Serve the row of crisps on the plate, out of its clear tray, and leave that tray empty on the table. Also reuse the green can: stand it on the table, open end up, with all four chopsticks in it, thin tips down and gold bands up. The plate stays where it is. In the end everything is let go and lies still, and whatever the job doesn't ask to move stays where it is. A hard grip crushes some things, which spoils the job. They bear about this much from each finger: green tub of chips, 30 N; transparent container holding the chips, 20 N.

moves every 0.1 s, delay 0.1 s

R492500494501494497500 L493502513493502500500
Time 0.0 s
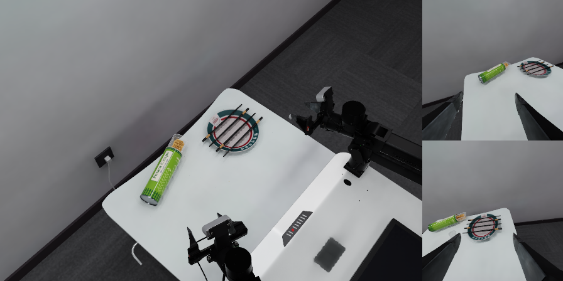C557 R567748442423525559563526573088 L490746342448518584586509551088

R483499488502487494500 L485504526487505500500
R483494488503487497500 L487495525492506502500
R482490487505486498500 L487489527493507503500
R480493485505485496500 L485495530488507502500
R483493488504487497500 L487497524491505502500
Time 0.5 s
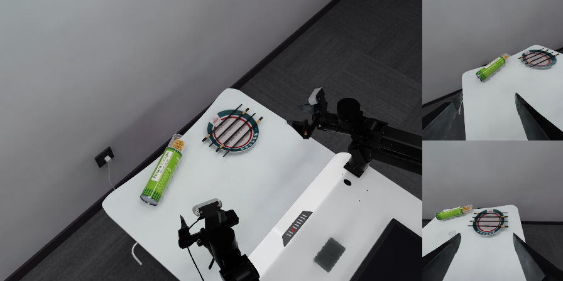C557 R562749438418531547555521581088 L485749350453534582588515544088

R483493488505486498500 L487499524490506501500
R479495485505484497500 L484500529487507501500
R483494487504487498500 L488502524489506501500
R482494487504486499500 L488504522488506500500
R479498485504484498500 L486505527485506499500
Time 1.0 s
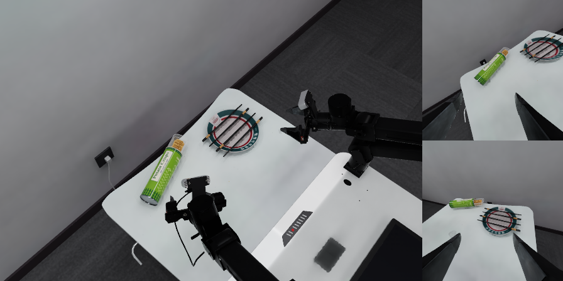C557 R554750431411537528535514593088 L477749363460551576592524532088

R482497486504486499500 L489503522488506500500
R482497486505485500500 L489505521487506500500
R480500484505483499500 L486505525484506500500
R483499486504486500500 L488504520487505500500
R483500485504485501500 L489506519486505500500
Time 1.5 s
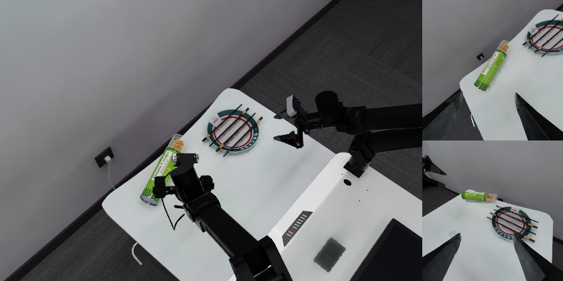C557 R547752425409541510515510598088 L470750375466565568594528520088

R480503482503482501500 L486506524484506499500
R484502485503485501500 L489504518487505500500
R484503483503485502500 L490507515486506499500
R481508480503482502500 L488508519482507499500
R480513475503478502500 L487511521480508499500
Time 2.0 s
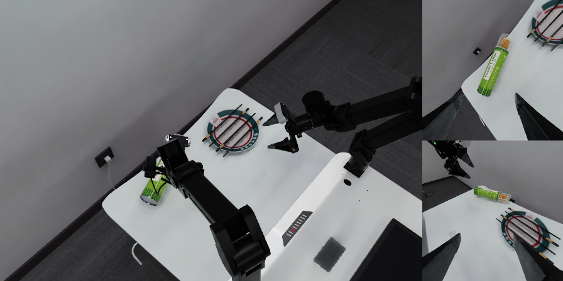C557 R540756418410543491494507600088 L463752385472578555595530506088

R480514474503477504500 L489514517478508499500
R483516473503477504500 L491517511478508499500
R486517472502477505500 L492520507478508499500
R491518474501479505500 L496520501480508499500
R494516477501482506500 L499518496482507499500
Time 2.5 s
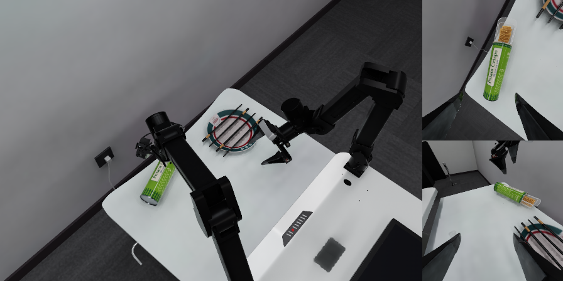C557 R532767405419543460458506591088 L455758396478593529595528483088

R496513480500485506500 L500514494485505499500
R498505487500490504500 L501508495491503499500
R499504489500492503500 L501506495492503499500
R499506489500492503500 L500505497493503499500
R501507488499492502500 L501507496493503499500
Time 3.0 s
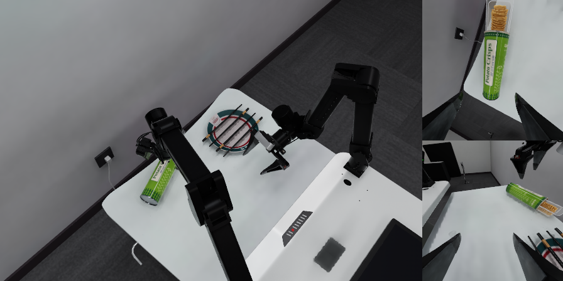C557 R531773399425539447444503583088 L454764396480597515593523473088

R500504490499493503500 L501506495493502499500
R500503491499494502500 L501504496494502499500
R501503491500494502500 L501503496494502499500
R501504491500494502500 L501504496495502499500
R501504491499494502500 L502504496495502499500
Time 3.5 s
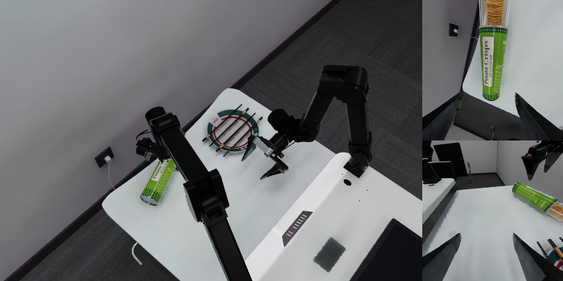C557 R530777396428538442438502578088 L454766396481598508593520469088

R502502493499495502500 L502502497496502500500
R502499495499496501500 L502500497497501500500
R502498496 L502499497
R502499496 L501499496
R502499496 L501499496
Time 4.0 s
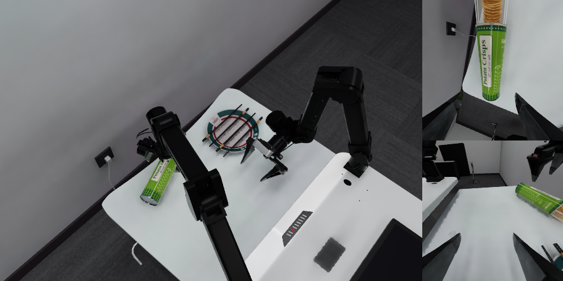C557 R530778395430537439435502576088 L454767396481598505592519467088

R502498496 L501499497
R502499497 L501499497
R501499498
hold
hold
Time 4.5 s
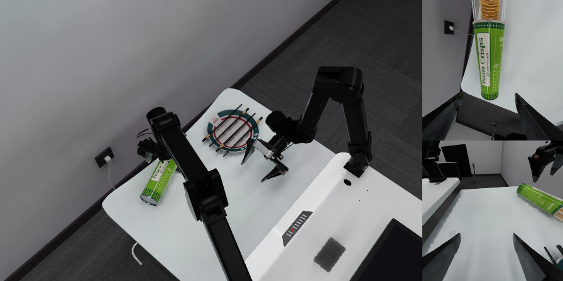C557 R531777394431537438434502575088 L454768396482598504592518466088

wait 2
L497513501
L493528502500501500500
L493526503
L493528503
L494530503
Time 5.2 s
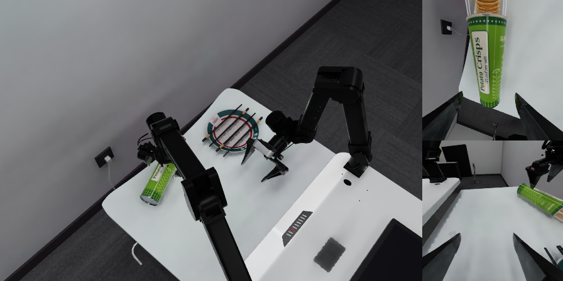C557 R531777394431536438434502575088 L453775396482598504592518465088

L495533504
L494532503
L494529504
L494529503
L497520502
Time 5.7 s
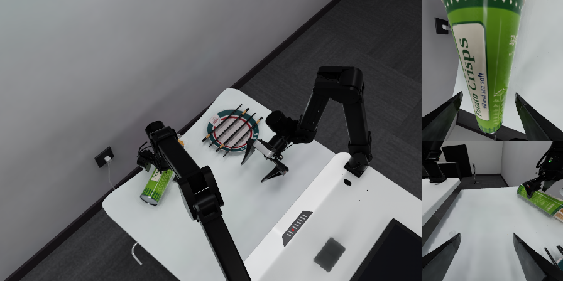C557 R531777394431536438434502575088 L451788397481598504592519465088

L499510501
L499504501500501500492
L500503501500501500492
L500503501500500500484
L500503501500500500484
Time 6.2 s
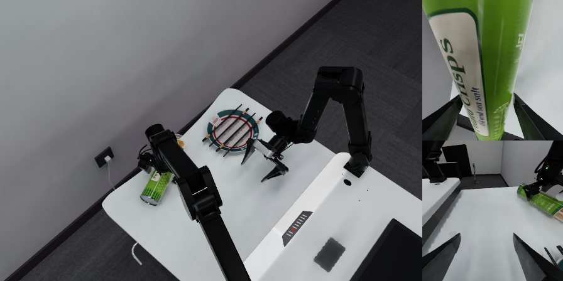C557 R531777394431536438434502575088 L450791397481598504591519464078

L500503500500500500484
L500502500500500499484
L500502500500500500484
L500501500500500500492
L500501500500500500492
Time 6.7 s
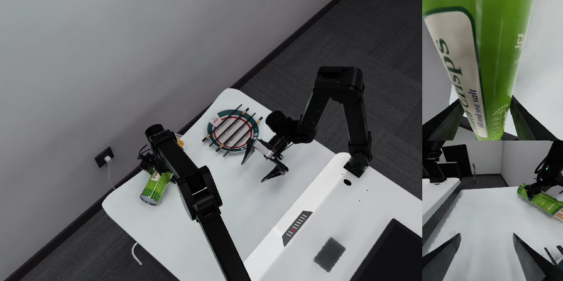C557 R531777394431536438434502575088 L450791397481598504592519464067

L503494497500500500492
L505485494500501500490
L511482486500503499490
L515479483501505500490
L518483482503507501490
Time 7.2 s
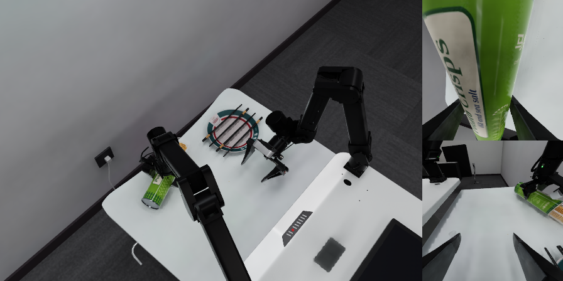C557 R531777394431536438434502575088 L453789392482598501591517462067

L520489480503509501490
L515493488503507501490
L516494488503507500490
L519494483503508501490
L516494487503507500490
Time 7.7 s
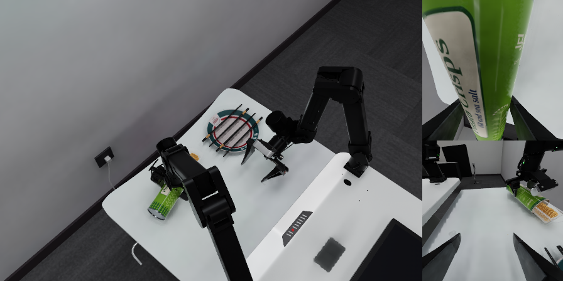C557 R531777394431536438434502575088 L461787381482598503586517453067

L516494488503507500490
L519495483503508500490
L515495486502506500490
L516496487503507500490
L520497482503508501490
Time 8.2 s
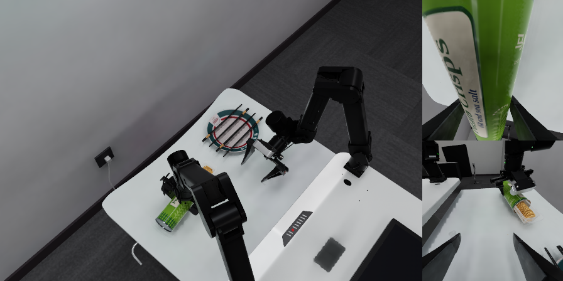C557 R531777394431536438434502575088 L469787372483598506581517444067

L517496486502507500490
L515497489502506500490
L515497488503506500490
L516497485502506500490
L510497493502505500490
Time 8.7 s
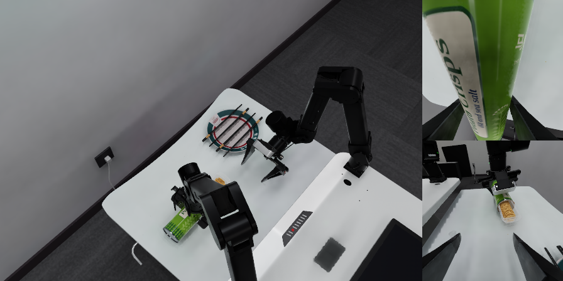C557 R531777394431536438434502575088 L476788364483598508576518437067

L508497496502504499490
L508497495502503499490
L510497494502503499490
L509497496502503500490
L507498498502503500490
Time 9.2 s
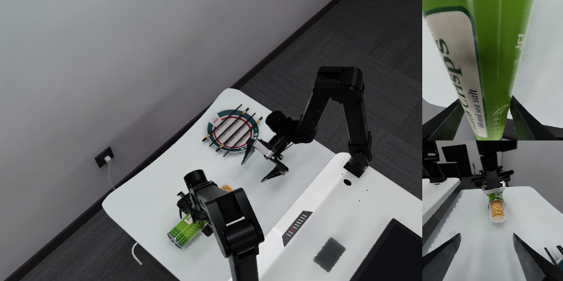C557 R531777394431536438434502575088 L481788359484598509572518433067

L506498498502503499490
L505497497
L506497497501502499490
L505497499
L504498501
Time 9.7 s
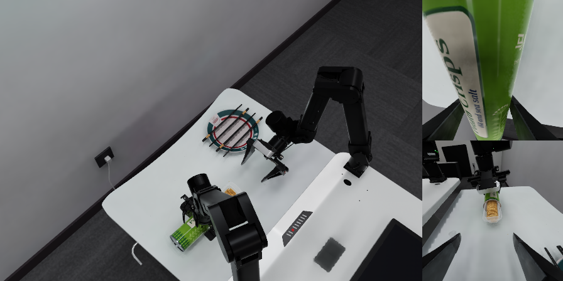C557 R531777394431536438434502575088 L483788356484598510570518431067

L502498502
L501497502
L501497502
L501497502
L502499501
hold
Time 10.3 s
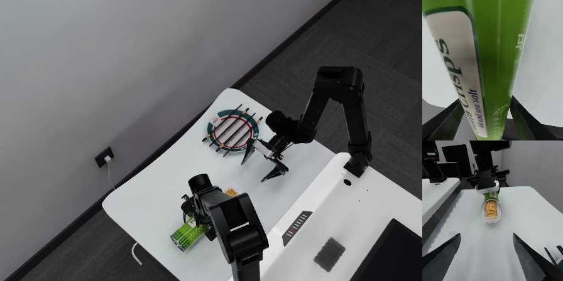C557 R531777394431536438434502575088 L484787356484598511569519430067

hold
hold
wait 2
R491505493501500505500
R483511485501500510500
R476512482502501513495
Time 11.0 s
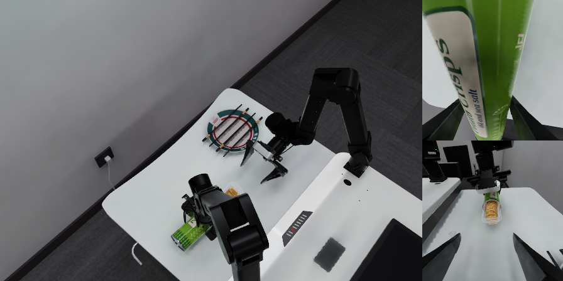C557 R530778393431535437433501574088 L484787356484598511569519430067

R473508483503502515495
R474505485502502512500
R478504487501502508500
R486503494500502504500
R490503495
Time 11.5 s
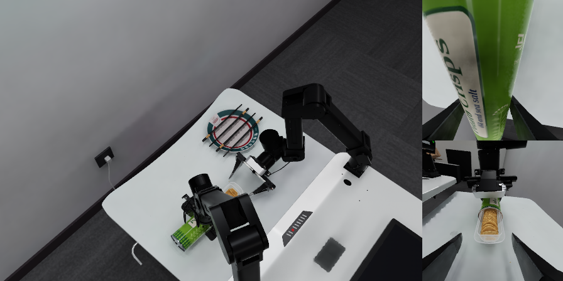C557 R519784383427524436432487573084 L484787356485598511569519430067

R489503494
R489503493
R493503497
R494503498
R494504497
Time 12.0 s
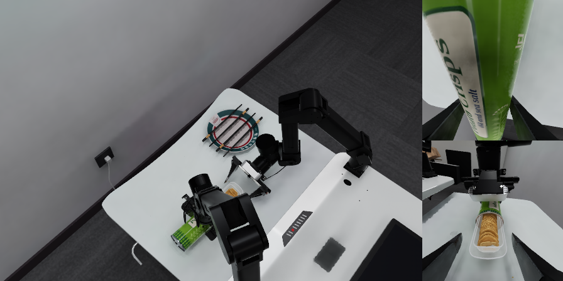C557 R515784380426523436433486573084 L484787356485598511569519430067

R493504497
R493504497
R493504497
R495504497
R497503500500502499494
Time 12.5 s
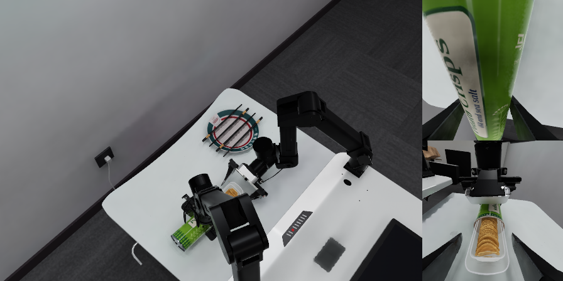C557 R512785377426523436433486573084 L484787356485598511569519430067

R498503502500502499494
R498503502500502499487
R498503502500502499487
R499502502500502499487
R499501501500502499487
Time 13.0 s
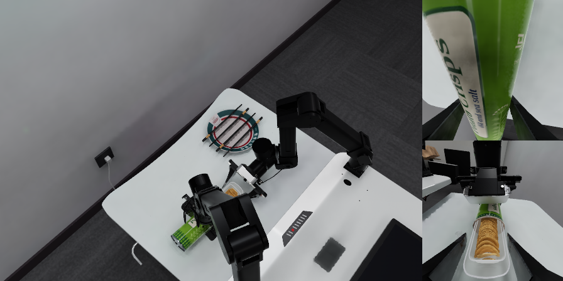C557 R512785377426524437433486573065 L484787356485598511569519430067

R499501501500501500487
R500500500500500500487
R500500500500500500487
R500500500500500500494
R500500500500500500494
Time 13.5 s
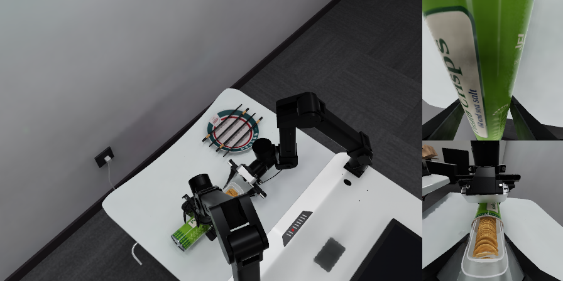C557 R511786377425524438434487574056 L484787356485598511569519430067

R500500500500500500494
R500500500500500500504
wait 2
R503500503 L495500496
R507500506 L490499491
R508500508 L486499488
R508499508 L484499488
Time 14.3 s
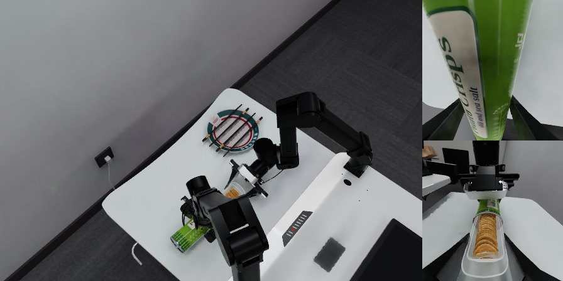C557 R513786378426524438434488574056 L483787354486598511569518430067

R508498508 L485500488
R508497507 L486500488
R508496507 L486500488
R507495507501499503500 L486500488
R507494507501498503500 L486500487
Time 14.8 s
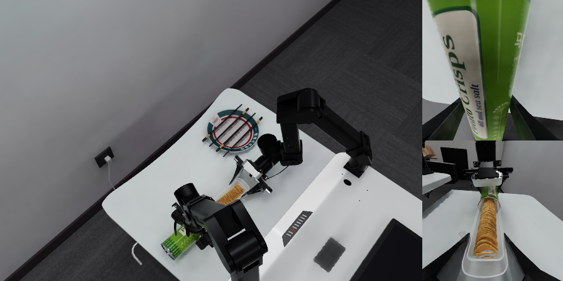C557 R517787383425526439435489575056 L476787349485598512569519430067

R507493506501498503500 L486501487
R508494506501498503500 L487501487
R508495506500498503500 L488501486
R507494506500498503500 L488501487
R506493505501498504500 L489501488
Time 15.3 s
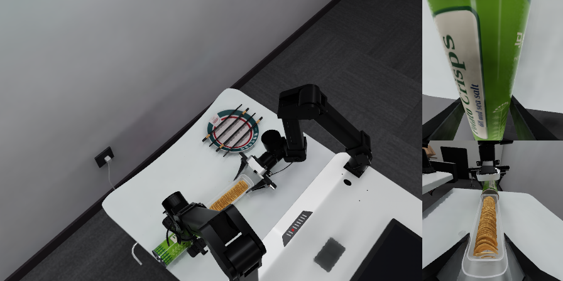C557 R521787387425526439435490575056 L470787343485598512570519431067

R505494503501498504500 L492501491
R502497501498498501500 L496501494
R500500500496498499500 L499501497
R500503499495498498500 L500501498
R501505498494498496500 L500501498
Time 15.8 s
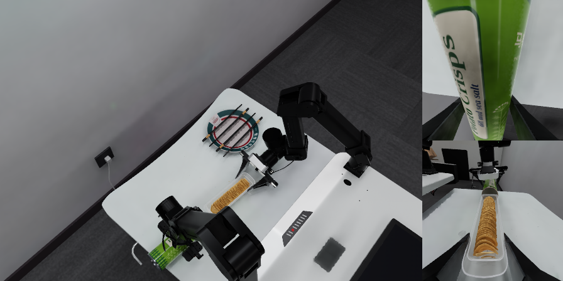C557 R522788388426526438435492575056 L467787341485598512569519430067

R501504498493498496500 L500501497
R501504499493498496500 L500501497
R501502499496499498500 L500501498
R501501499498499499525
R502501499499499499525
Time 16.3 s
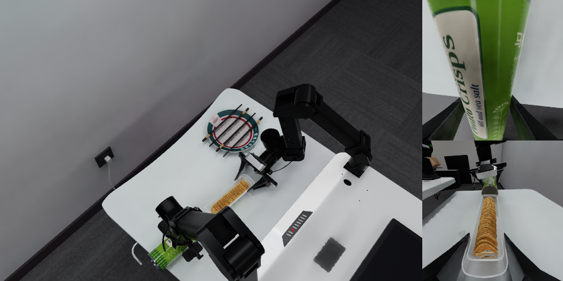C557 R522790388428525436434501575060 L467787341485598512569519430067

R502500499499499499515
R502500499
hold
hold
hold
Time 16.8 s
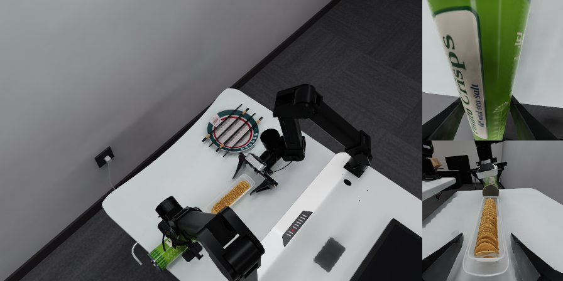C557 R523790387428525435433502575079 L467787341485598512569519430067

hold
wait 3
R500487500503500498500 L500494507507499496490
R500474500506500496500 L499487515513498491490
R499470501508500494500 L499482521518497488490
R501475501508500491500 L500481523520497488490
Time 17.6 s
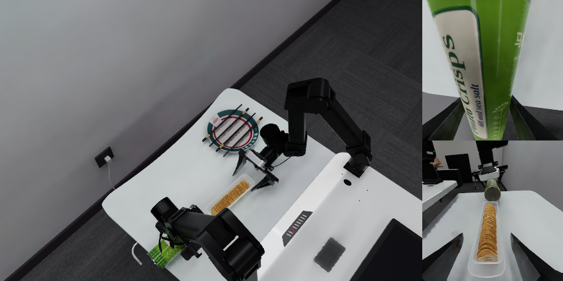C557 R523782388429529435433501574079 L467785343491598520572521434067

R499482508511500488494 L502482521519497487490
R495488514513500486494 L501481522519497487490
R492497522515500484487 L501481523520497486490
R492503526516499483487 L501482524520497486490
R492505528516499483487 L502483524520497486490
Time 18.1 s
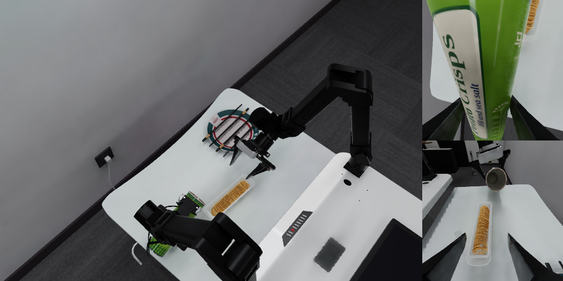C557 R519773394437551442433500574067 L466778352507588547580524444067

R492504529516499484487 L501483525521497486490
R492503529516498484487 L499484527521497486490
R492504529516498483487 L498484528521497486490
R493505528516498483487 L498485532521497487490
R493506528516498483487 L498486535521496487490
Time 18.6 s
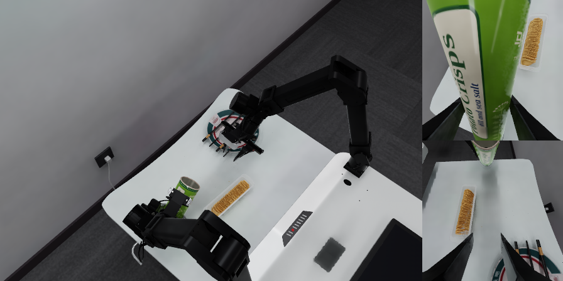C557 R513772409452577457431498573042 L466775363520568570587520456067

R495509524516498483487 L497487537521496487490
R497510521516498483492 L497488538522497486490
R498510517516498483500 L497490538522498486490
R499510515516498483500 L496490538522498487490
R499511515516498483500 L496489538522497487490
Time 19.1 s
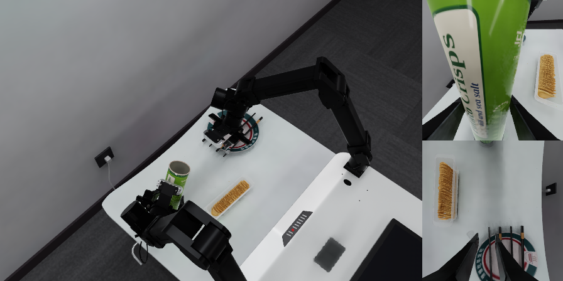C557 R509774420472593475430497571027 L465774378524544587593514467067

R500512515516498483500 L497488537522498487490
R500511515515498485500 L497487534520498488490
R501509513514499486500 L497487528518499490490
R501507511511499488500 L498487522515499492490
R503504506507499493500 L500492516512500494490
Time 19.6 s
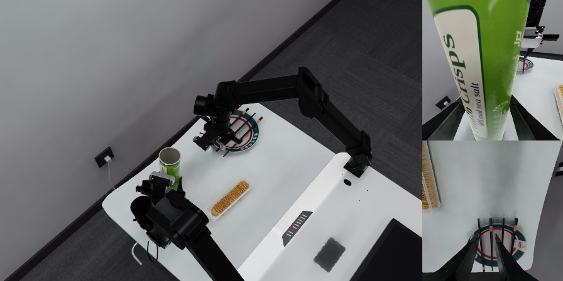C557 R507779427494600497427497569027 L463774395524512596597503475067

R505502503503499496500 L499495513510499496490
R503500501 L498497509507499497490
R503500501 L499498505504499499490
R502500501 L500500502
L500501501
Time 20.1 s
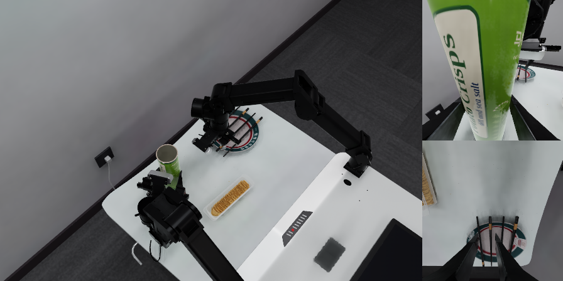C557 R507780429499600502427498568027 L463775401524499597597498476067

L500502501
L499502501
L500503501
hold
hold
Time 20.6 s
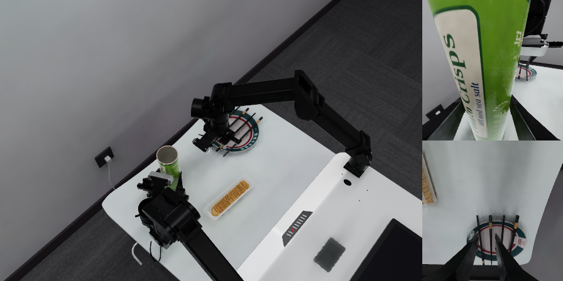C557 R508779429500600503427498568027 L463777401524498597597499476067

hold
hold
R498511500
R496522501
R496526501
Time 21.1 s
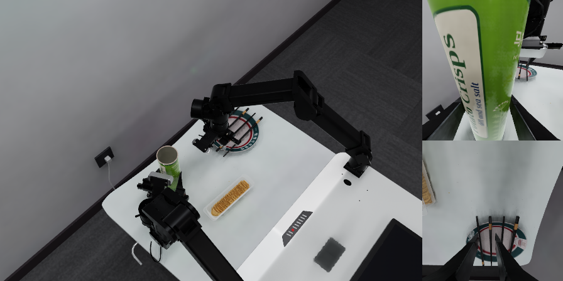C557 R507782429500600503427498568027 L463777401524498597597499476067

R497523501
R497518501
R498516501
R499515501
R499515501
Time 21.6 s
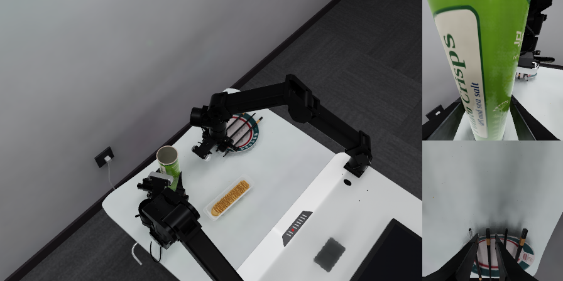C557 R507791429501600503427499568027 L463777401524498597597499476067

R499510501
R499504501
R499501501500500501473
R500500501500500500473
R500500501500500500488
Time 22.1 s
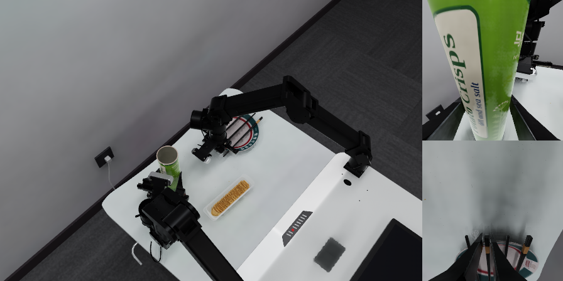C557 R507794429500600503427498568009 L463777401523498597597499477067

hold
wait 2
R499487502499501502496
R498474502498501504496
R494461498496502507496
R490456494494502508496
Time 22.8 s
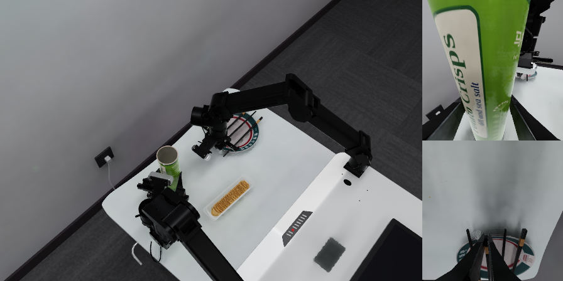C557 R506790430498600502427497569005 L463777401523498597597499477067

R484452488492503510496
R480448483491504512496
R478444481490505514496
R478443479490505514496
R480443479489505514496
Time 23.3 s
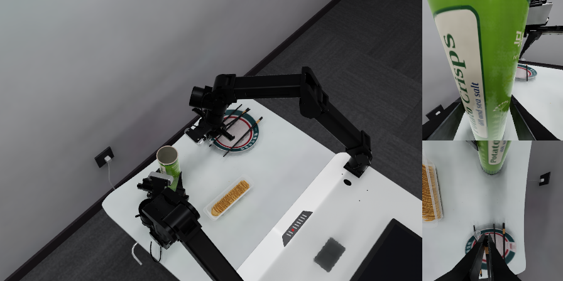C557 R498770425482598493431492572005 L463777401523498597597499477067

R481443479489506514496
R482442480489506515496
R483440481489505516496
R484439482488505516496
R484438482488506517496
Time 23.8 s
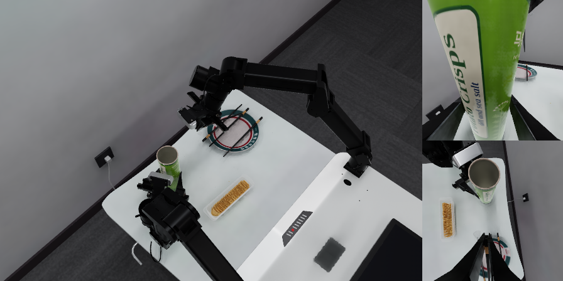C557 R488745417460590482439489579005 L463777401523498597597499477067

R486437482488506518496
R487436482487505519496
R488435484487505520496
R489436485487505520496
R492439485487505519496
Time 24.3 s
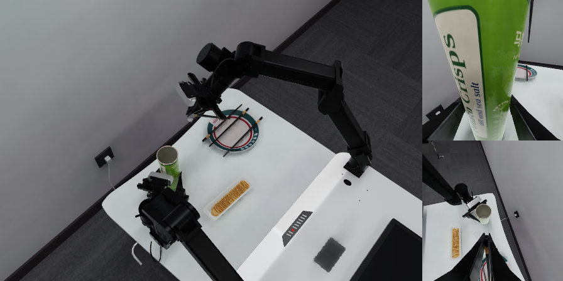C557 R480716410434570473452488587005 L463777401523498597597499477067

R494441485487505519496
R495445486487506519496
R495446487487506520496
R491451486487505521496
R487456486488505521496
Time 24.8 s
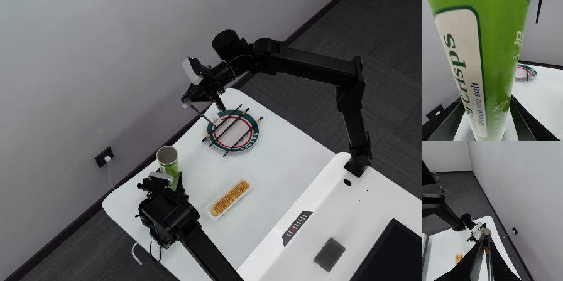C557 R477693404415544470463493593005 L463777401523498597597499477067

R481465486489505519496
R479473487490505517496
R481479489492504515496
R487487494494503510496
R489490495495503508496
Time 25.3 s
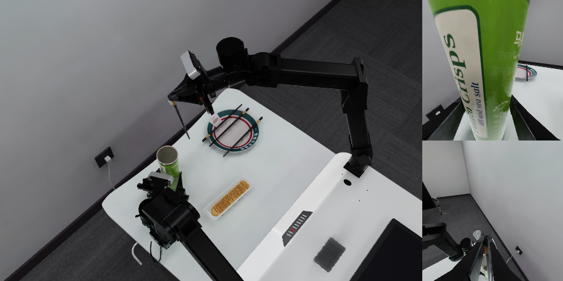C557 R468683398406520472471498596005 L463777401523498597597499477067

R489490495495503508496
R489491493496502508496
R491492495496501507496
R492492496497501507496
R493492496497502507496
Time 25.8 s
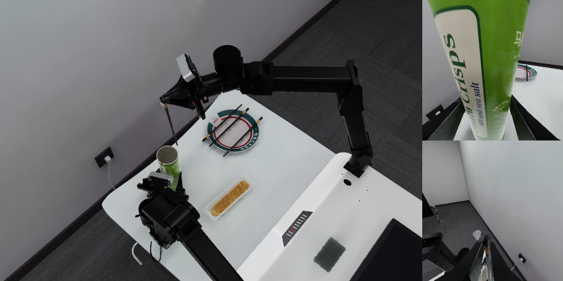C557 R463682396404512474474501597005 L463777401523498597597499477067

R493492495496502506496
R493492495496501506496
R496492497498501505496
R499491499499501504496
R500491499499500503496
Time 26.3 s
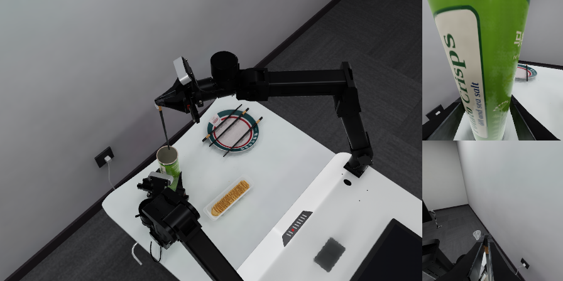C557 R460682394403506476476503597005 L463777401523498597597499477067

R500491499499500503496
R500491499499500503496
R500492499499500503496
R500494499
R500496499
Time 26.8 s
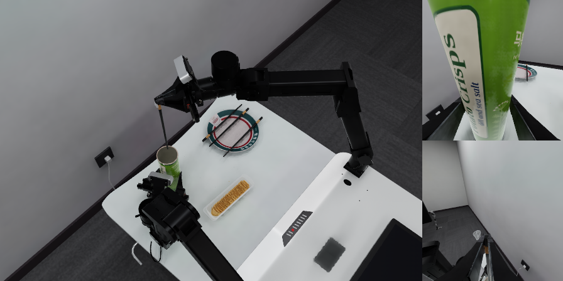C557 R460681394403505476476503597005 L463777401523498597597499477067

R500498499
hold
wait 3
R499514501
R498529501
R498538501
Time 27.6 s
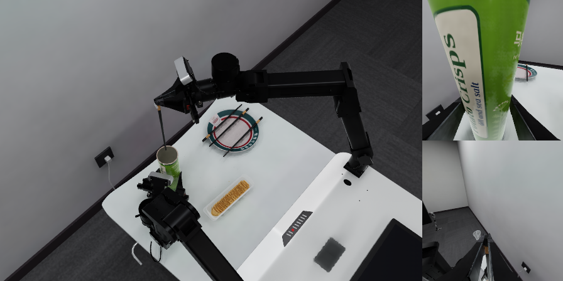C557 R459684394403503475476503597005 L463777401523498597597499477067

R499534502500500500496
R500521503
R500523503
R499531501500500500496
R499534501
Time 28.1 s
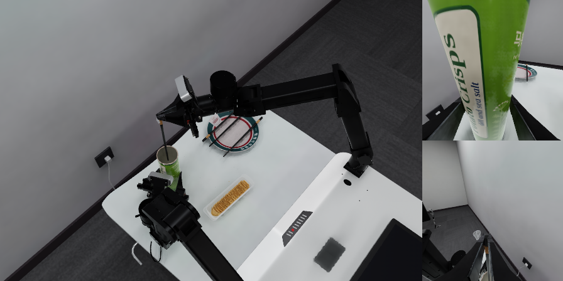C557 R459699394403504476476503597005 L463777401523498597597499477067

R498534501500500498496
R498534501500500498496
R499532502
R499535502
R498535502500500499496
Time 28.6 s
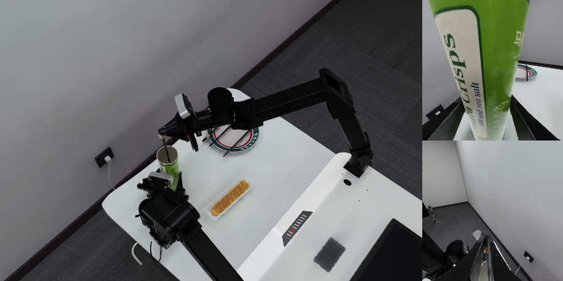C557 R459716394403508476476504597005 L463777401523498597597499477067

R498533501
R499529501500500498496
R500523502
R500520502
R500517502
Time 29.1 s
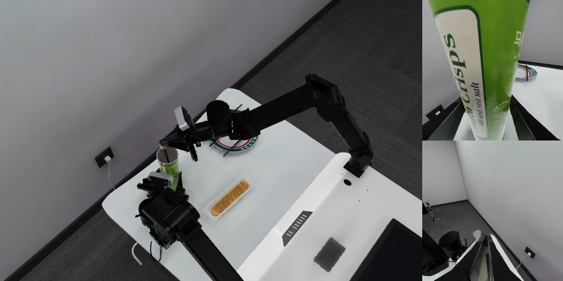C557 R458730394403509476476504597005 L463777401523498597597499477067

R501514501
R501512501
R501511501
R501511501
R501510502
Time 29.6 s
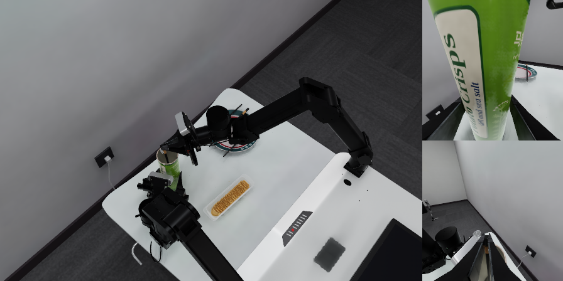C557 R458735394403509476477504597006 L463777401523498597597499477067

R501510502
R501509501
R501506501500499499522
R501504501500499499522
R501503501500499499515
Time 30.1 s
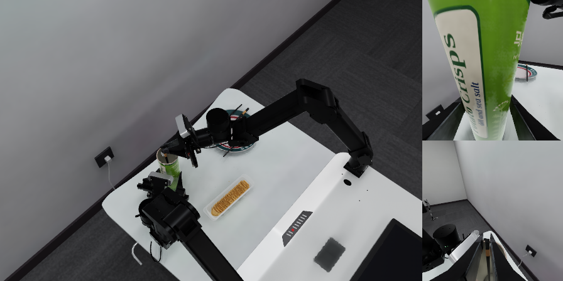C557 R458738394403509476476504597018 L463777401523498597597499477067

R501503501
R501503501
R501503501
R501502500
R501502500
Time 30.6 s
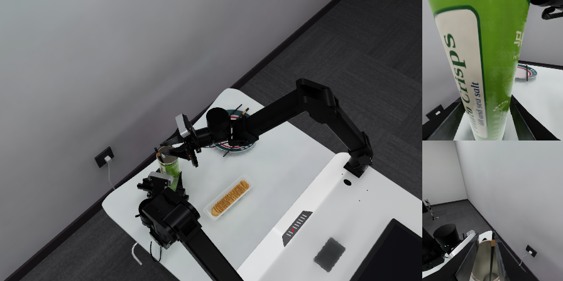C557 R458738394403509476476504597026 L463777401523498597597499477067

hold
hold
hold
hold
R513495506497503499500
R525491513495507497500
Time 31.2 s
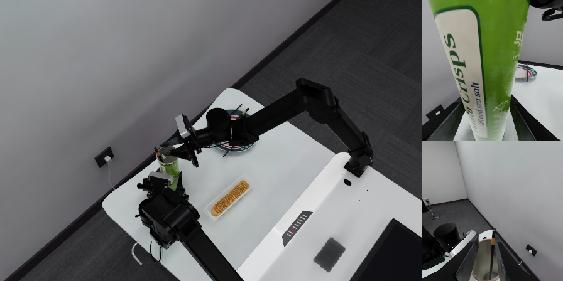C557 R459739394404511475476505597026 L463777401523498597597499477067

R530482518493509498500
R520482514495507500500
R518493515493509497500
R522501518489513494500
R524504522487516493500
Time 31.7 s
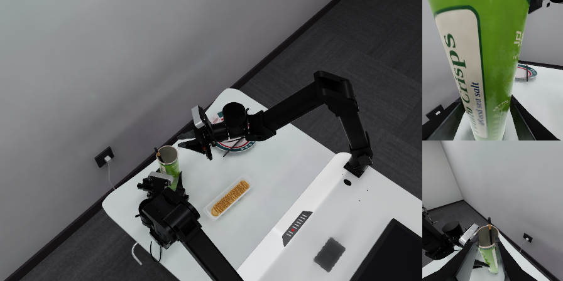C557 R470736400402515484486514598026 L463777401523498597597499477067

R523506523487517493500
R523510524486517492500
R523511524486517492500
R523511524486517493500
R524512524486517492500
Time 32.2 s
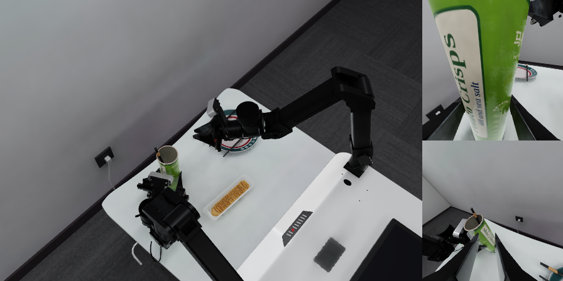C557 R482740411404528507517535592026 L463777401523498597597499477067

R524512524486517492500
R524512524487517492500
R525513523487517492500
R525514523487517492500
R525514523486517492500
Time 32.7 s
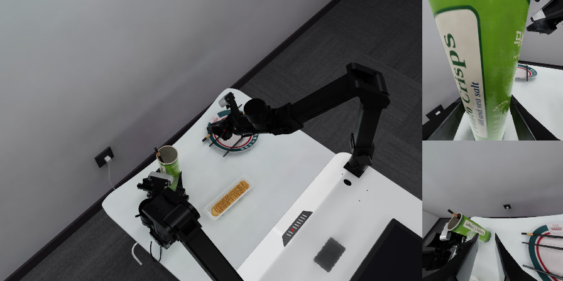C557 R494746422413543524544549575026 L463777401523498597597499477067

R525514523486517491500
R526514523487517491500
R526514523487516491500
R526513523487517492500
R526513522487517492500
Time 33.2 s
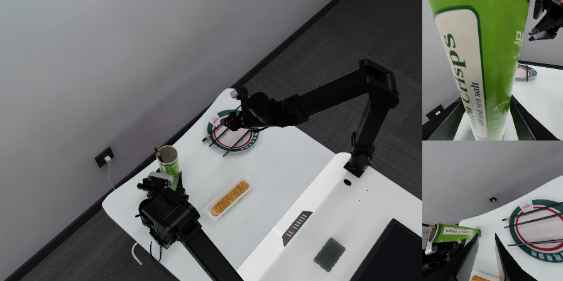C557 R506753432427560533568554550026 L463777401523498597597499477067

R525512522488517492500
R525512522488517492500
R526512521487517491500
R526512521487516491500
R526513520487516492500
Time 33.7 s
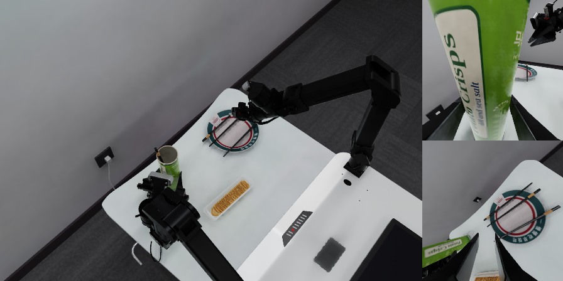C557 R518758443446576536584551518026 L463777401523498597597499477067

R526514519487516491500
R526515519487516491500
R527515519487516491500
R527515519487515491500
R526515518486515490500
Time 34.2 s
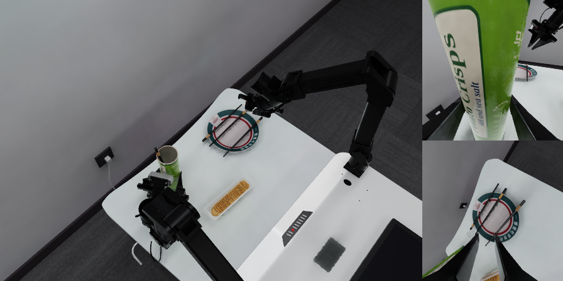C557 R529764452465589530590541486026 L463777401523498597597499477067

R523516515486516490500
R520516512487516490500
R518515508487515490500
R516514507486515491500
R511509503491510494500
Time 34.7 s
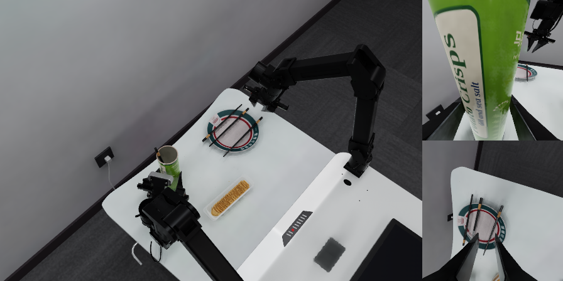C557 R538771460484597517587522457026 L463777401523498597597499477067

R510509502492509494500
R510509503492510493500
R510510503492510493500
R509506501495506495500
R507505500495505496500
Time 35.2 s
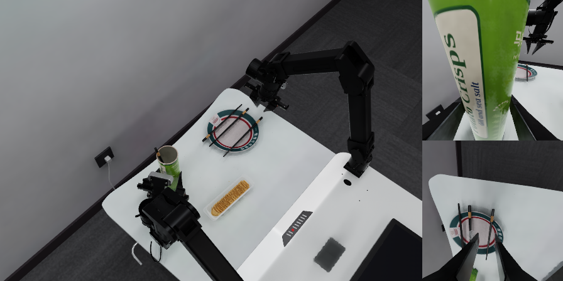C557 R542775462493600506581509442026 L463777401523498597597499477067

R507505501495505495500
R508507501494506495500
R508507501494507495500
R508506502494507495500
R507504500496504496500
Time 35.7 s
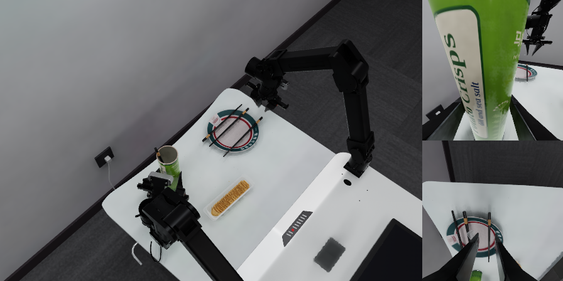C557 R543777464498600499575501434026 L463777401523498597597499477067

R505502498498502497500
R504501498
R503501498
R503501498
R503501498
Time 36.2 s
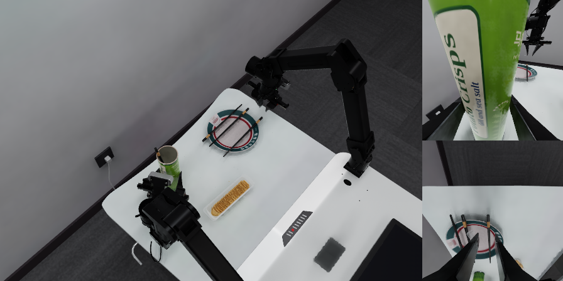C557 R545778464499600497573499432026 L463777401523498597597499477067

R502501499
hold
hold
hold
hold
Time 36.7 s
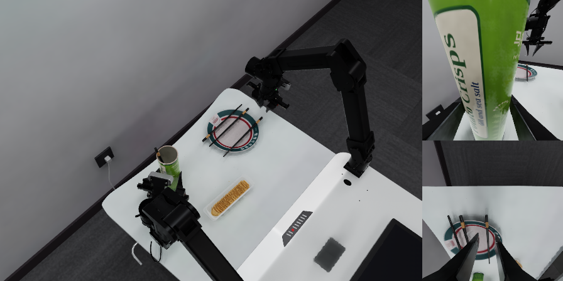C557 R545778464500600496573497432026 L463777401523498597597499477067

R498512501
R495524501
R495528501
R496525501
R497519502
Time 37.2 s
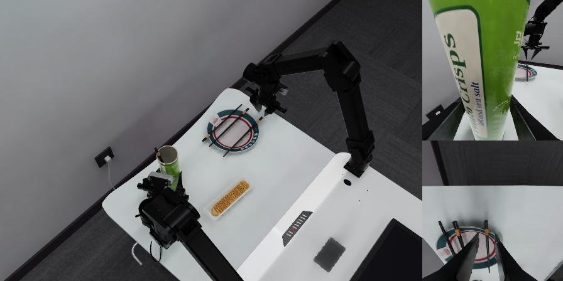C557 R544785464501600496573496432026 L463777401523498597597499477067

R498517501
R498516501
R499517501
R500510501
R500504500
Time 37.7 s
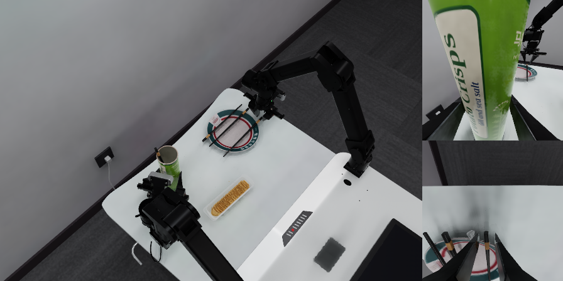C557 R544794464501600496573497432026 L463777401523498597597499477067

R500501500500500500474
R500500500500500500474
R500500500500500500488
hold
hold
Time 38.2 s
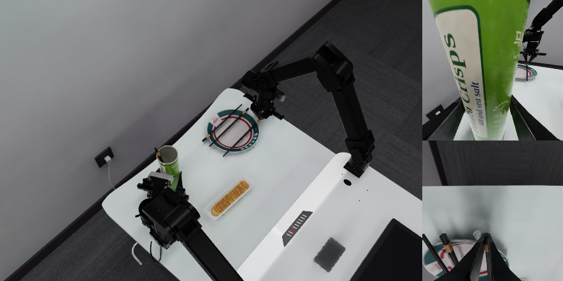C557 R544795464501600496573497432005 L463777401523498597597499477067

hold
R497487503503497501496
R493474506505495502496
R485463508509492503496
R481460508511490503496
R476459505513488503496
R472457505515486504496
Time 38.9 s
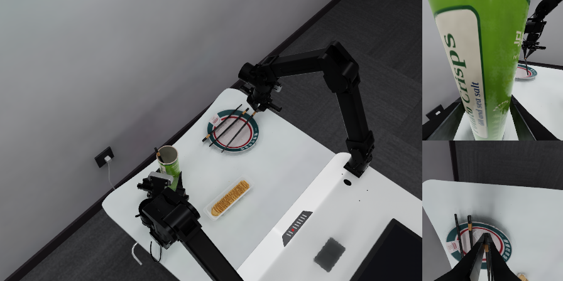C557 R538782467497600508579507440005 L463777401523498597597499477067

R468455504516485505496
R468454503517485505496
R468453500517485504496
R468452498517485504496
R468451495517485505496
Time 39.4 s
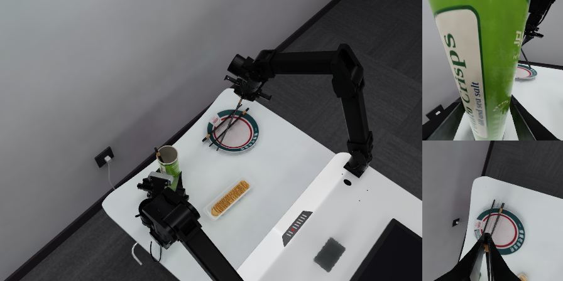C557 R522762467486594531590525464005 L463777401523498597597499477067

R469450494518486505496
R469449492518486506496
R468448490518485506496
R468447488518485506496
R469447486519486506496
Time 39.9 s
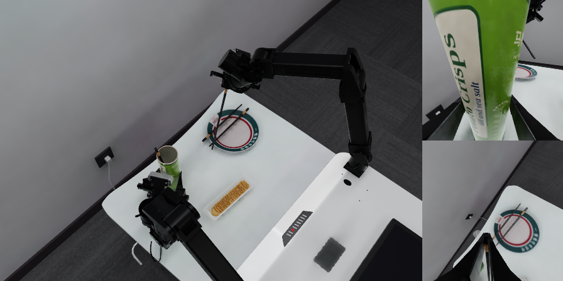C557 R506741462470582548592538494005 L463777401523498597597499477067

R471447483519486506496
R472447481518486506496
R473447479518486507496
R474447477518486507496
R475448474519486507496
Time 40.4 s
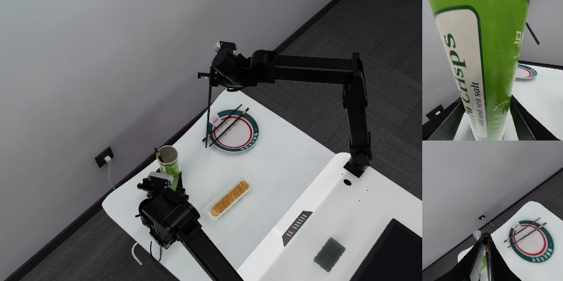C557 R494722453453567558588541523005 L463777401523498597597499477067

R476448473519486507496
R478450471518486507496
R479451470518486507496
R481455468518486507496
R482456467518486508496
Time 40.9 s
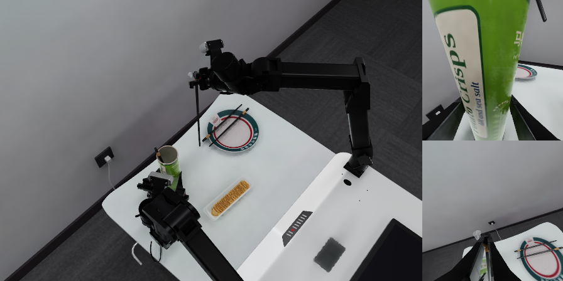C557 R481701437433545559574536557005 L463777401523498597597499477067

R482459466518486508496
R482460464518486508496
R482466466516487508496
R481472468514488507496
R481477471512489506496
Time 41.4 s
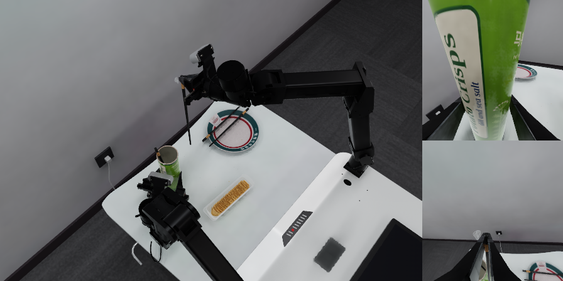C557 R473688422419526552558525578005 L463777401523498597597499477067

R481481469512489506496
R482483469512490506496
R483486471511490506496
R489487482507493505496
R492487486506494505496
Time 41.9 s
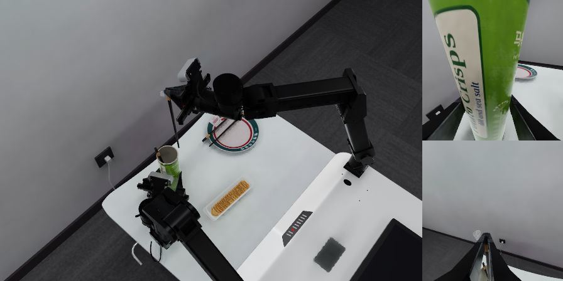C557 R464684407410514541542511590005 L463777401523498597597499477067

R493487486506495505496
R493488484505494505496
R494490486504495505496
R495489490504496505496
R496489491503496505496
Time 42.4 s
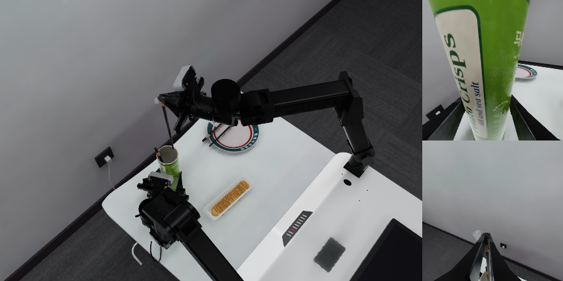C557 R461683401407509536536505593005 L463777401523498597597499477067

R496490490503496504496
R496489490503496504496
R496490490503496504496
R497490493502497504496
R499489496501498504496
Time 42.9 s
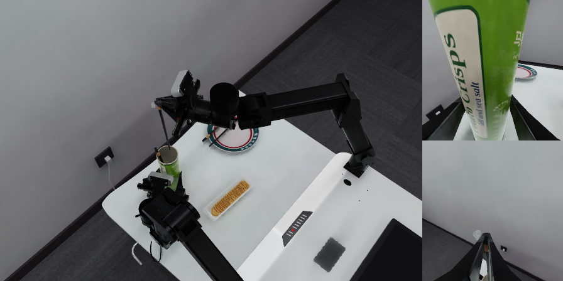C557 R459683398406506532533502595005 L463777401523498597597499477067

R500489497500498504496
R500489497500498504496
R500490498500498504496
R500490498500499503496
R501492499
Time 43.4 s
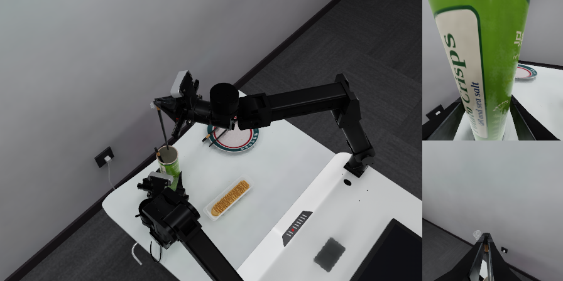C557 R459682397405505531532502595005 L463777401523498597597499477067

R501496499
hold
hold
R500514501
R499528501
R498536501
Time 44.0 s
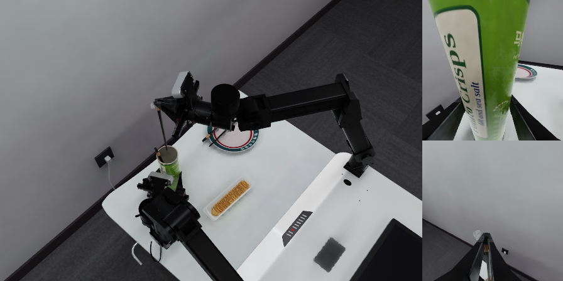C557 R458685397405504531531502595005 L463777401523498597597499477067

R499533502
R500520503
R500520503500500501496
R499527502
R499531502500500499496
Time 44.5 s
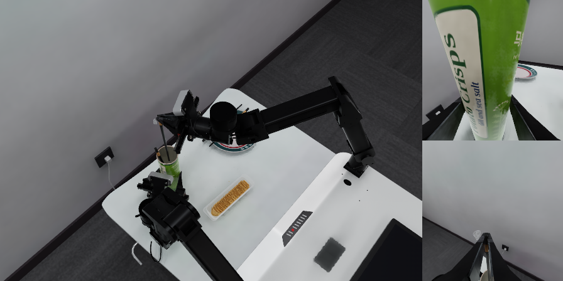C557 R458700397405505531531502595005 L463777401523498597597499477067

R498533502499500498496
R498535502
R497534502
R497535502499500499496
R498535502499500499496
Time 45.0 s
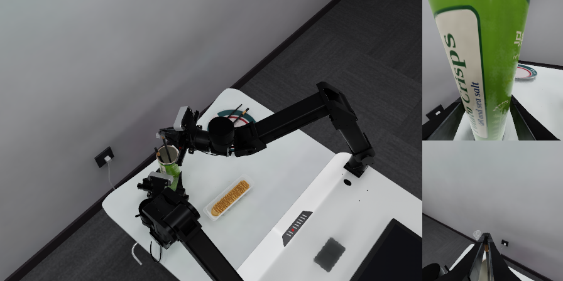C557 R458717397405507530530500595005 L463777401523498597597499477067

R498532502
R498529501499501499496
R499524502
R499521502
R499517502
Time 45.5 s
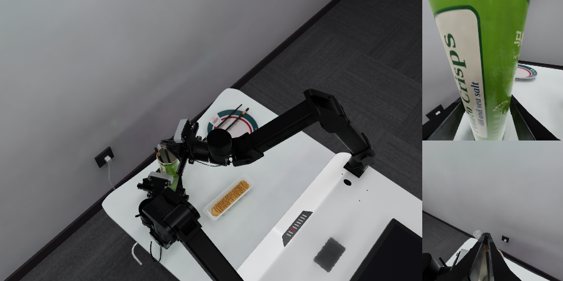C557 R458730397405509530530500595005 L463777401523498597597499477067

R500514502
R500512503
R500511503
R500510503
R500510503
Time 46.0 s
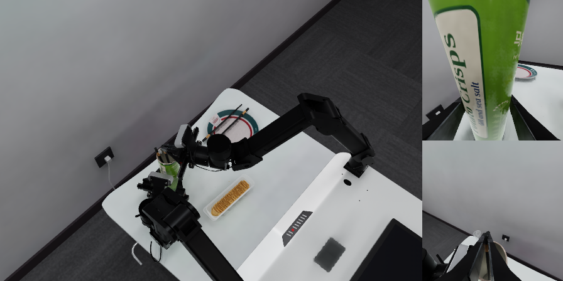C557 R458736397405509530530500595005 L463777401523498597597499477067

R500511503
R500510503
R500507503499500499522
R500503503499501499522
R500503502500500499515
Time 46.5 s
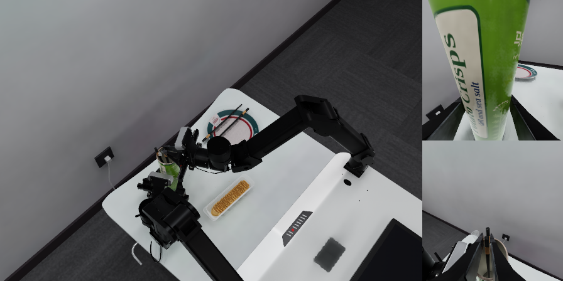C557 R457739397405509530530500595011 L463777401523498597597499477067

R500503502
R500503502
R501503501
R501502500
R500501500
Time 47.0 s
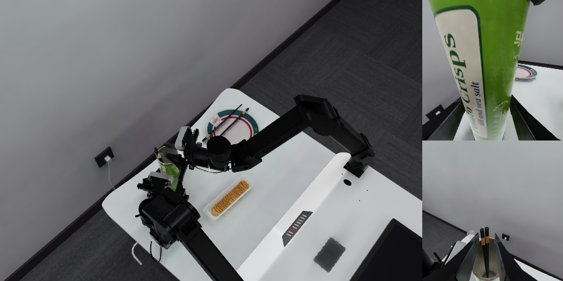C557 R458739397405509530531500595026 L463777401523498597597499477067

hold
hold
hold
R514495503497503500500
R528491506494506499500
R535485508492507499500
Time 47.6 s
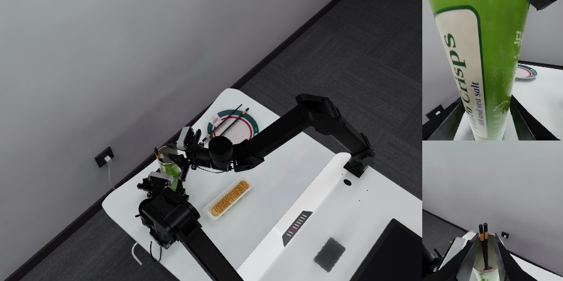C557 R461740398406512532532501595026 L463777401523498597597499477067

R523487505494505500500
R520498512492508499500
R525507519488511496500
R527510526485514496500
R525511531484515496500
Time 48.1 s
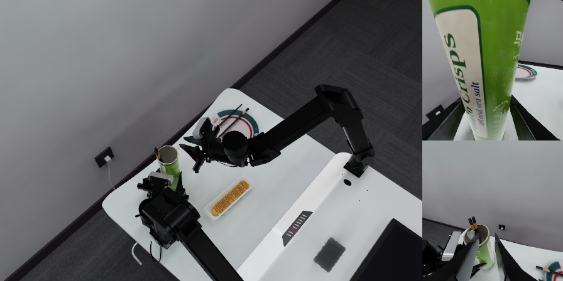C557 R473737404411520541544513589026 L463777401523498597597499477067

R516511521490511497500
R516512521490511497500
R520513524488512497500
R516509520491509498500
R517509522490510497500
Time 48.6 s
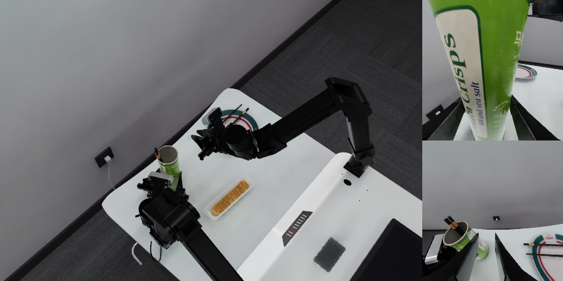C557 R482742414421533551560526576026 L463777401523498597597499477067

R520512525488512496500
R516509519491510497500
R517512520490511497500
R521514524488512496500
R517509519491509497500
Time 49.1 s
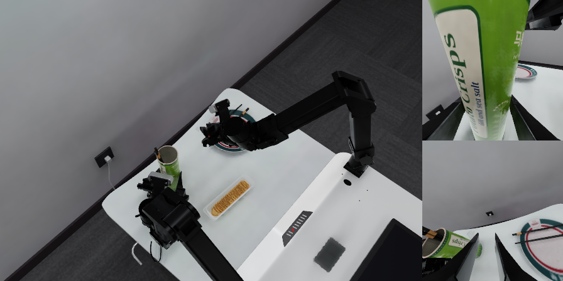C557 R489746424431545557572534560026 L463777401523498597597499477067

R517510520490510497500
R520513522488511497500
R516510517491509497500
R517509519491510497500
R519512522488511497500
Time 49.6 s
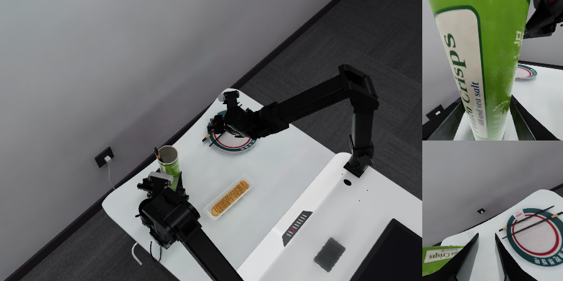C557 R497752434443558559582538542026 L463777401523498597597499477067

R515508517491509498500
R516509520490510497500
R519510521488511496500
R516508517491509497500
R517509518491509497500
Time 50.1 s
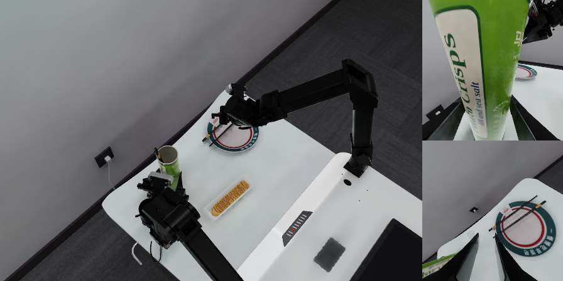C557 R505756444456570556589540521026 L463777401523498597597499477067

R519511521488511497500
R515508518491509497500
R517511518491509496500
R519515519488510495500
R517512516491508496500
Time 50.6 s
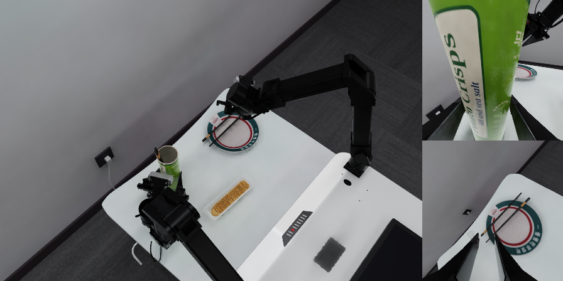C557 R512760452466580549592539501026 L463777401523498597597499477067

R518512518490509496500
R519514520487511495500
R516512517491509496500
R519513517490509495500
R519515518487510495500
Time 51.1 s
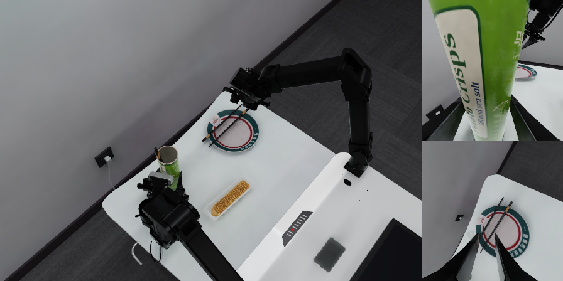C557 R520765462477589540592533480026 L463777401523498597597499477067

R517513515491508495500
R516513511490509495500
R512513508487511495500
R514515511485514494500
R516516510484514493500
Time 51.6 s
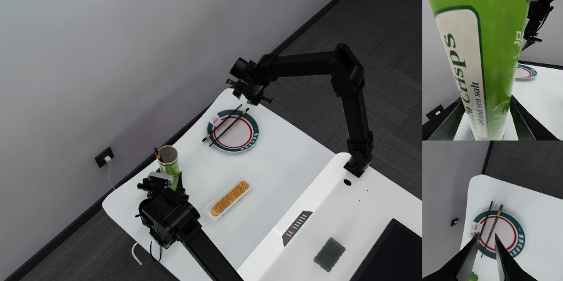C557 R525770469487596526588523459026 L463777401523498597597499477067

R514515506485513494500
R512514503487511495500
R510511502489509495500
R508507500493506496500
R507506499494505497500
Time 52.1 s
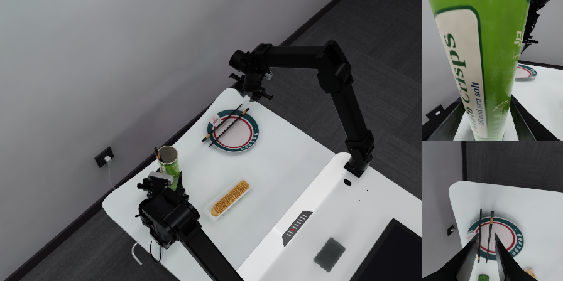C557 R530775474496600509580508440026 L463777401523498597597499477067

R507506500493505497500
R507508501493505496500
R509508502493506496500
R509508501493506496500
R507505499495503497500
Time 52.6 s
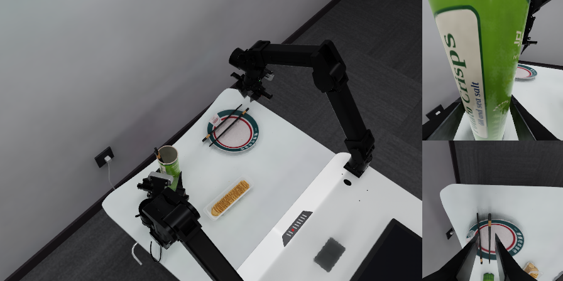C557 R531778475498600500575501434026 L463777401523498597597499477067

R505503497497501497500
R504502497
R504502497
R504502497
R504502497
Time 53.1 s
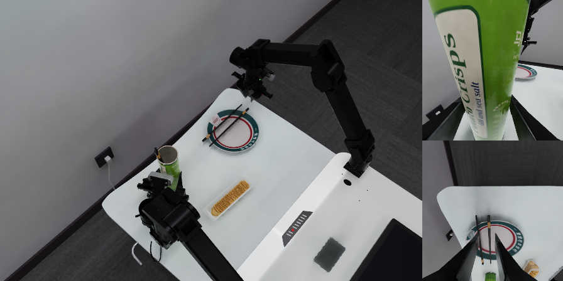C557 R532778476499600498573499432026 L463777401523498597597499477067

R503502498
hold
hold
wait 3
R498512501
R497523502
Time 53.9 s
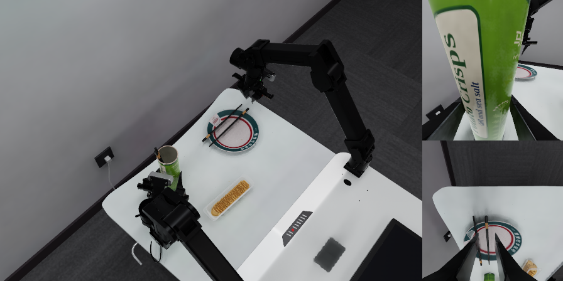C557 R533779475501600496573497432026 L463777401523498597597499477067

R497527503
R497524503
R497519503
R498516502
R499515502
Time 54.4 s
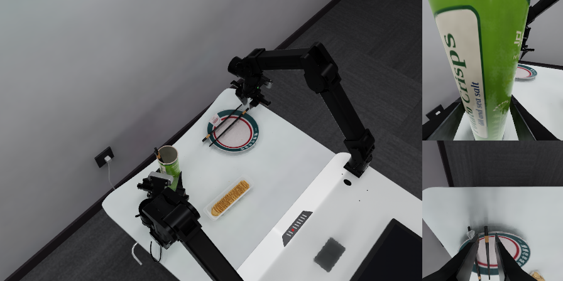C557 R532790475502600496573496432026 L463777401523498597597499477067

R499515501
R500510501
R500504501
R499500501500500501474
R500500501500500500474
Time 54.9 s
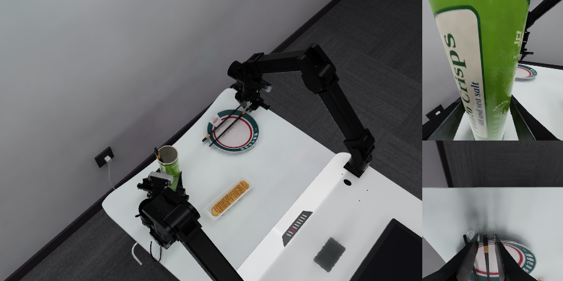C557 R532795475501600496573496432019 L463777401523498597597499477067

R500500501500500500488
hold
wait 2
R496487504503498501496
R493474506505495502496
R487463507509492503496
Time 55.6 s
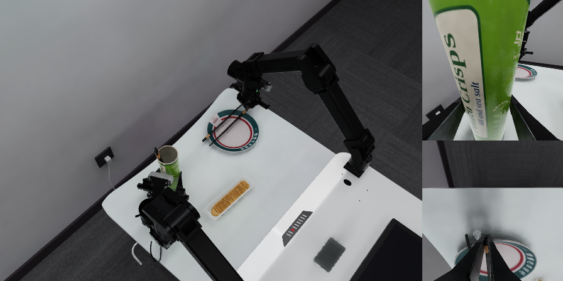C557 R532794476501600497573497432005 L463777401523498597597499477067

R482458506511490504496
R476457503514488504496
R474456502516486504496
R471453500517485505496
R469451500518485505496
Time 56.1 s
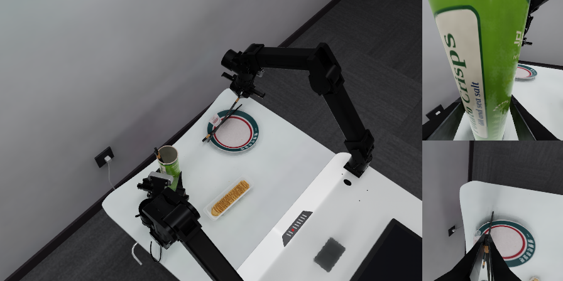C557 R523777478495599514583512445005 L463777401523498597597499477067

R469450498518485505496
R470450495518485505496
R470449492518485506496
R470448491518486506496
R470447489518486506496
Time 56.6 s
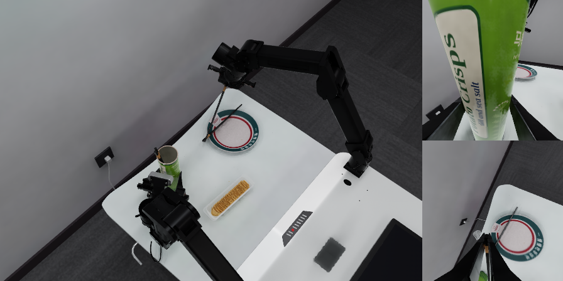C557 R507754475480590538592530475006 L463777401523498597597499477067

R472447487518486506496
R473447484518485506496
R473446482519485507496
R473446479519485507496
R474445477519486507496
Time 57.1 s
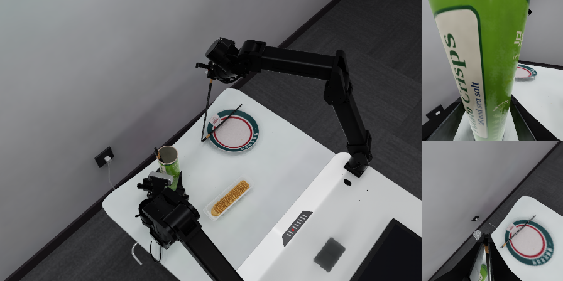C557 R495734468465578552592539504006 L463777401523498597597499477067

R476446474518486507496
R477446473518486507496
R479447471518486507496
R480447469519486508496
R482449466519486508496
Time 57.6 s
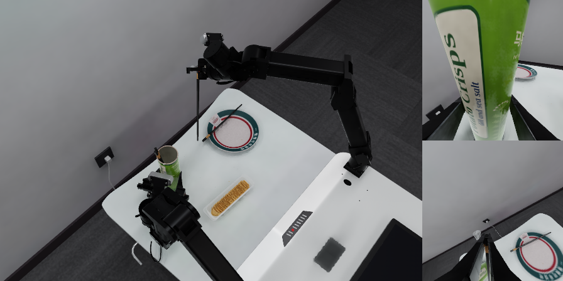C557 R483711453444558559583540539006 L463777401523498597597499477067

R483451465518486508496
R484456464518486507496
R485459463518486507496
R487463464516487507496
R489466466515489507496
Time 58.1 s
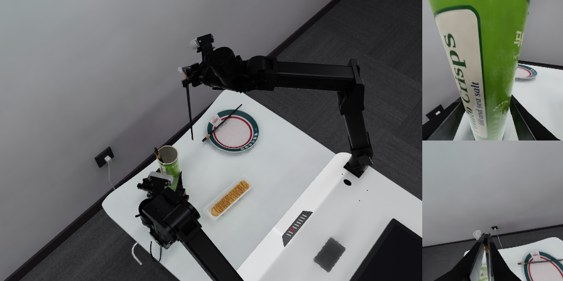C557 R475695438427539557568533565006 L463777401523498597597499477067

R491471472512491507496
R490474472511491507496
R488475469511491507496
R486475465511490506496
R484480463512489506496
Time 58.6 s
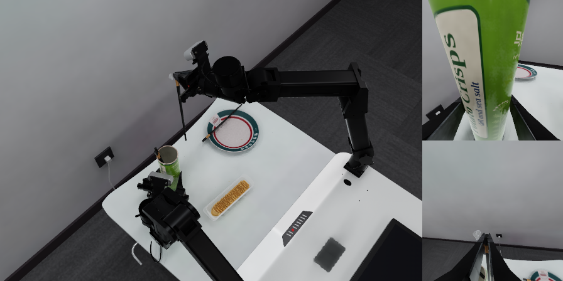C557 R469685421416522549553522582006 L463777401523498597597499477067

R484485464512489506496
R486487467511490506496
R490490477507493505496
R492491481506494504496
R493491483505495504496
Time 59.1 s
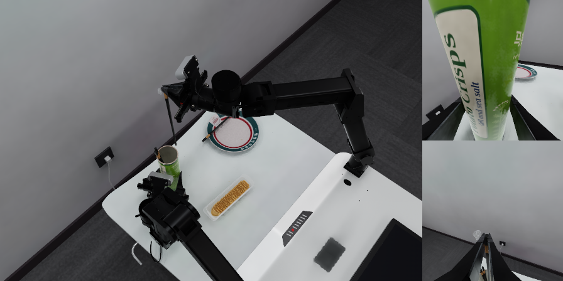C557 R462682408409512540541510591006 L463777401523498597597499477067

R494491481505495505496
R495490483504495505496
R496490486503495505496
R496492488503496504496
R497492489503496504496
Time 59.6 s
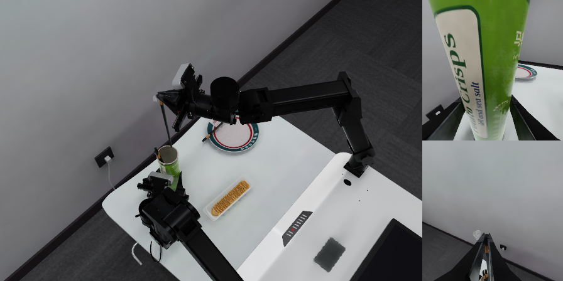C557 R460682402407508535535505593006 L463777401523498597597499477067

R497492488503496504496
R497492489502496504496
R497493490502497503496
R499493493501498503496
R500491495500498503496
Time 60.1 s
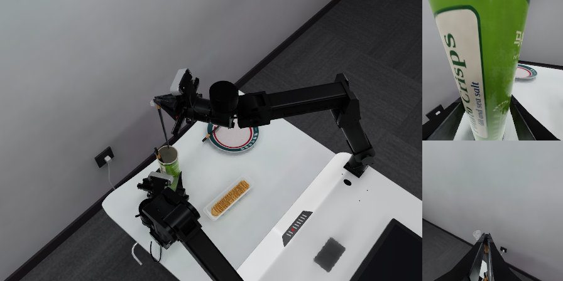C557 R458682398405506532532501595006 L463777401523498597597499477067

R501491497500499503496
R501491497500499503496
R500492497500499503496
R500491497499499503496
R500492497499499503496
R500496498
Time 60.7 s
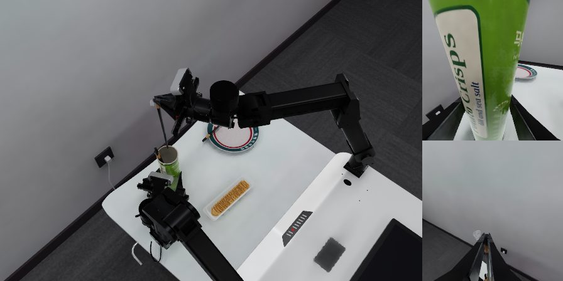C557 R458680398405504532532502595006 L463777401523498597597499477067

hold
hold
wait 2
R500515500
R500529500
R500535501
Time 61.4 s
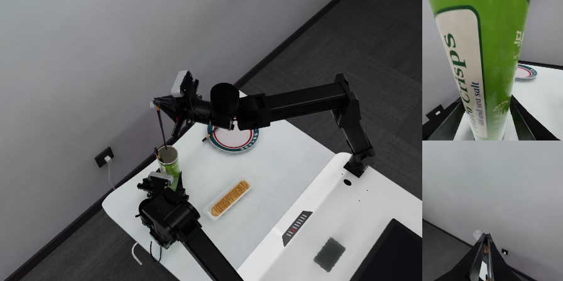C557 R458684397405504531531502595006 L463777401523498597597499477067

R501530502500500501496
R502517502
R501518503
R501524503499500501496
R500526503
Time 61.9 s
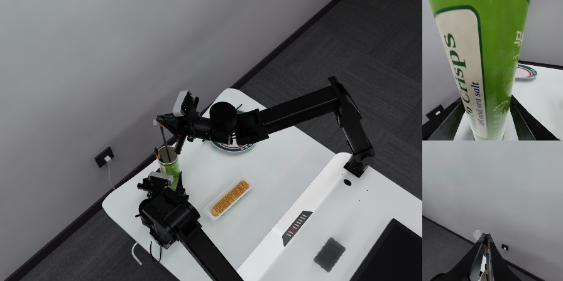C557 R458699397405505531531501595006 L463777401523498597597499477067

R499529503500500499496
R499534502
R499533502499501499496
R498532502499501499496
R498532503
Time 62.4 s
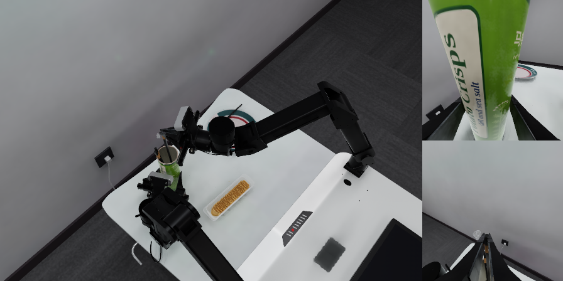C557 R459717397405508530530500595006 L463777401523498597597499477067

R499531503500501499496
R499528503
R499521503
R499519503
R500516503
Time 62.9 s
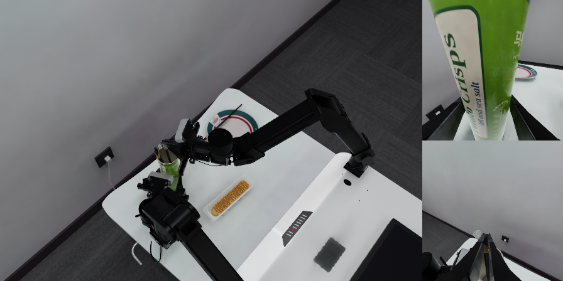C557 R458730397405509530530500595006 L463777401523498597597499477067

R500512502
R500509502
R500509502
R500509502
R499509502
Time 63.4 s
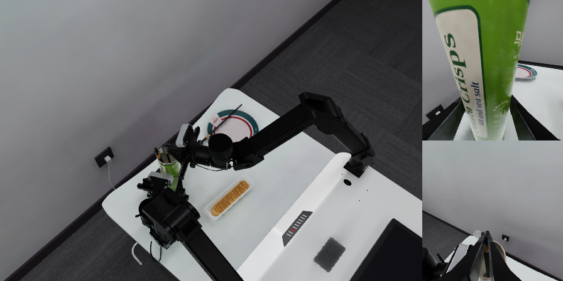C557 R458735397405509530531500595006 L463777401523498597597499477067

R499509503
R500508503
R500504502499500499522
R500502502499500499522
R500501502500501499515
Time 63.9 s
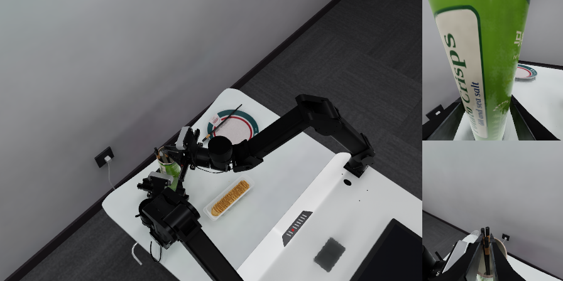C557 R458738397405509530530500595018 L463777401523498597597499477067

R500501503
R500501503
R500500503
R500500503
R500500502
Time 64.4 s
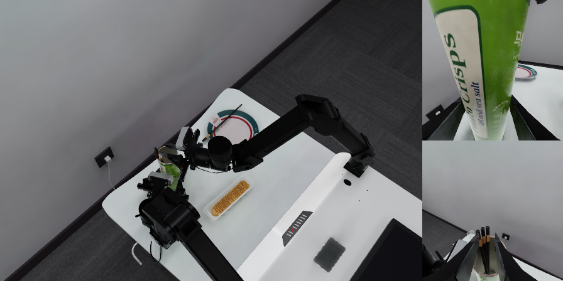C557 R458739397405510530530500595026 L463777401523498597597499477067

hold
hold
hold
R514496503501498498500
R528492506502497495500
R535486507502496495500
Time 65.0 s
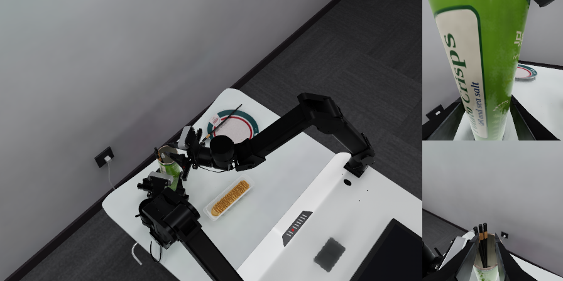C557 R462739398406512530530498595026 L463777401523498597597499477067

R528494509504494491500
R521507512505491485500
R515519515507489481500
R513523517507489481500
R512526517507489481500
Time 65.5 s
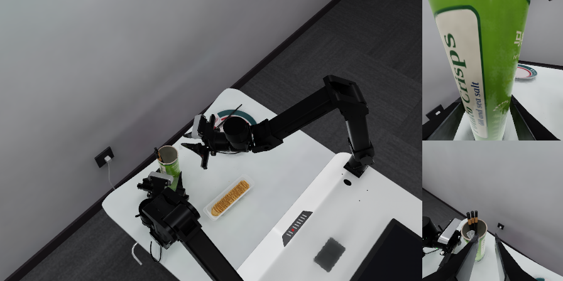C557 R474739405407528522519488597026 L463777401523498597597499477067

R512525515507489481500
R511524516507489481500
R511521517507488482500
R512521517507488482500
R512522516507488482500
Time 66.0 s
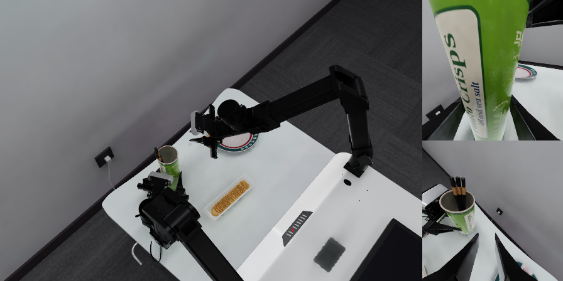C557 R479749414415551513501476597026 L463777401523498597597499477067

R512524516507488481500
R513527516507489480500
R514528517506489480500
R514527516506488481500
R514527516506488481500
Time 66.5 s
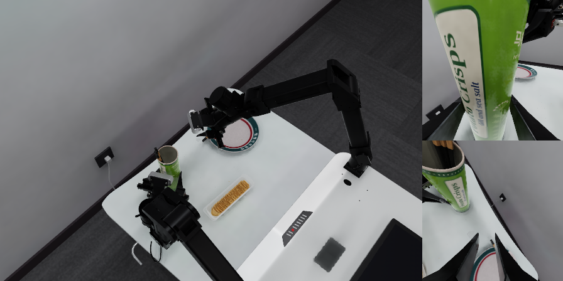C557 R486759425433574507476469592026 L463777401523498597597499477067

R514527515506488480500
R513525512506488480500
R513524509505489480500
R512522508506489480500
R512522508506489480500
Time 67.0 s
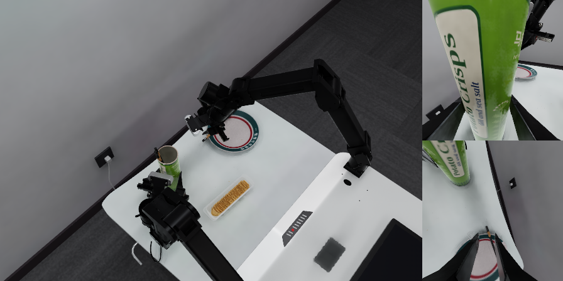C557 R491769433455589506452470583026 L463777401523498597597499477067

R510515504503493486500
R510514503503494487500
R508513503503494487500
R509515503503493487500
R509511500502495490500
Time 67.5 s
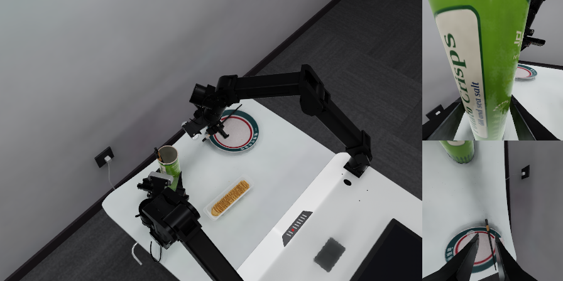C557 R493773437472595509439475576026 L463777401523498597597499477067

R507508500501496492500
R506508500502496492500
R507511500502495491500
R508512500502495490500
R507510500501495490500
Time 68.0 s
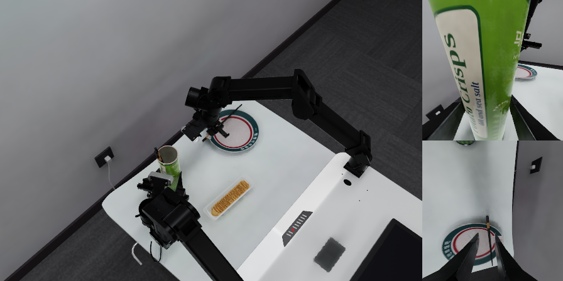C557 R495777439483598512431480570026 L463777401523498597597499477067

R507507499501497493500
R507505497500498496500
R505503496
R503501497
R502499497
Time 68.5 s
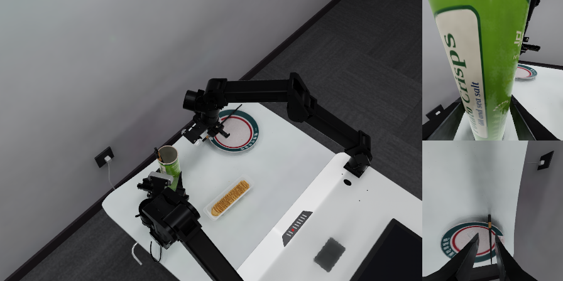C557 R496779440489599513428483568026 L463777401523498597597499477067

R502499497
R502499497
R502499498
hold
hold
hold
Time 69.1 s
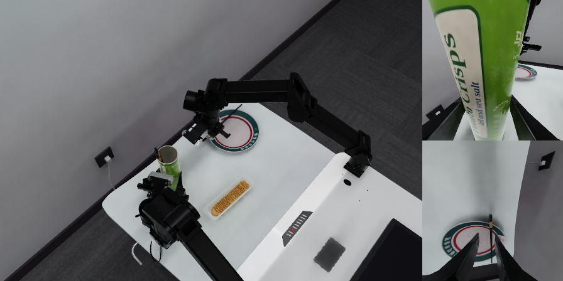C557 R497779439490599513428484567026 L463777401523498597597499477067

hold
R498511502
R495522504501501501500
R494529505502501502500
R495531506
R495525506
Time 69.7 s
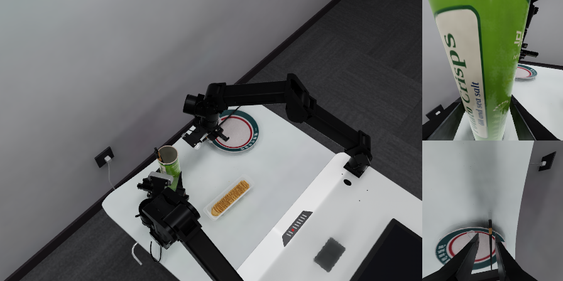C557 R495785439488598513428483567026 L463777401523498597597499477067

R496520506
R498520505
R499520505
R500515504
R500509503
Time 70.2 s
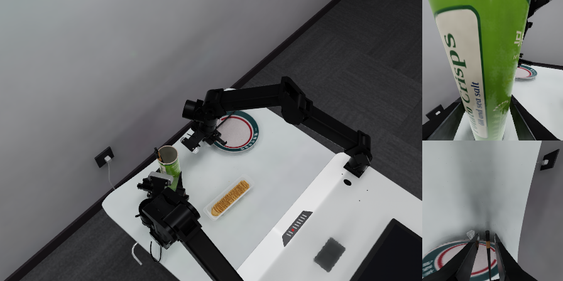C557 R494793441487598513428482567026 L463777401523498597597499477067

R500506503501501500474
R501506503501501500474
R501505503501501500488
R501504502
R501504502
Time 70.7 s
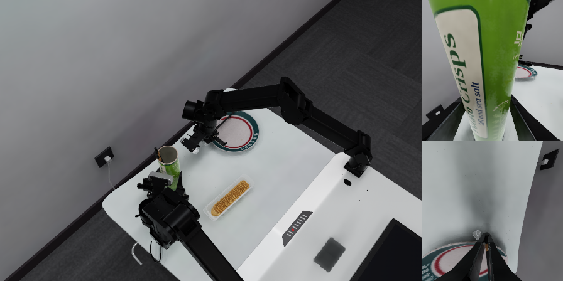C557 R493794441487598514428481567006 L463777401523498597597499477067

R501504502
R501490502499501501496
R500475501497501503496
R496460495495502506496
R491449491494502509496
R485442484491503512496
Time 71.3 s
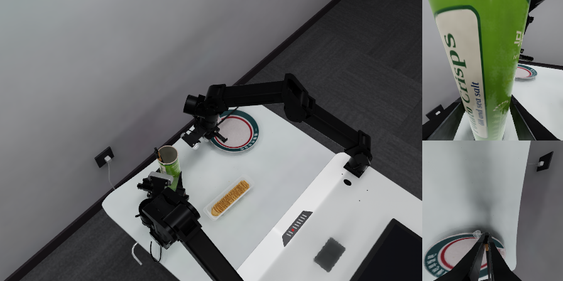C557 R494788441485598512430481568006 L463777401523498597597499477067

R482440475489503514496
R481438471488503515496
R482437471488503515496
R484437473488503515496
R486436474488503515496
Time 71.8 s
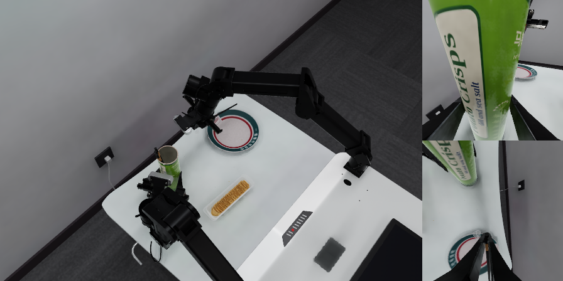C557 R484761431463593498439477576006 L463777401523498597597499477067

R487435474487503516496
R489434473487503516496
R490433475487504517496
R491431475486504518496
R492430476486503520496
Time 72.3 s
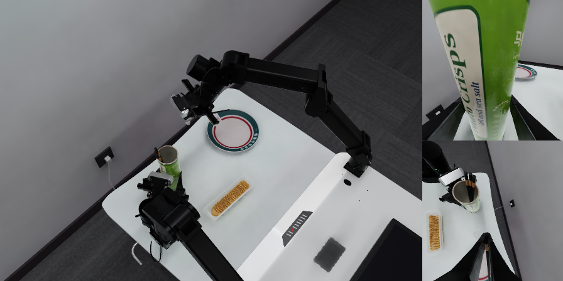C557 R478734421443581486449479584006 L463777401523498597597499477067

R494429477485503520496
R496431478485503520496
R498434478485504520496
R499437479485504520496
R500437480485503521496
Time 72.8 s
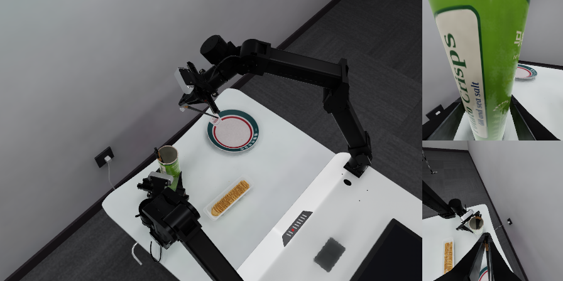C557 R475706411422557477462485591006 L463777401523498597597499477067

R498443482486503521496
R495449482486503521496
R487460480487503520496
R482468480488503518496
R482474483490503515496
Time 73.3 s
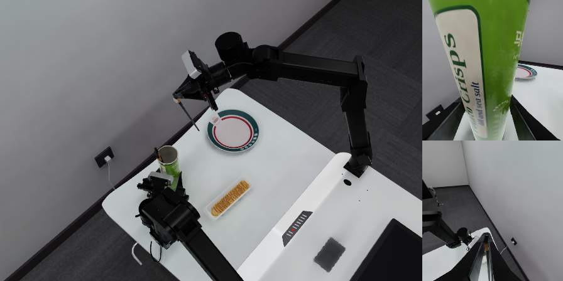C557 R470687403408529473470494595006 L463777401523498597597499477067

R489481490494502510496
R490488493495502508496
R490490493495502508496
R490490491495501508496
R492489492496501508496
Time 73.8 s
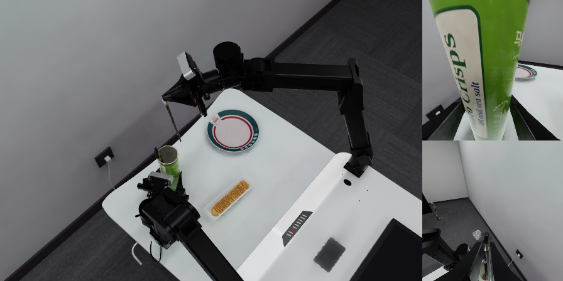C557 R464684398404515475474500597006 L463777401523498597597499477067

R493488494497501507496
R494489494497501507496
R494490494497501507496
R494488493497501507496
R496490494497500505496
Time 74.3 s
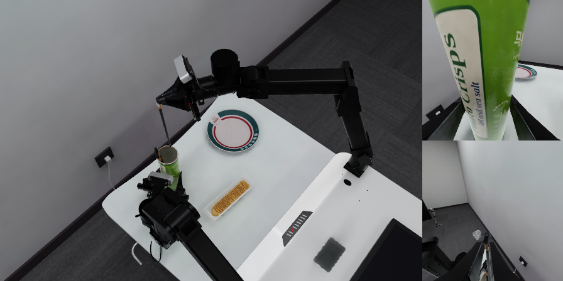C557 R461683396403508476476502597006 L463777401523498597597499477067

R499491497498500504496
R501488499499500504496
R501489499500500504496
R501490499500500503496
R501490499500500503496
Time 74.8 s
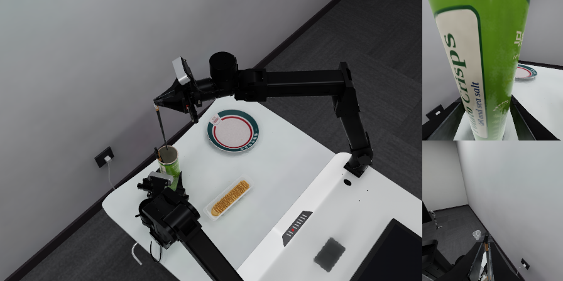C557 R459683395403506476476503597006 L463777401523498597597499477067

R501492499
R501494499
R501496499
R501497499
R500498499
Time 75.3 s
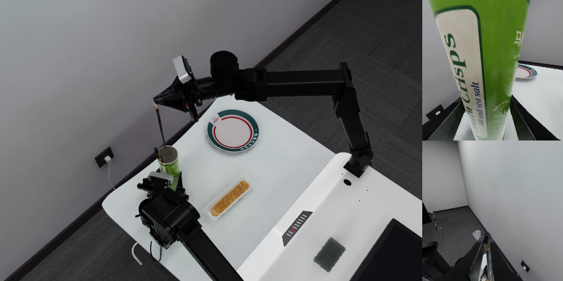C557 R459681395403504476476503597006 L463777401523498597597499477067

hold
hold
hold
hold
R501515501
R502530501
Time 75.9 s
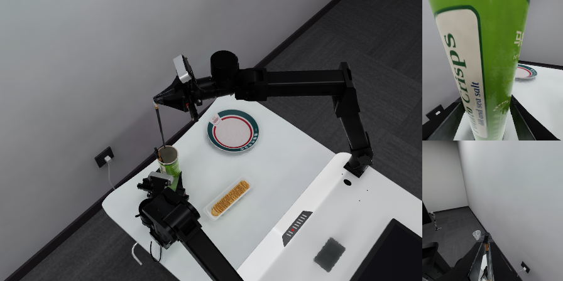C557 R459681394403503475476502597006 L463777401523498597597499477067

R501538501
R501535502500500500496
R502521502
R501521502
R501527501500500500496
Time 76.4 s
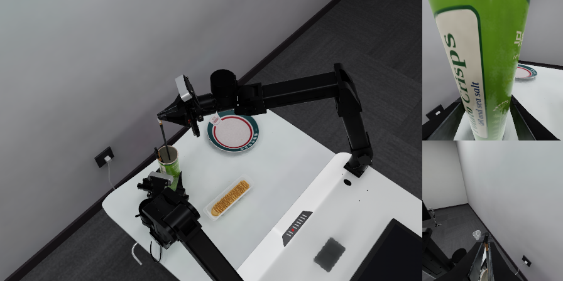C557 R460697394403506476476503597006 L463777401523498597597499477067

R500530502
R499534502
R499538502499500498496
R499536501
R499535501
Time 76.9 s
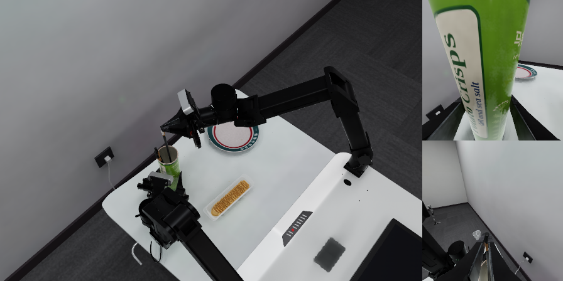C557 R460713395403507476476504597006 L463777401523498597597499477067

R499537501500500499496
R499535501
R500531501500500498496
R500525501
R500522502
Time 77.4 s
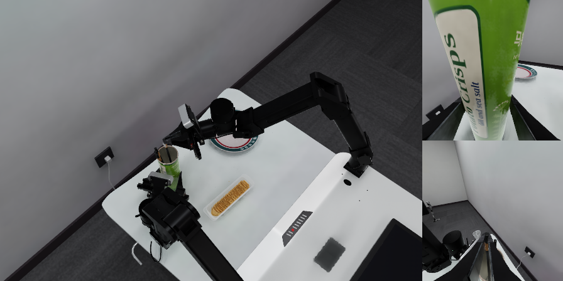C557 R460727394403509476476505597006 L463777401523498597597499477067

R500519502
R500516502
R500514501
R500513501
R500512501
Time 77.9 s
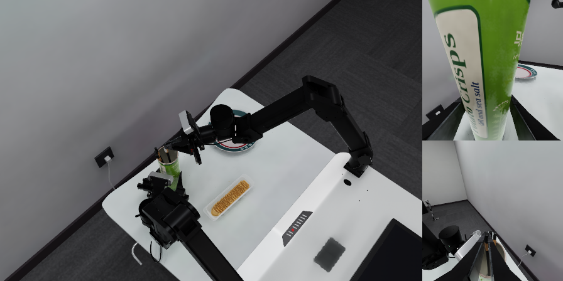C557 R460734394403509476476505597006 L463777401523498597597499477067

R500512501
R501512501
R501512501
R501509501500499499522
R501506502500500499522
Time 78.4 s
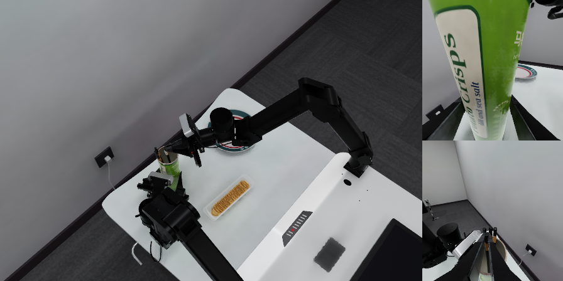C557 R460737394403509476476505597006 L463777401523498597597499477067

R501505501500500499515
R501505501
R500505501
R500505501
R500504501
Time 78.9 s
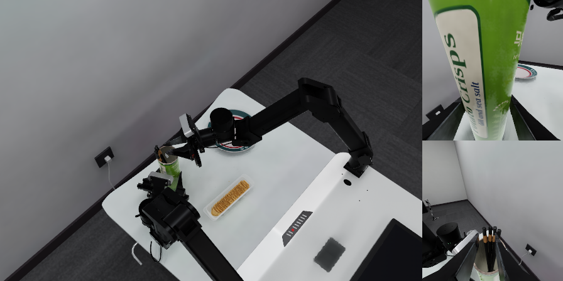C557 R460738395403509476476505597026 L463777401523498597597499477067

R500503501
R500502500
hold
hold
hold
R514497505501499499500 L500499500500500500514
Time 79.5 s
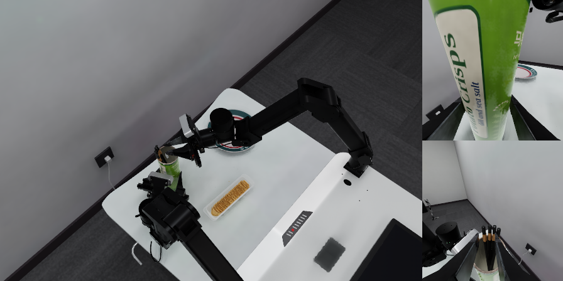C557 R460739395403509476477505597026 L463777401523498597597499477067

R527492510501498499500 L500500500500500500512
R534484513501497500500 L499497500501500501507
R523483510 L497490502504500504500
R523498504502496500509 L497490502504500504510
R529511499503493497509 L498493501502500502510
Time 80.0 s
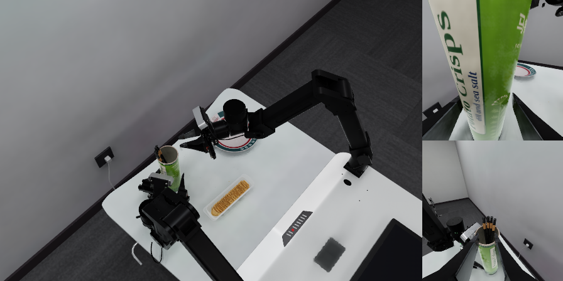C557 R472737399404512474475506597028 L463778401524499597597497476080

R533513500504492497505 L499496500501500501506
R522505500503494499500 L499497500
R521507499503494499509 L499498500
R526513497504493499509 L499498500
R531518497504492498505
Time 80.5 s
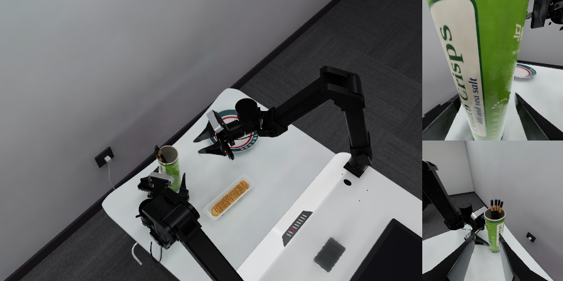C557 R485745399408520465465505594041 L463777401524498597597499476087

R521511498503494499500
R521510497503493499510 L498498494498500500500
R526514498504493498509 L497496488497500501500
R531519498504492497505 L496496485496500501500
R522513498503494499500 L498499489496500501500
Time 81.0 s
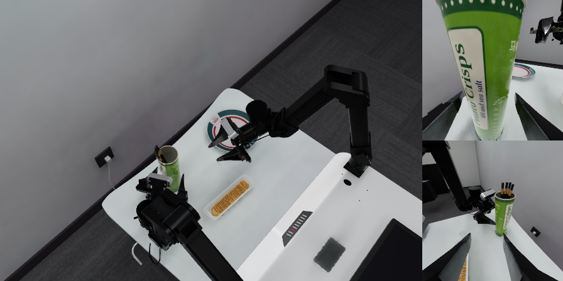C557 R499754399413526457456503590053 L462775398524500597597499476087

R522514497503493498510 L499499489496500500500
R526516497503492498509 L498499487495500500500
R531520497503492497505 L496498484495500501500
R523515497503494498500 L498500489496500501500
R523514497503493498509 L499500489496501500500
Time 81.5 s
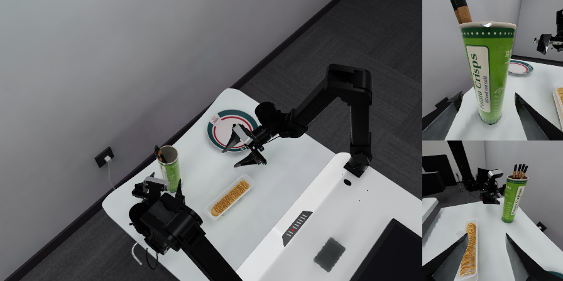C557 R511762398419532451448502586062 L460773392523506597597500477087

R527517497503492497509 L500499486495501500500
R531521497503491496505 L498498484495501501500
R523516497502493497500 L499500488496501500500
R520513497502494498509 L501501490497501500500
R519512496502494498509 L501501491497501500500
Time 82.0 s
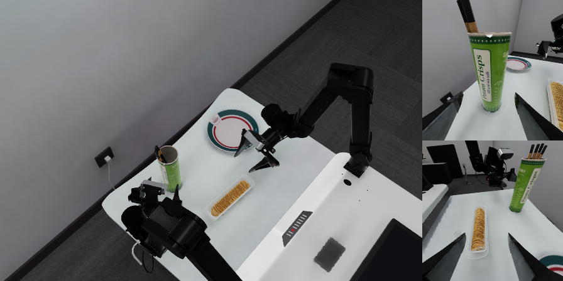C557 R523770398426538445441501581073 L459771386523512597597500477087

R518512496501495498505 L500500492497501500500
R515509497501495498500 L501501493
R513507497500496499500 L502501494
R512507497500496498500 L502501495498501499500
R510505497500496499500 L502501495
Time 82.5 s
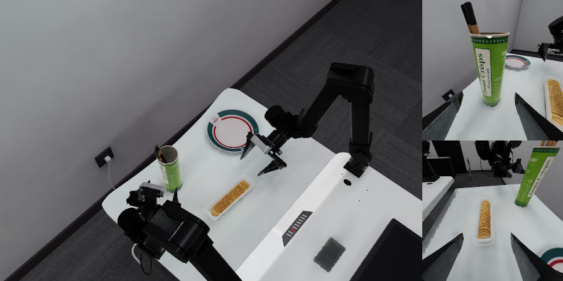C557 R529775398429541442437501578080 L458770383522515596597500477087

R509505497500497499500 L502501496
R509505497499497499500 L502501496
R509505497499497498500 L502500496498501500500
R508504496499497498500 L502501496
R506502496 L502502498
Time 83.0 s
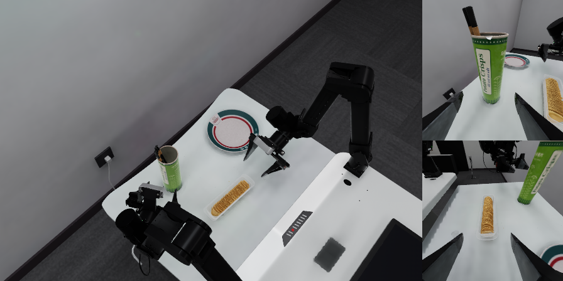C557 R532777398431543441435501576080 L458770382522517596597500477087

R504500497 L501503499
R503500497 L501502499
R503500497 L502502499
R502499497 L502502499
R502500498 L502501500
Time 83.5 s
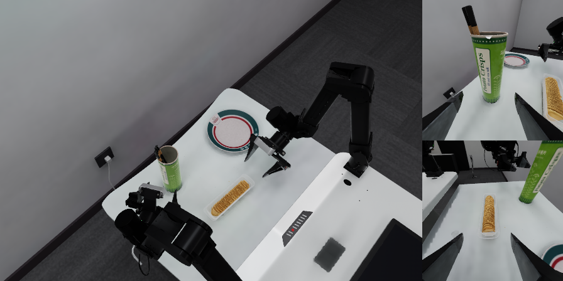C557 R533777398432543440434501576080 L458770381522518596597500477087

R501500498 L502501500
hold
hold
R492507492496500505500
R484513485491499509500
R480513483490500511500
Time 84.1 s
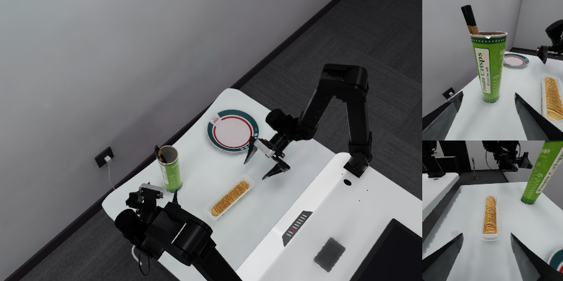C557 R533779396432541439434502575080 L458770381523518596597500477087

R480507487492500511500
R484503491494501509500
R488504494497501505500
R491506495499501503500
R492507496
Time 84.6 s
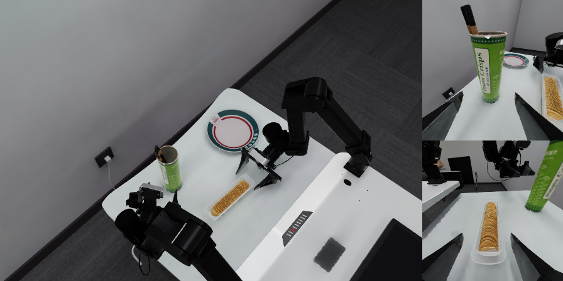C557 R525785389429525434432503573080 L458770381523518596597500477087

R495505499
R495504500
R495505499
R495506498
R495506499
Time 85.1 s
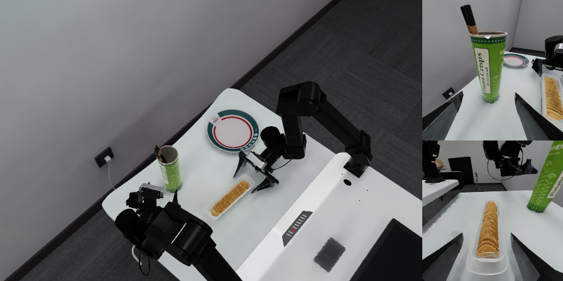C557 R523788387430524433432502573080 L458770381523518596597500477087

R494507499
R496504500500502500494
R497502501500502500494
R498500502500502500487
R499501502501502500487
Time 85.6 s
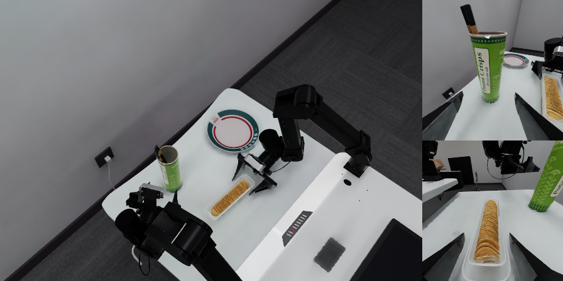C557 R522789386430524433432502573072 L458770381523518596597500477087

R499501502501502500487
R498500502501502500487
R499500501500501500487
R499500501500501500487
R499500501500501500494
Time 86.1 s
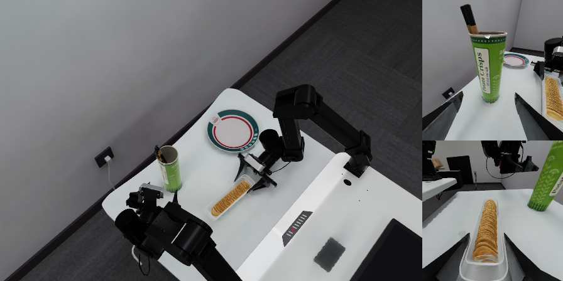C557 R522790387429525434432502574056 L458770381523518596597500477087

R499500501500501500494
R499500500500500500494
R500500500500500500504
hold
hold
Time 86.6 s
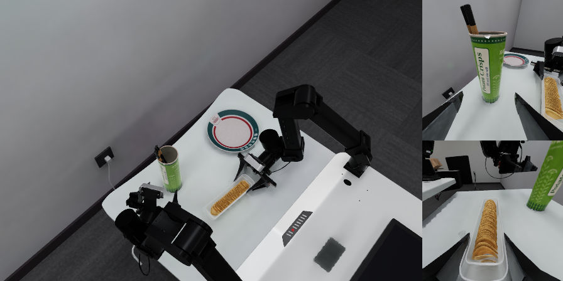C557 R522790387428525435433502574056 L458770381523518596597500477087

hold
R501488499
R501476500
R499469502
R500470505
R503479519504502502500
R504486530507505504500
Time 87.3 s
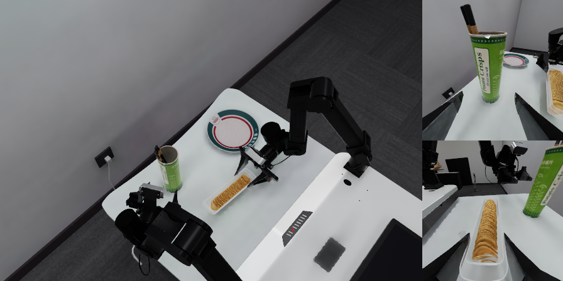C557 R522780388428525435434502575056 L458770381523518596597500477087

R504492527507504503500
R503495528508504504500
R504498531508504505500
R504499531508503505500
R504497531508503505500
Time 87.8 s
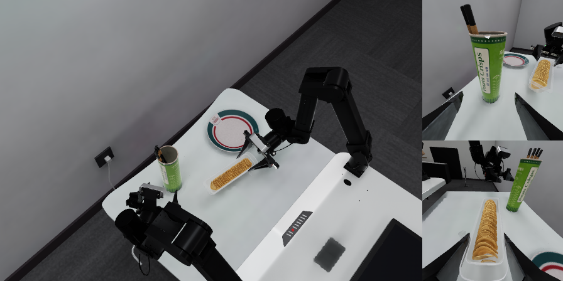C557 R523777404420529447442490581056 L458770381523518596597500477087

R504496533508503506500
R504497530508503505500
R503497531508503505500
R503497533509503506500
R504496529508503506500
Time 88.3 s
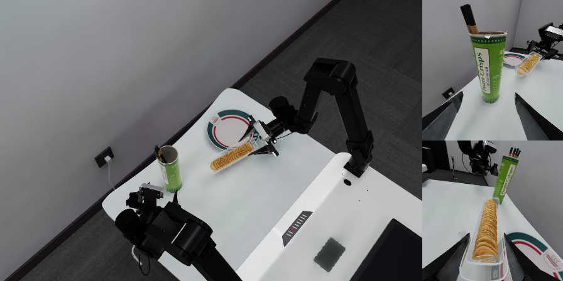C557 R524778421414530458451477584056 L458770381523518596597500477087

R504497531508503505500
R504498533508503505500
R504498529507502505500
R504498530507503505500
R504498532508503505500
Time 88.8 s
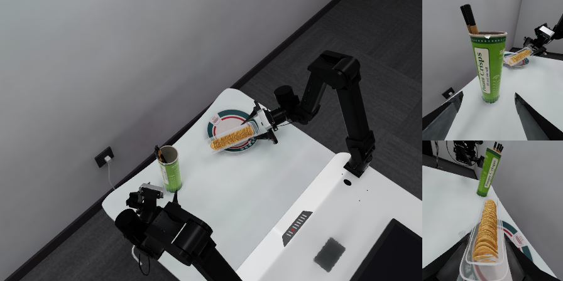C557 R525778438409529470461463584056 L458770381523518596597500477087

R503498529508503505500
R504498528507503504500
R503497526507503504500
R502497523507502504500
R502497519506501504500
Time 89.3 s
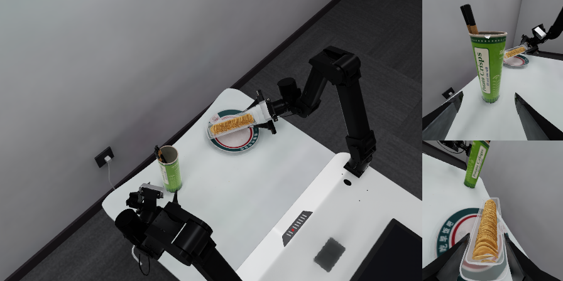C557 R526778453406527481469451582056 L458770381523518596597500477087

R501497512504500504500
R501496509509499504500
R501497509513499505500
R500497508514499504500
R500497507517498504500
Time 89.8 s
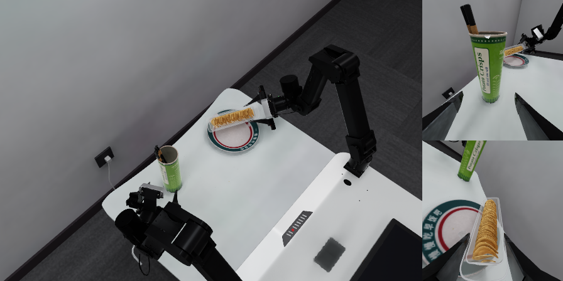C557 R527778459404525486473441576056 L458770381523518596597500477087

R500498506520497504500
R499498505523497505500
R499499504524497505500
R500498503524497505500
R500498502523497504500
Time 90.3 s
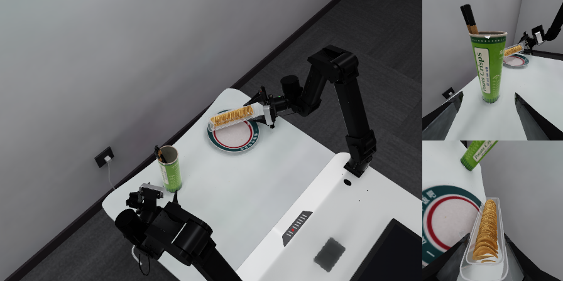C557 R527779462404524489474421556056 L458770381523518596597500477087

R500498502523498504500
R499499502524498504500
R498498501524497506500
R498497501524496506500
R499496501523495507500
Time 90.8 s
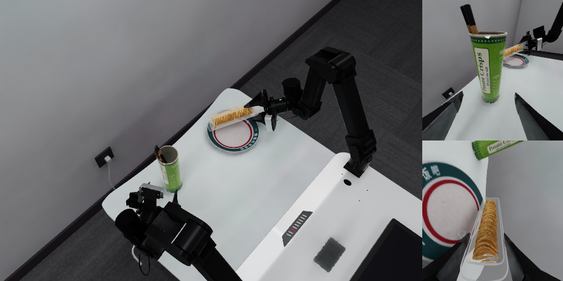C557 R527779463403522493477406525056 L458770381523518596597500477087

R499496501523495507500
R499496500523495507500
R500495500523495508500
R500494500521495507500
R500494500519496506500
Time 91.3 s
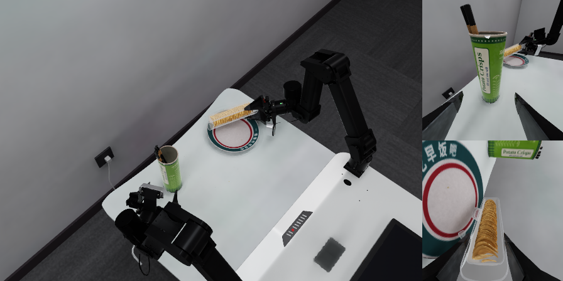C557 R526778463401515493486402488056 L458770381523518596597500477087

R499494500517496505500
R499496500515496504500
R500495500515496503500
R500495500514496503500
R500494500514496502500
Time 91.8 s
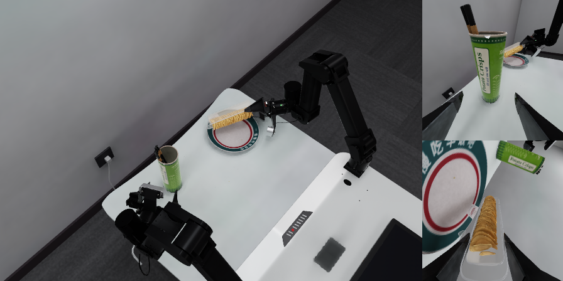C557 R526776463401511490493407465056 L458770381523518596597500477087

R500494500514497502500
R501496501509498501500
R501498501504499500500
hold
hold
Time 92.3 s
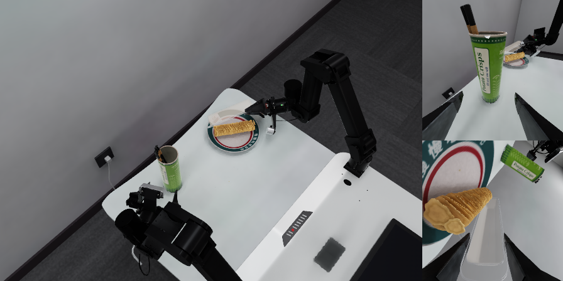C557 R525775463401511488496412452056 L458770381523518596597500477087

hold
hold
hold
hold
hold
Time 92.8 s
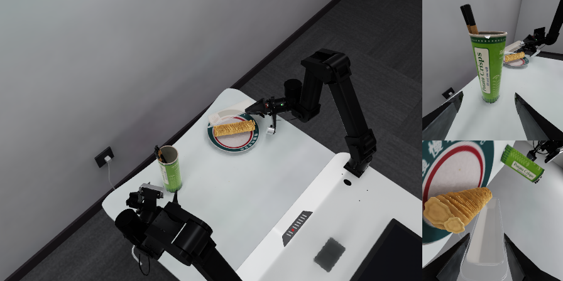C557 R526774464401511488496413452056 L458770381523518596597500477087

R500493500492501500500
R501487500484503500500
R501484500479504500500
R501484500477504500500
R500487501477504499500
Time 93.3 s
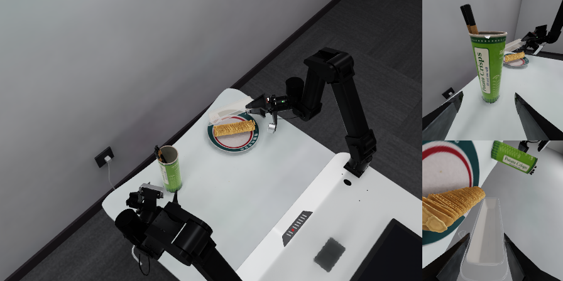C557 R526770463401509489495405469056 L458770381523518596597500477087

R500490502477504498500
R500494502477504497500
R500497502476504496500
R500498501476504495500
R500499501476503495500
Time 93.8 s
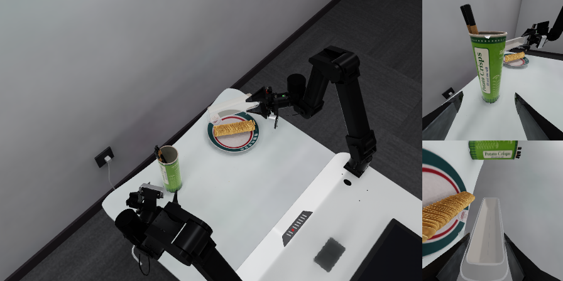C557 R526766463401508491492400499056 L458770381523518596597500477087

R500500499477503495500
R500501496477503495500
R500501491477502494500
R498502486477501494500
R497504475479499492500
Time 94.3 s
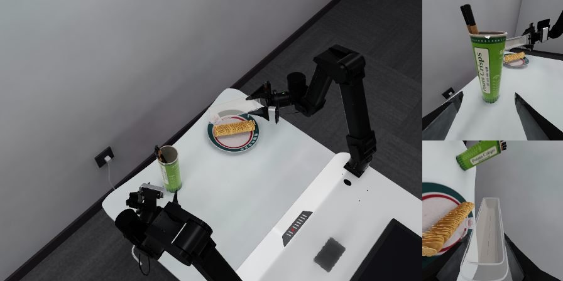C557 R527766461401513491485407533056 L458770381523518596597500477087

R496506466482497491500
R496505471486497493500
R497506471487497493500
R497506468487497492500
R496506467487497493500
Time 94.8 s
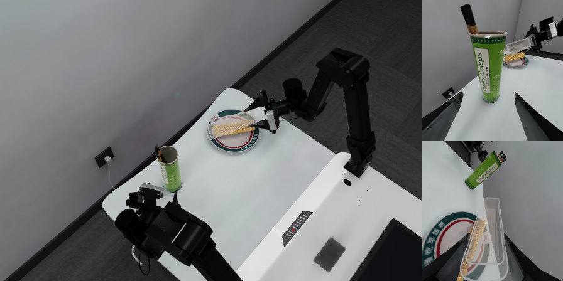C557 R525768445404521480472422555056 L458770381523518596597500477087

R496507467486497492500
R496507465486497492500
R497506467487497493500
R497506467487497493500
R496504466487497492500
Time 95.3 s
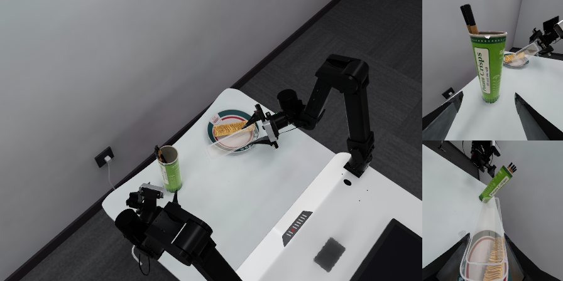C557 R524771427409526468459438567056 L458770381523518596597500477087

R496503468488497493500
R496505468487498493500
R496506465486497492500
R496505467487497493500
R496505467487497492500
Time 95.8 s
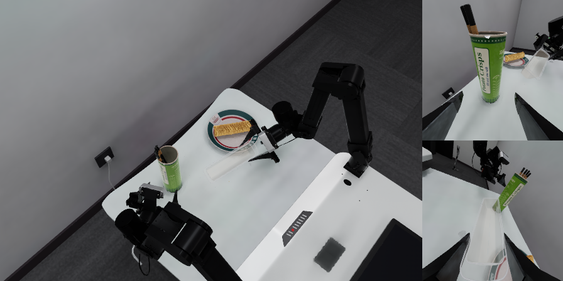C557 R523772411414529458449455573056 L458770381523518596597500477087

R496506465486497492500
R496505467487497493500
R496508470486497492500
R495511470485497491500
R497509480489498494500
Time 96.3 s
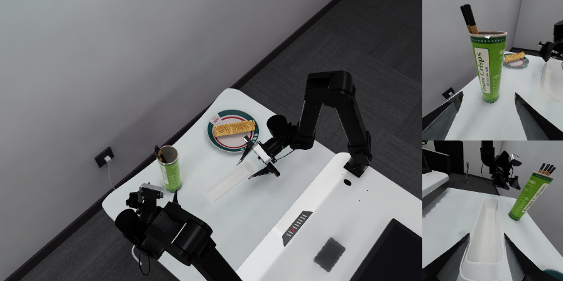C557 R522775392422529444438480576056 L458770381523518596597500477087

R498513490491498495500
R498518494491498495500
R500516494492498496500
R500512496493498497500
R500511498494498498500
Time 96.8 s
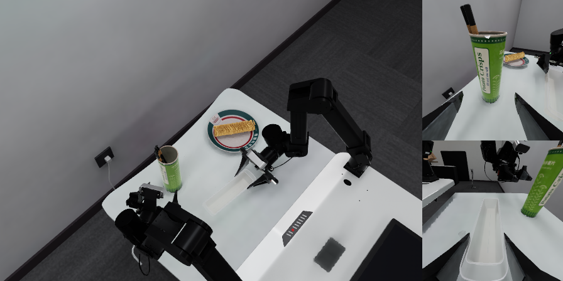C557 R522782388426527439435495576056 L458770381523518596597500477087

R501512499495498498500
R501510499496498498500
R501506499497499499500
R501506499
R501507499
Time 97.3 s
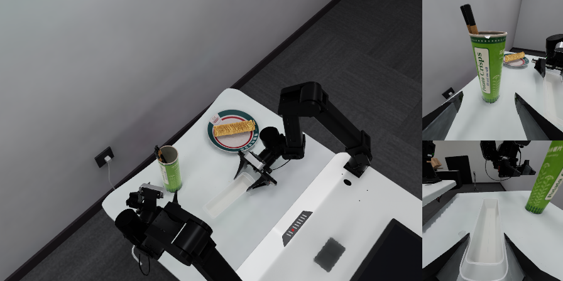C557 R521786387428525435433502575056 L458770381523518596597500477087

R501508499
R501508499
R501505500
R501502500
hold
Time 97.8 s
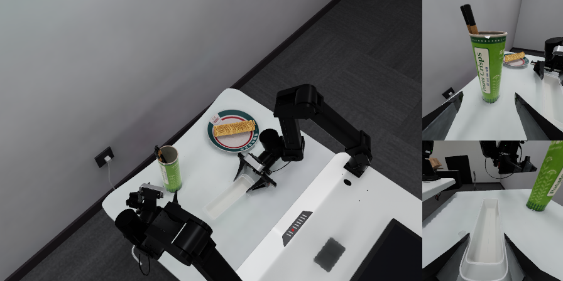C557 R521789387428525435433502575056 L458770381523518596597500477087

hold
hold
hold
hold
hold
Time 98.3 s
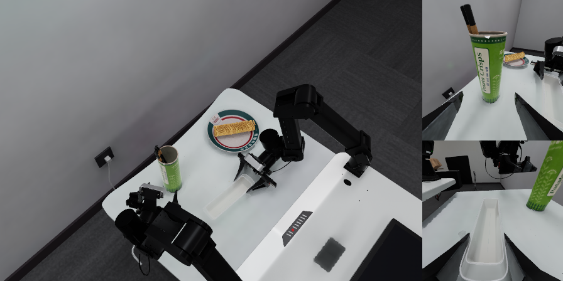C557 R522789387428525435433502575056 L458770381523518596597500477087

hold
R500500499500500500527
R500500500500500500527
R500500500500500500517
hold
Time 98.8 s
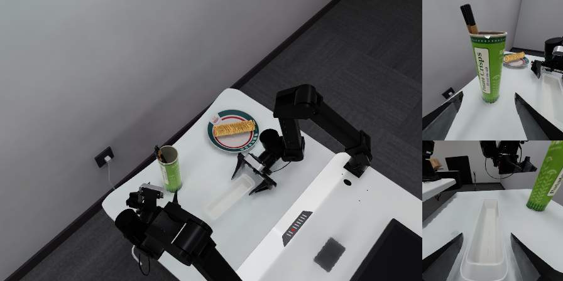C557 R522789387428524435433502575080 L458770381523518596597500477087

hold
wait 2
R505487504502500498500
R510474509505500496500
R512467512506499495500
R514471513506500493500
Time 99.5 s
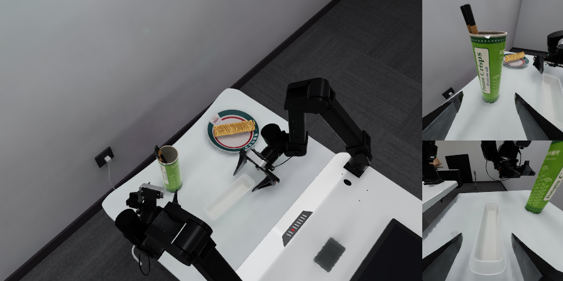C557 R524782389429528436433502574082 L458770381523518596597500477087

R516473511506500492500
R516473511506499492500
R511486507504500494500
R506499502502500496500
R502503500
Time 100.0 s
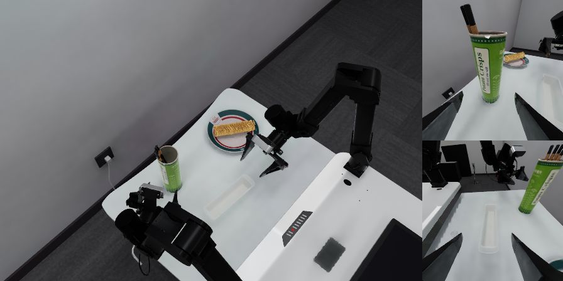C557 R529770394432539438434502575082 L458770381523518596597500477087

hold
hold
hold
hold
hold
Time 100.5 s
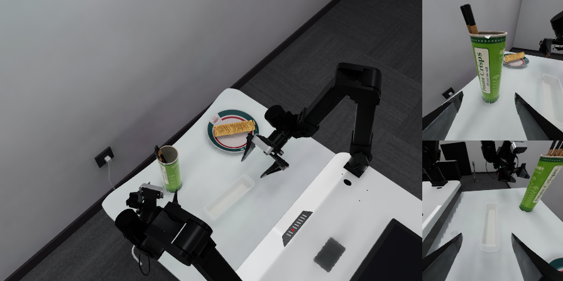C557 R530770394432540438434502575082 L458770381523518596597500477087

hold
hold
hold
hold
hold
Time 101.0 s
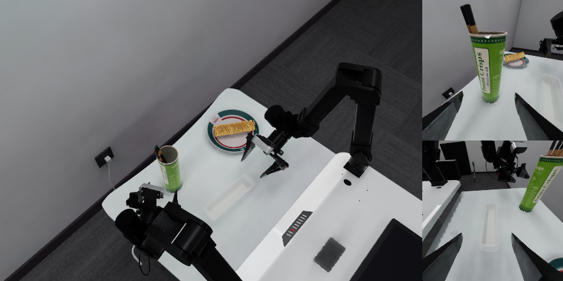C557 R530770394432540439434502575082 L458770381523518596597500477087

hold
hold
hold
hold
hold
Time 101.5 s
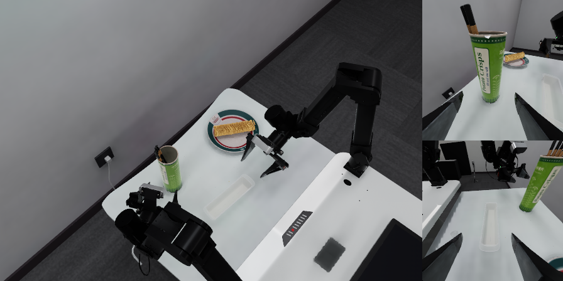C557 R529770394432540439434502575082 L458770381523518596597500477087

hold
hold
hold
hold
hold
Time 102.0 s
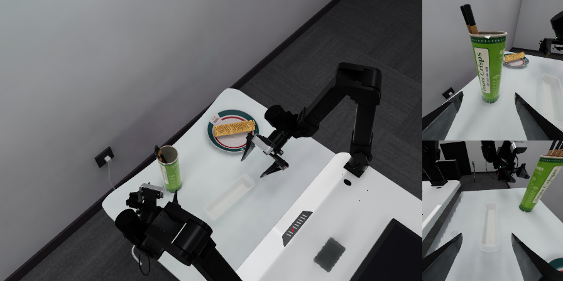C557 R529770394432540439434502575082 L458770381523518596597500477087

done
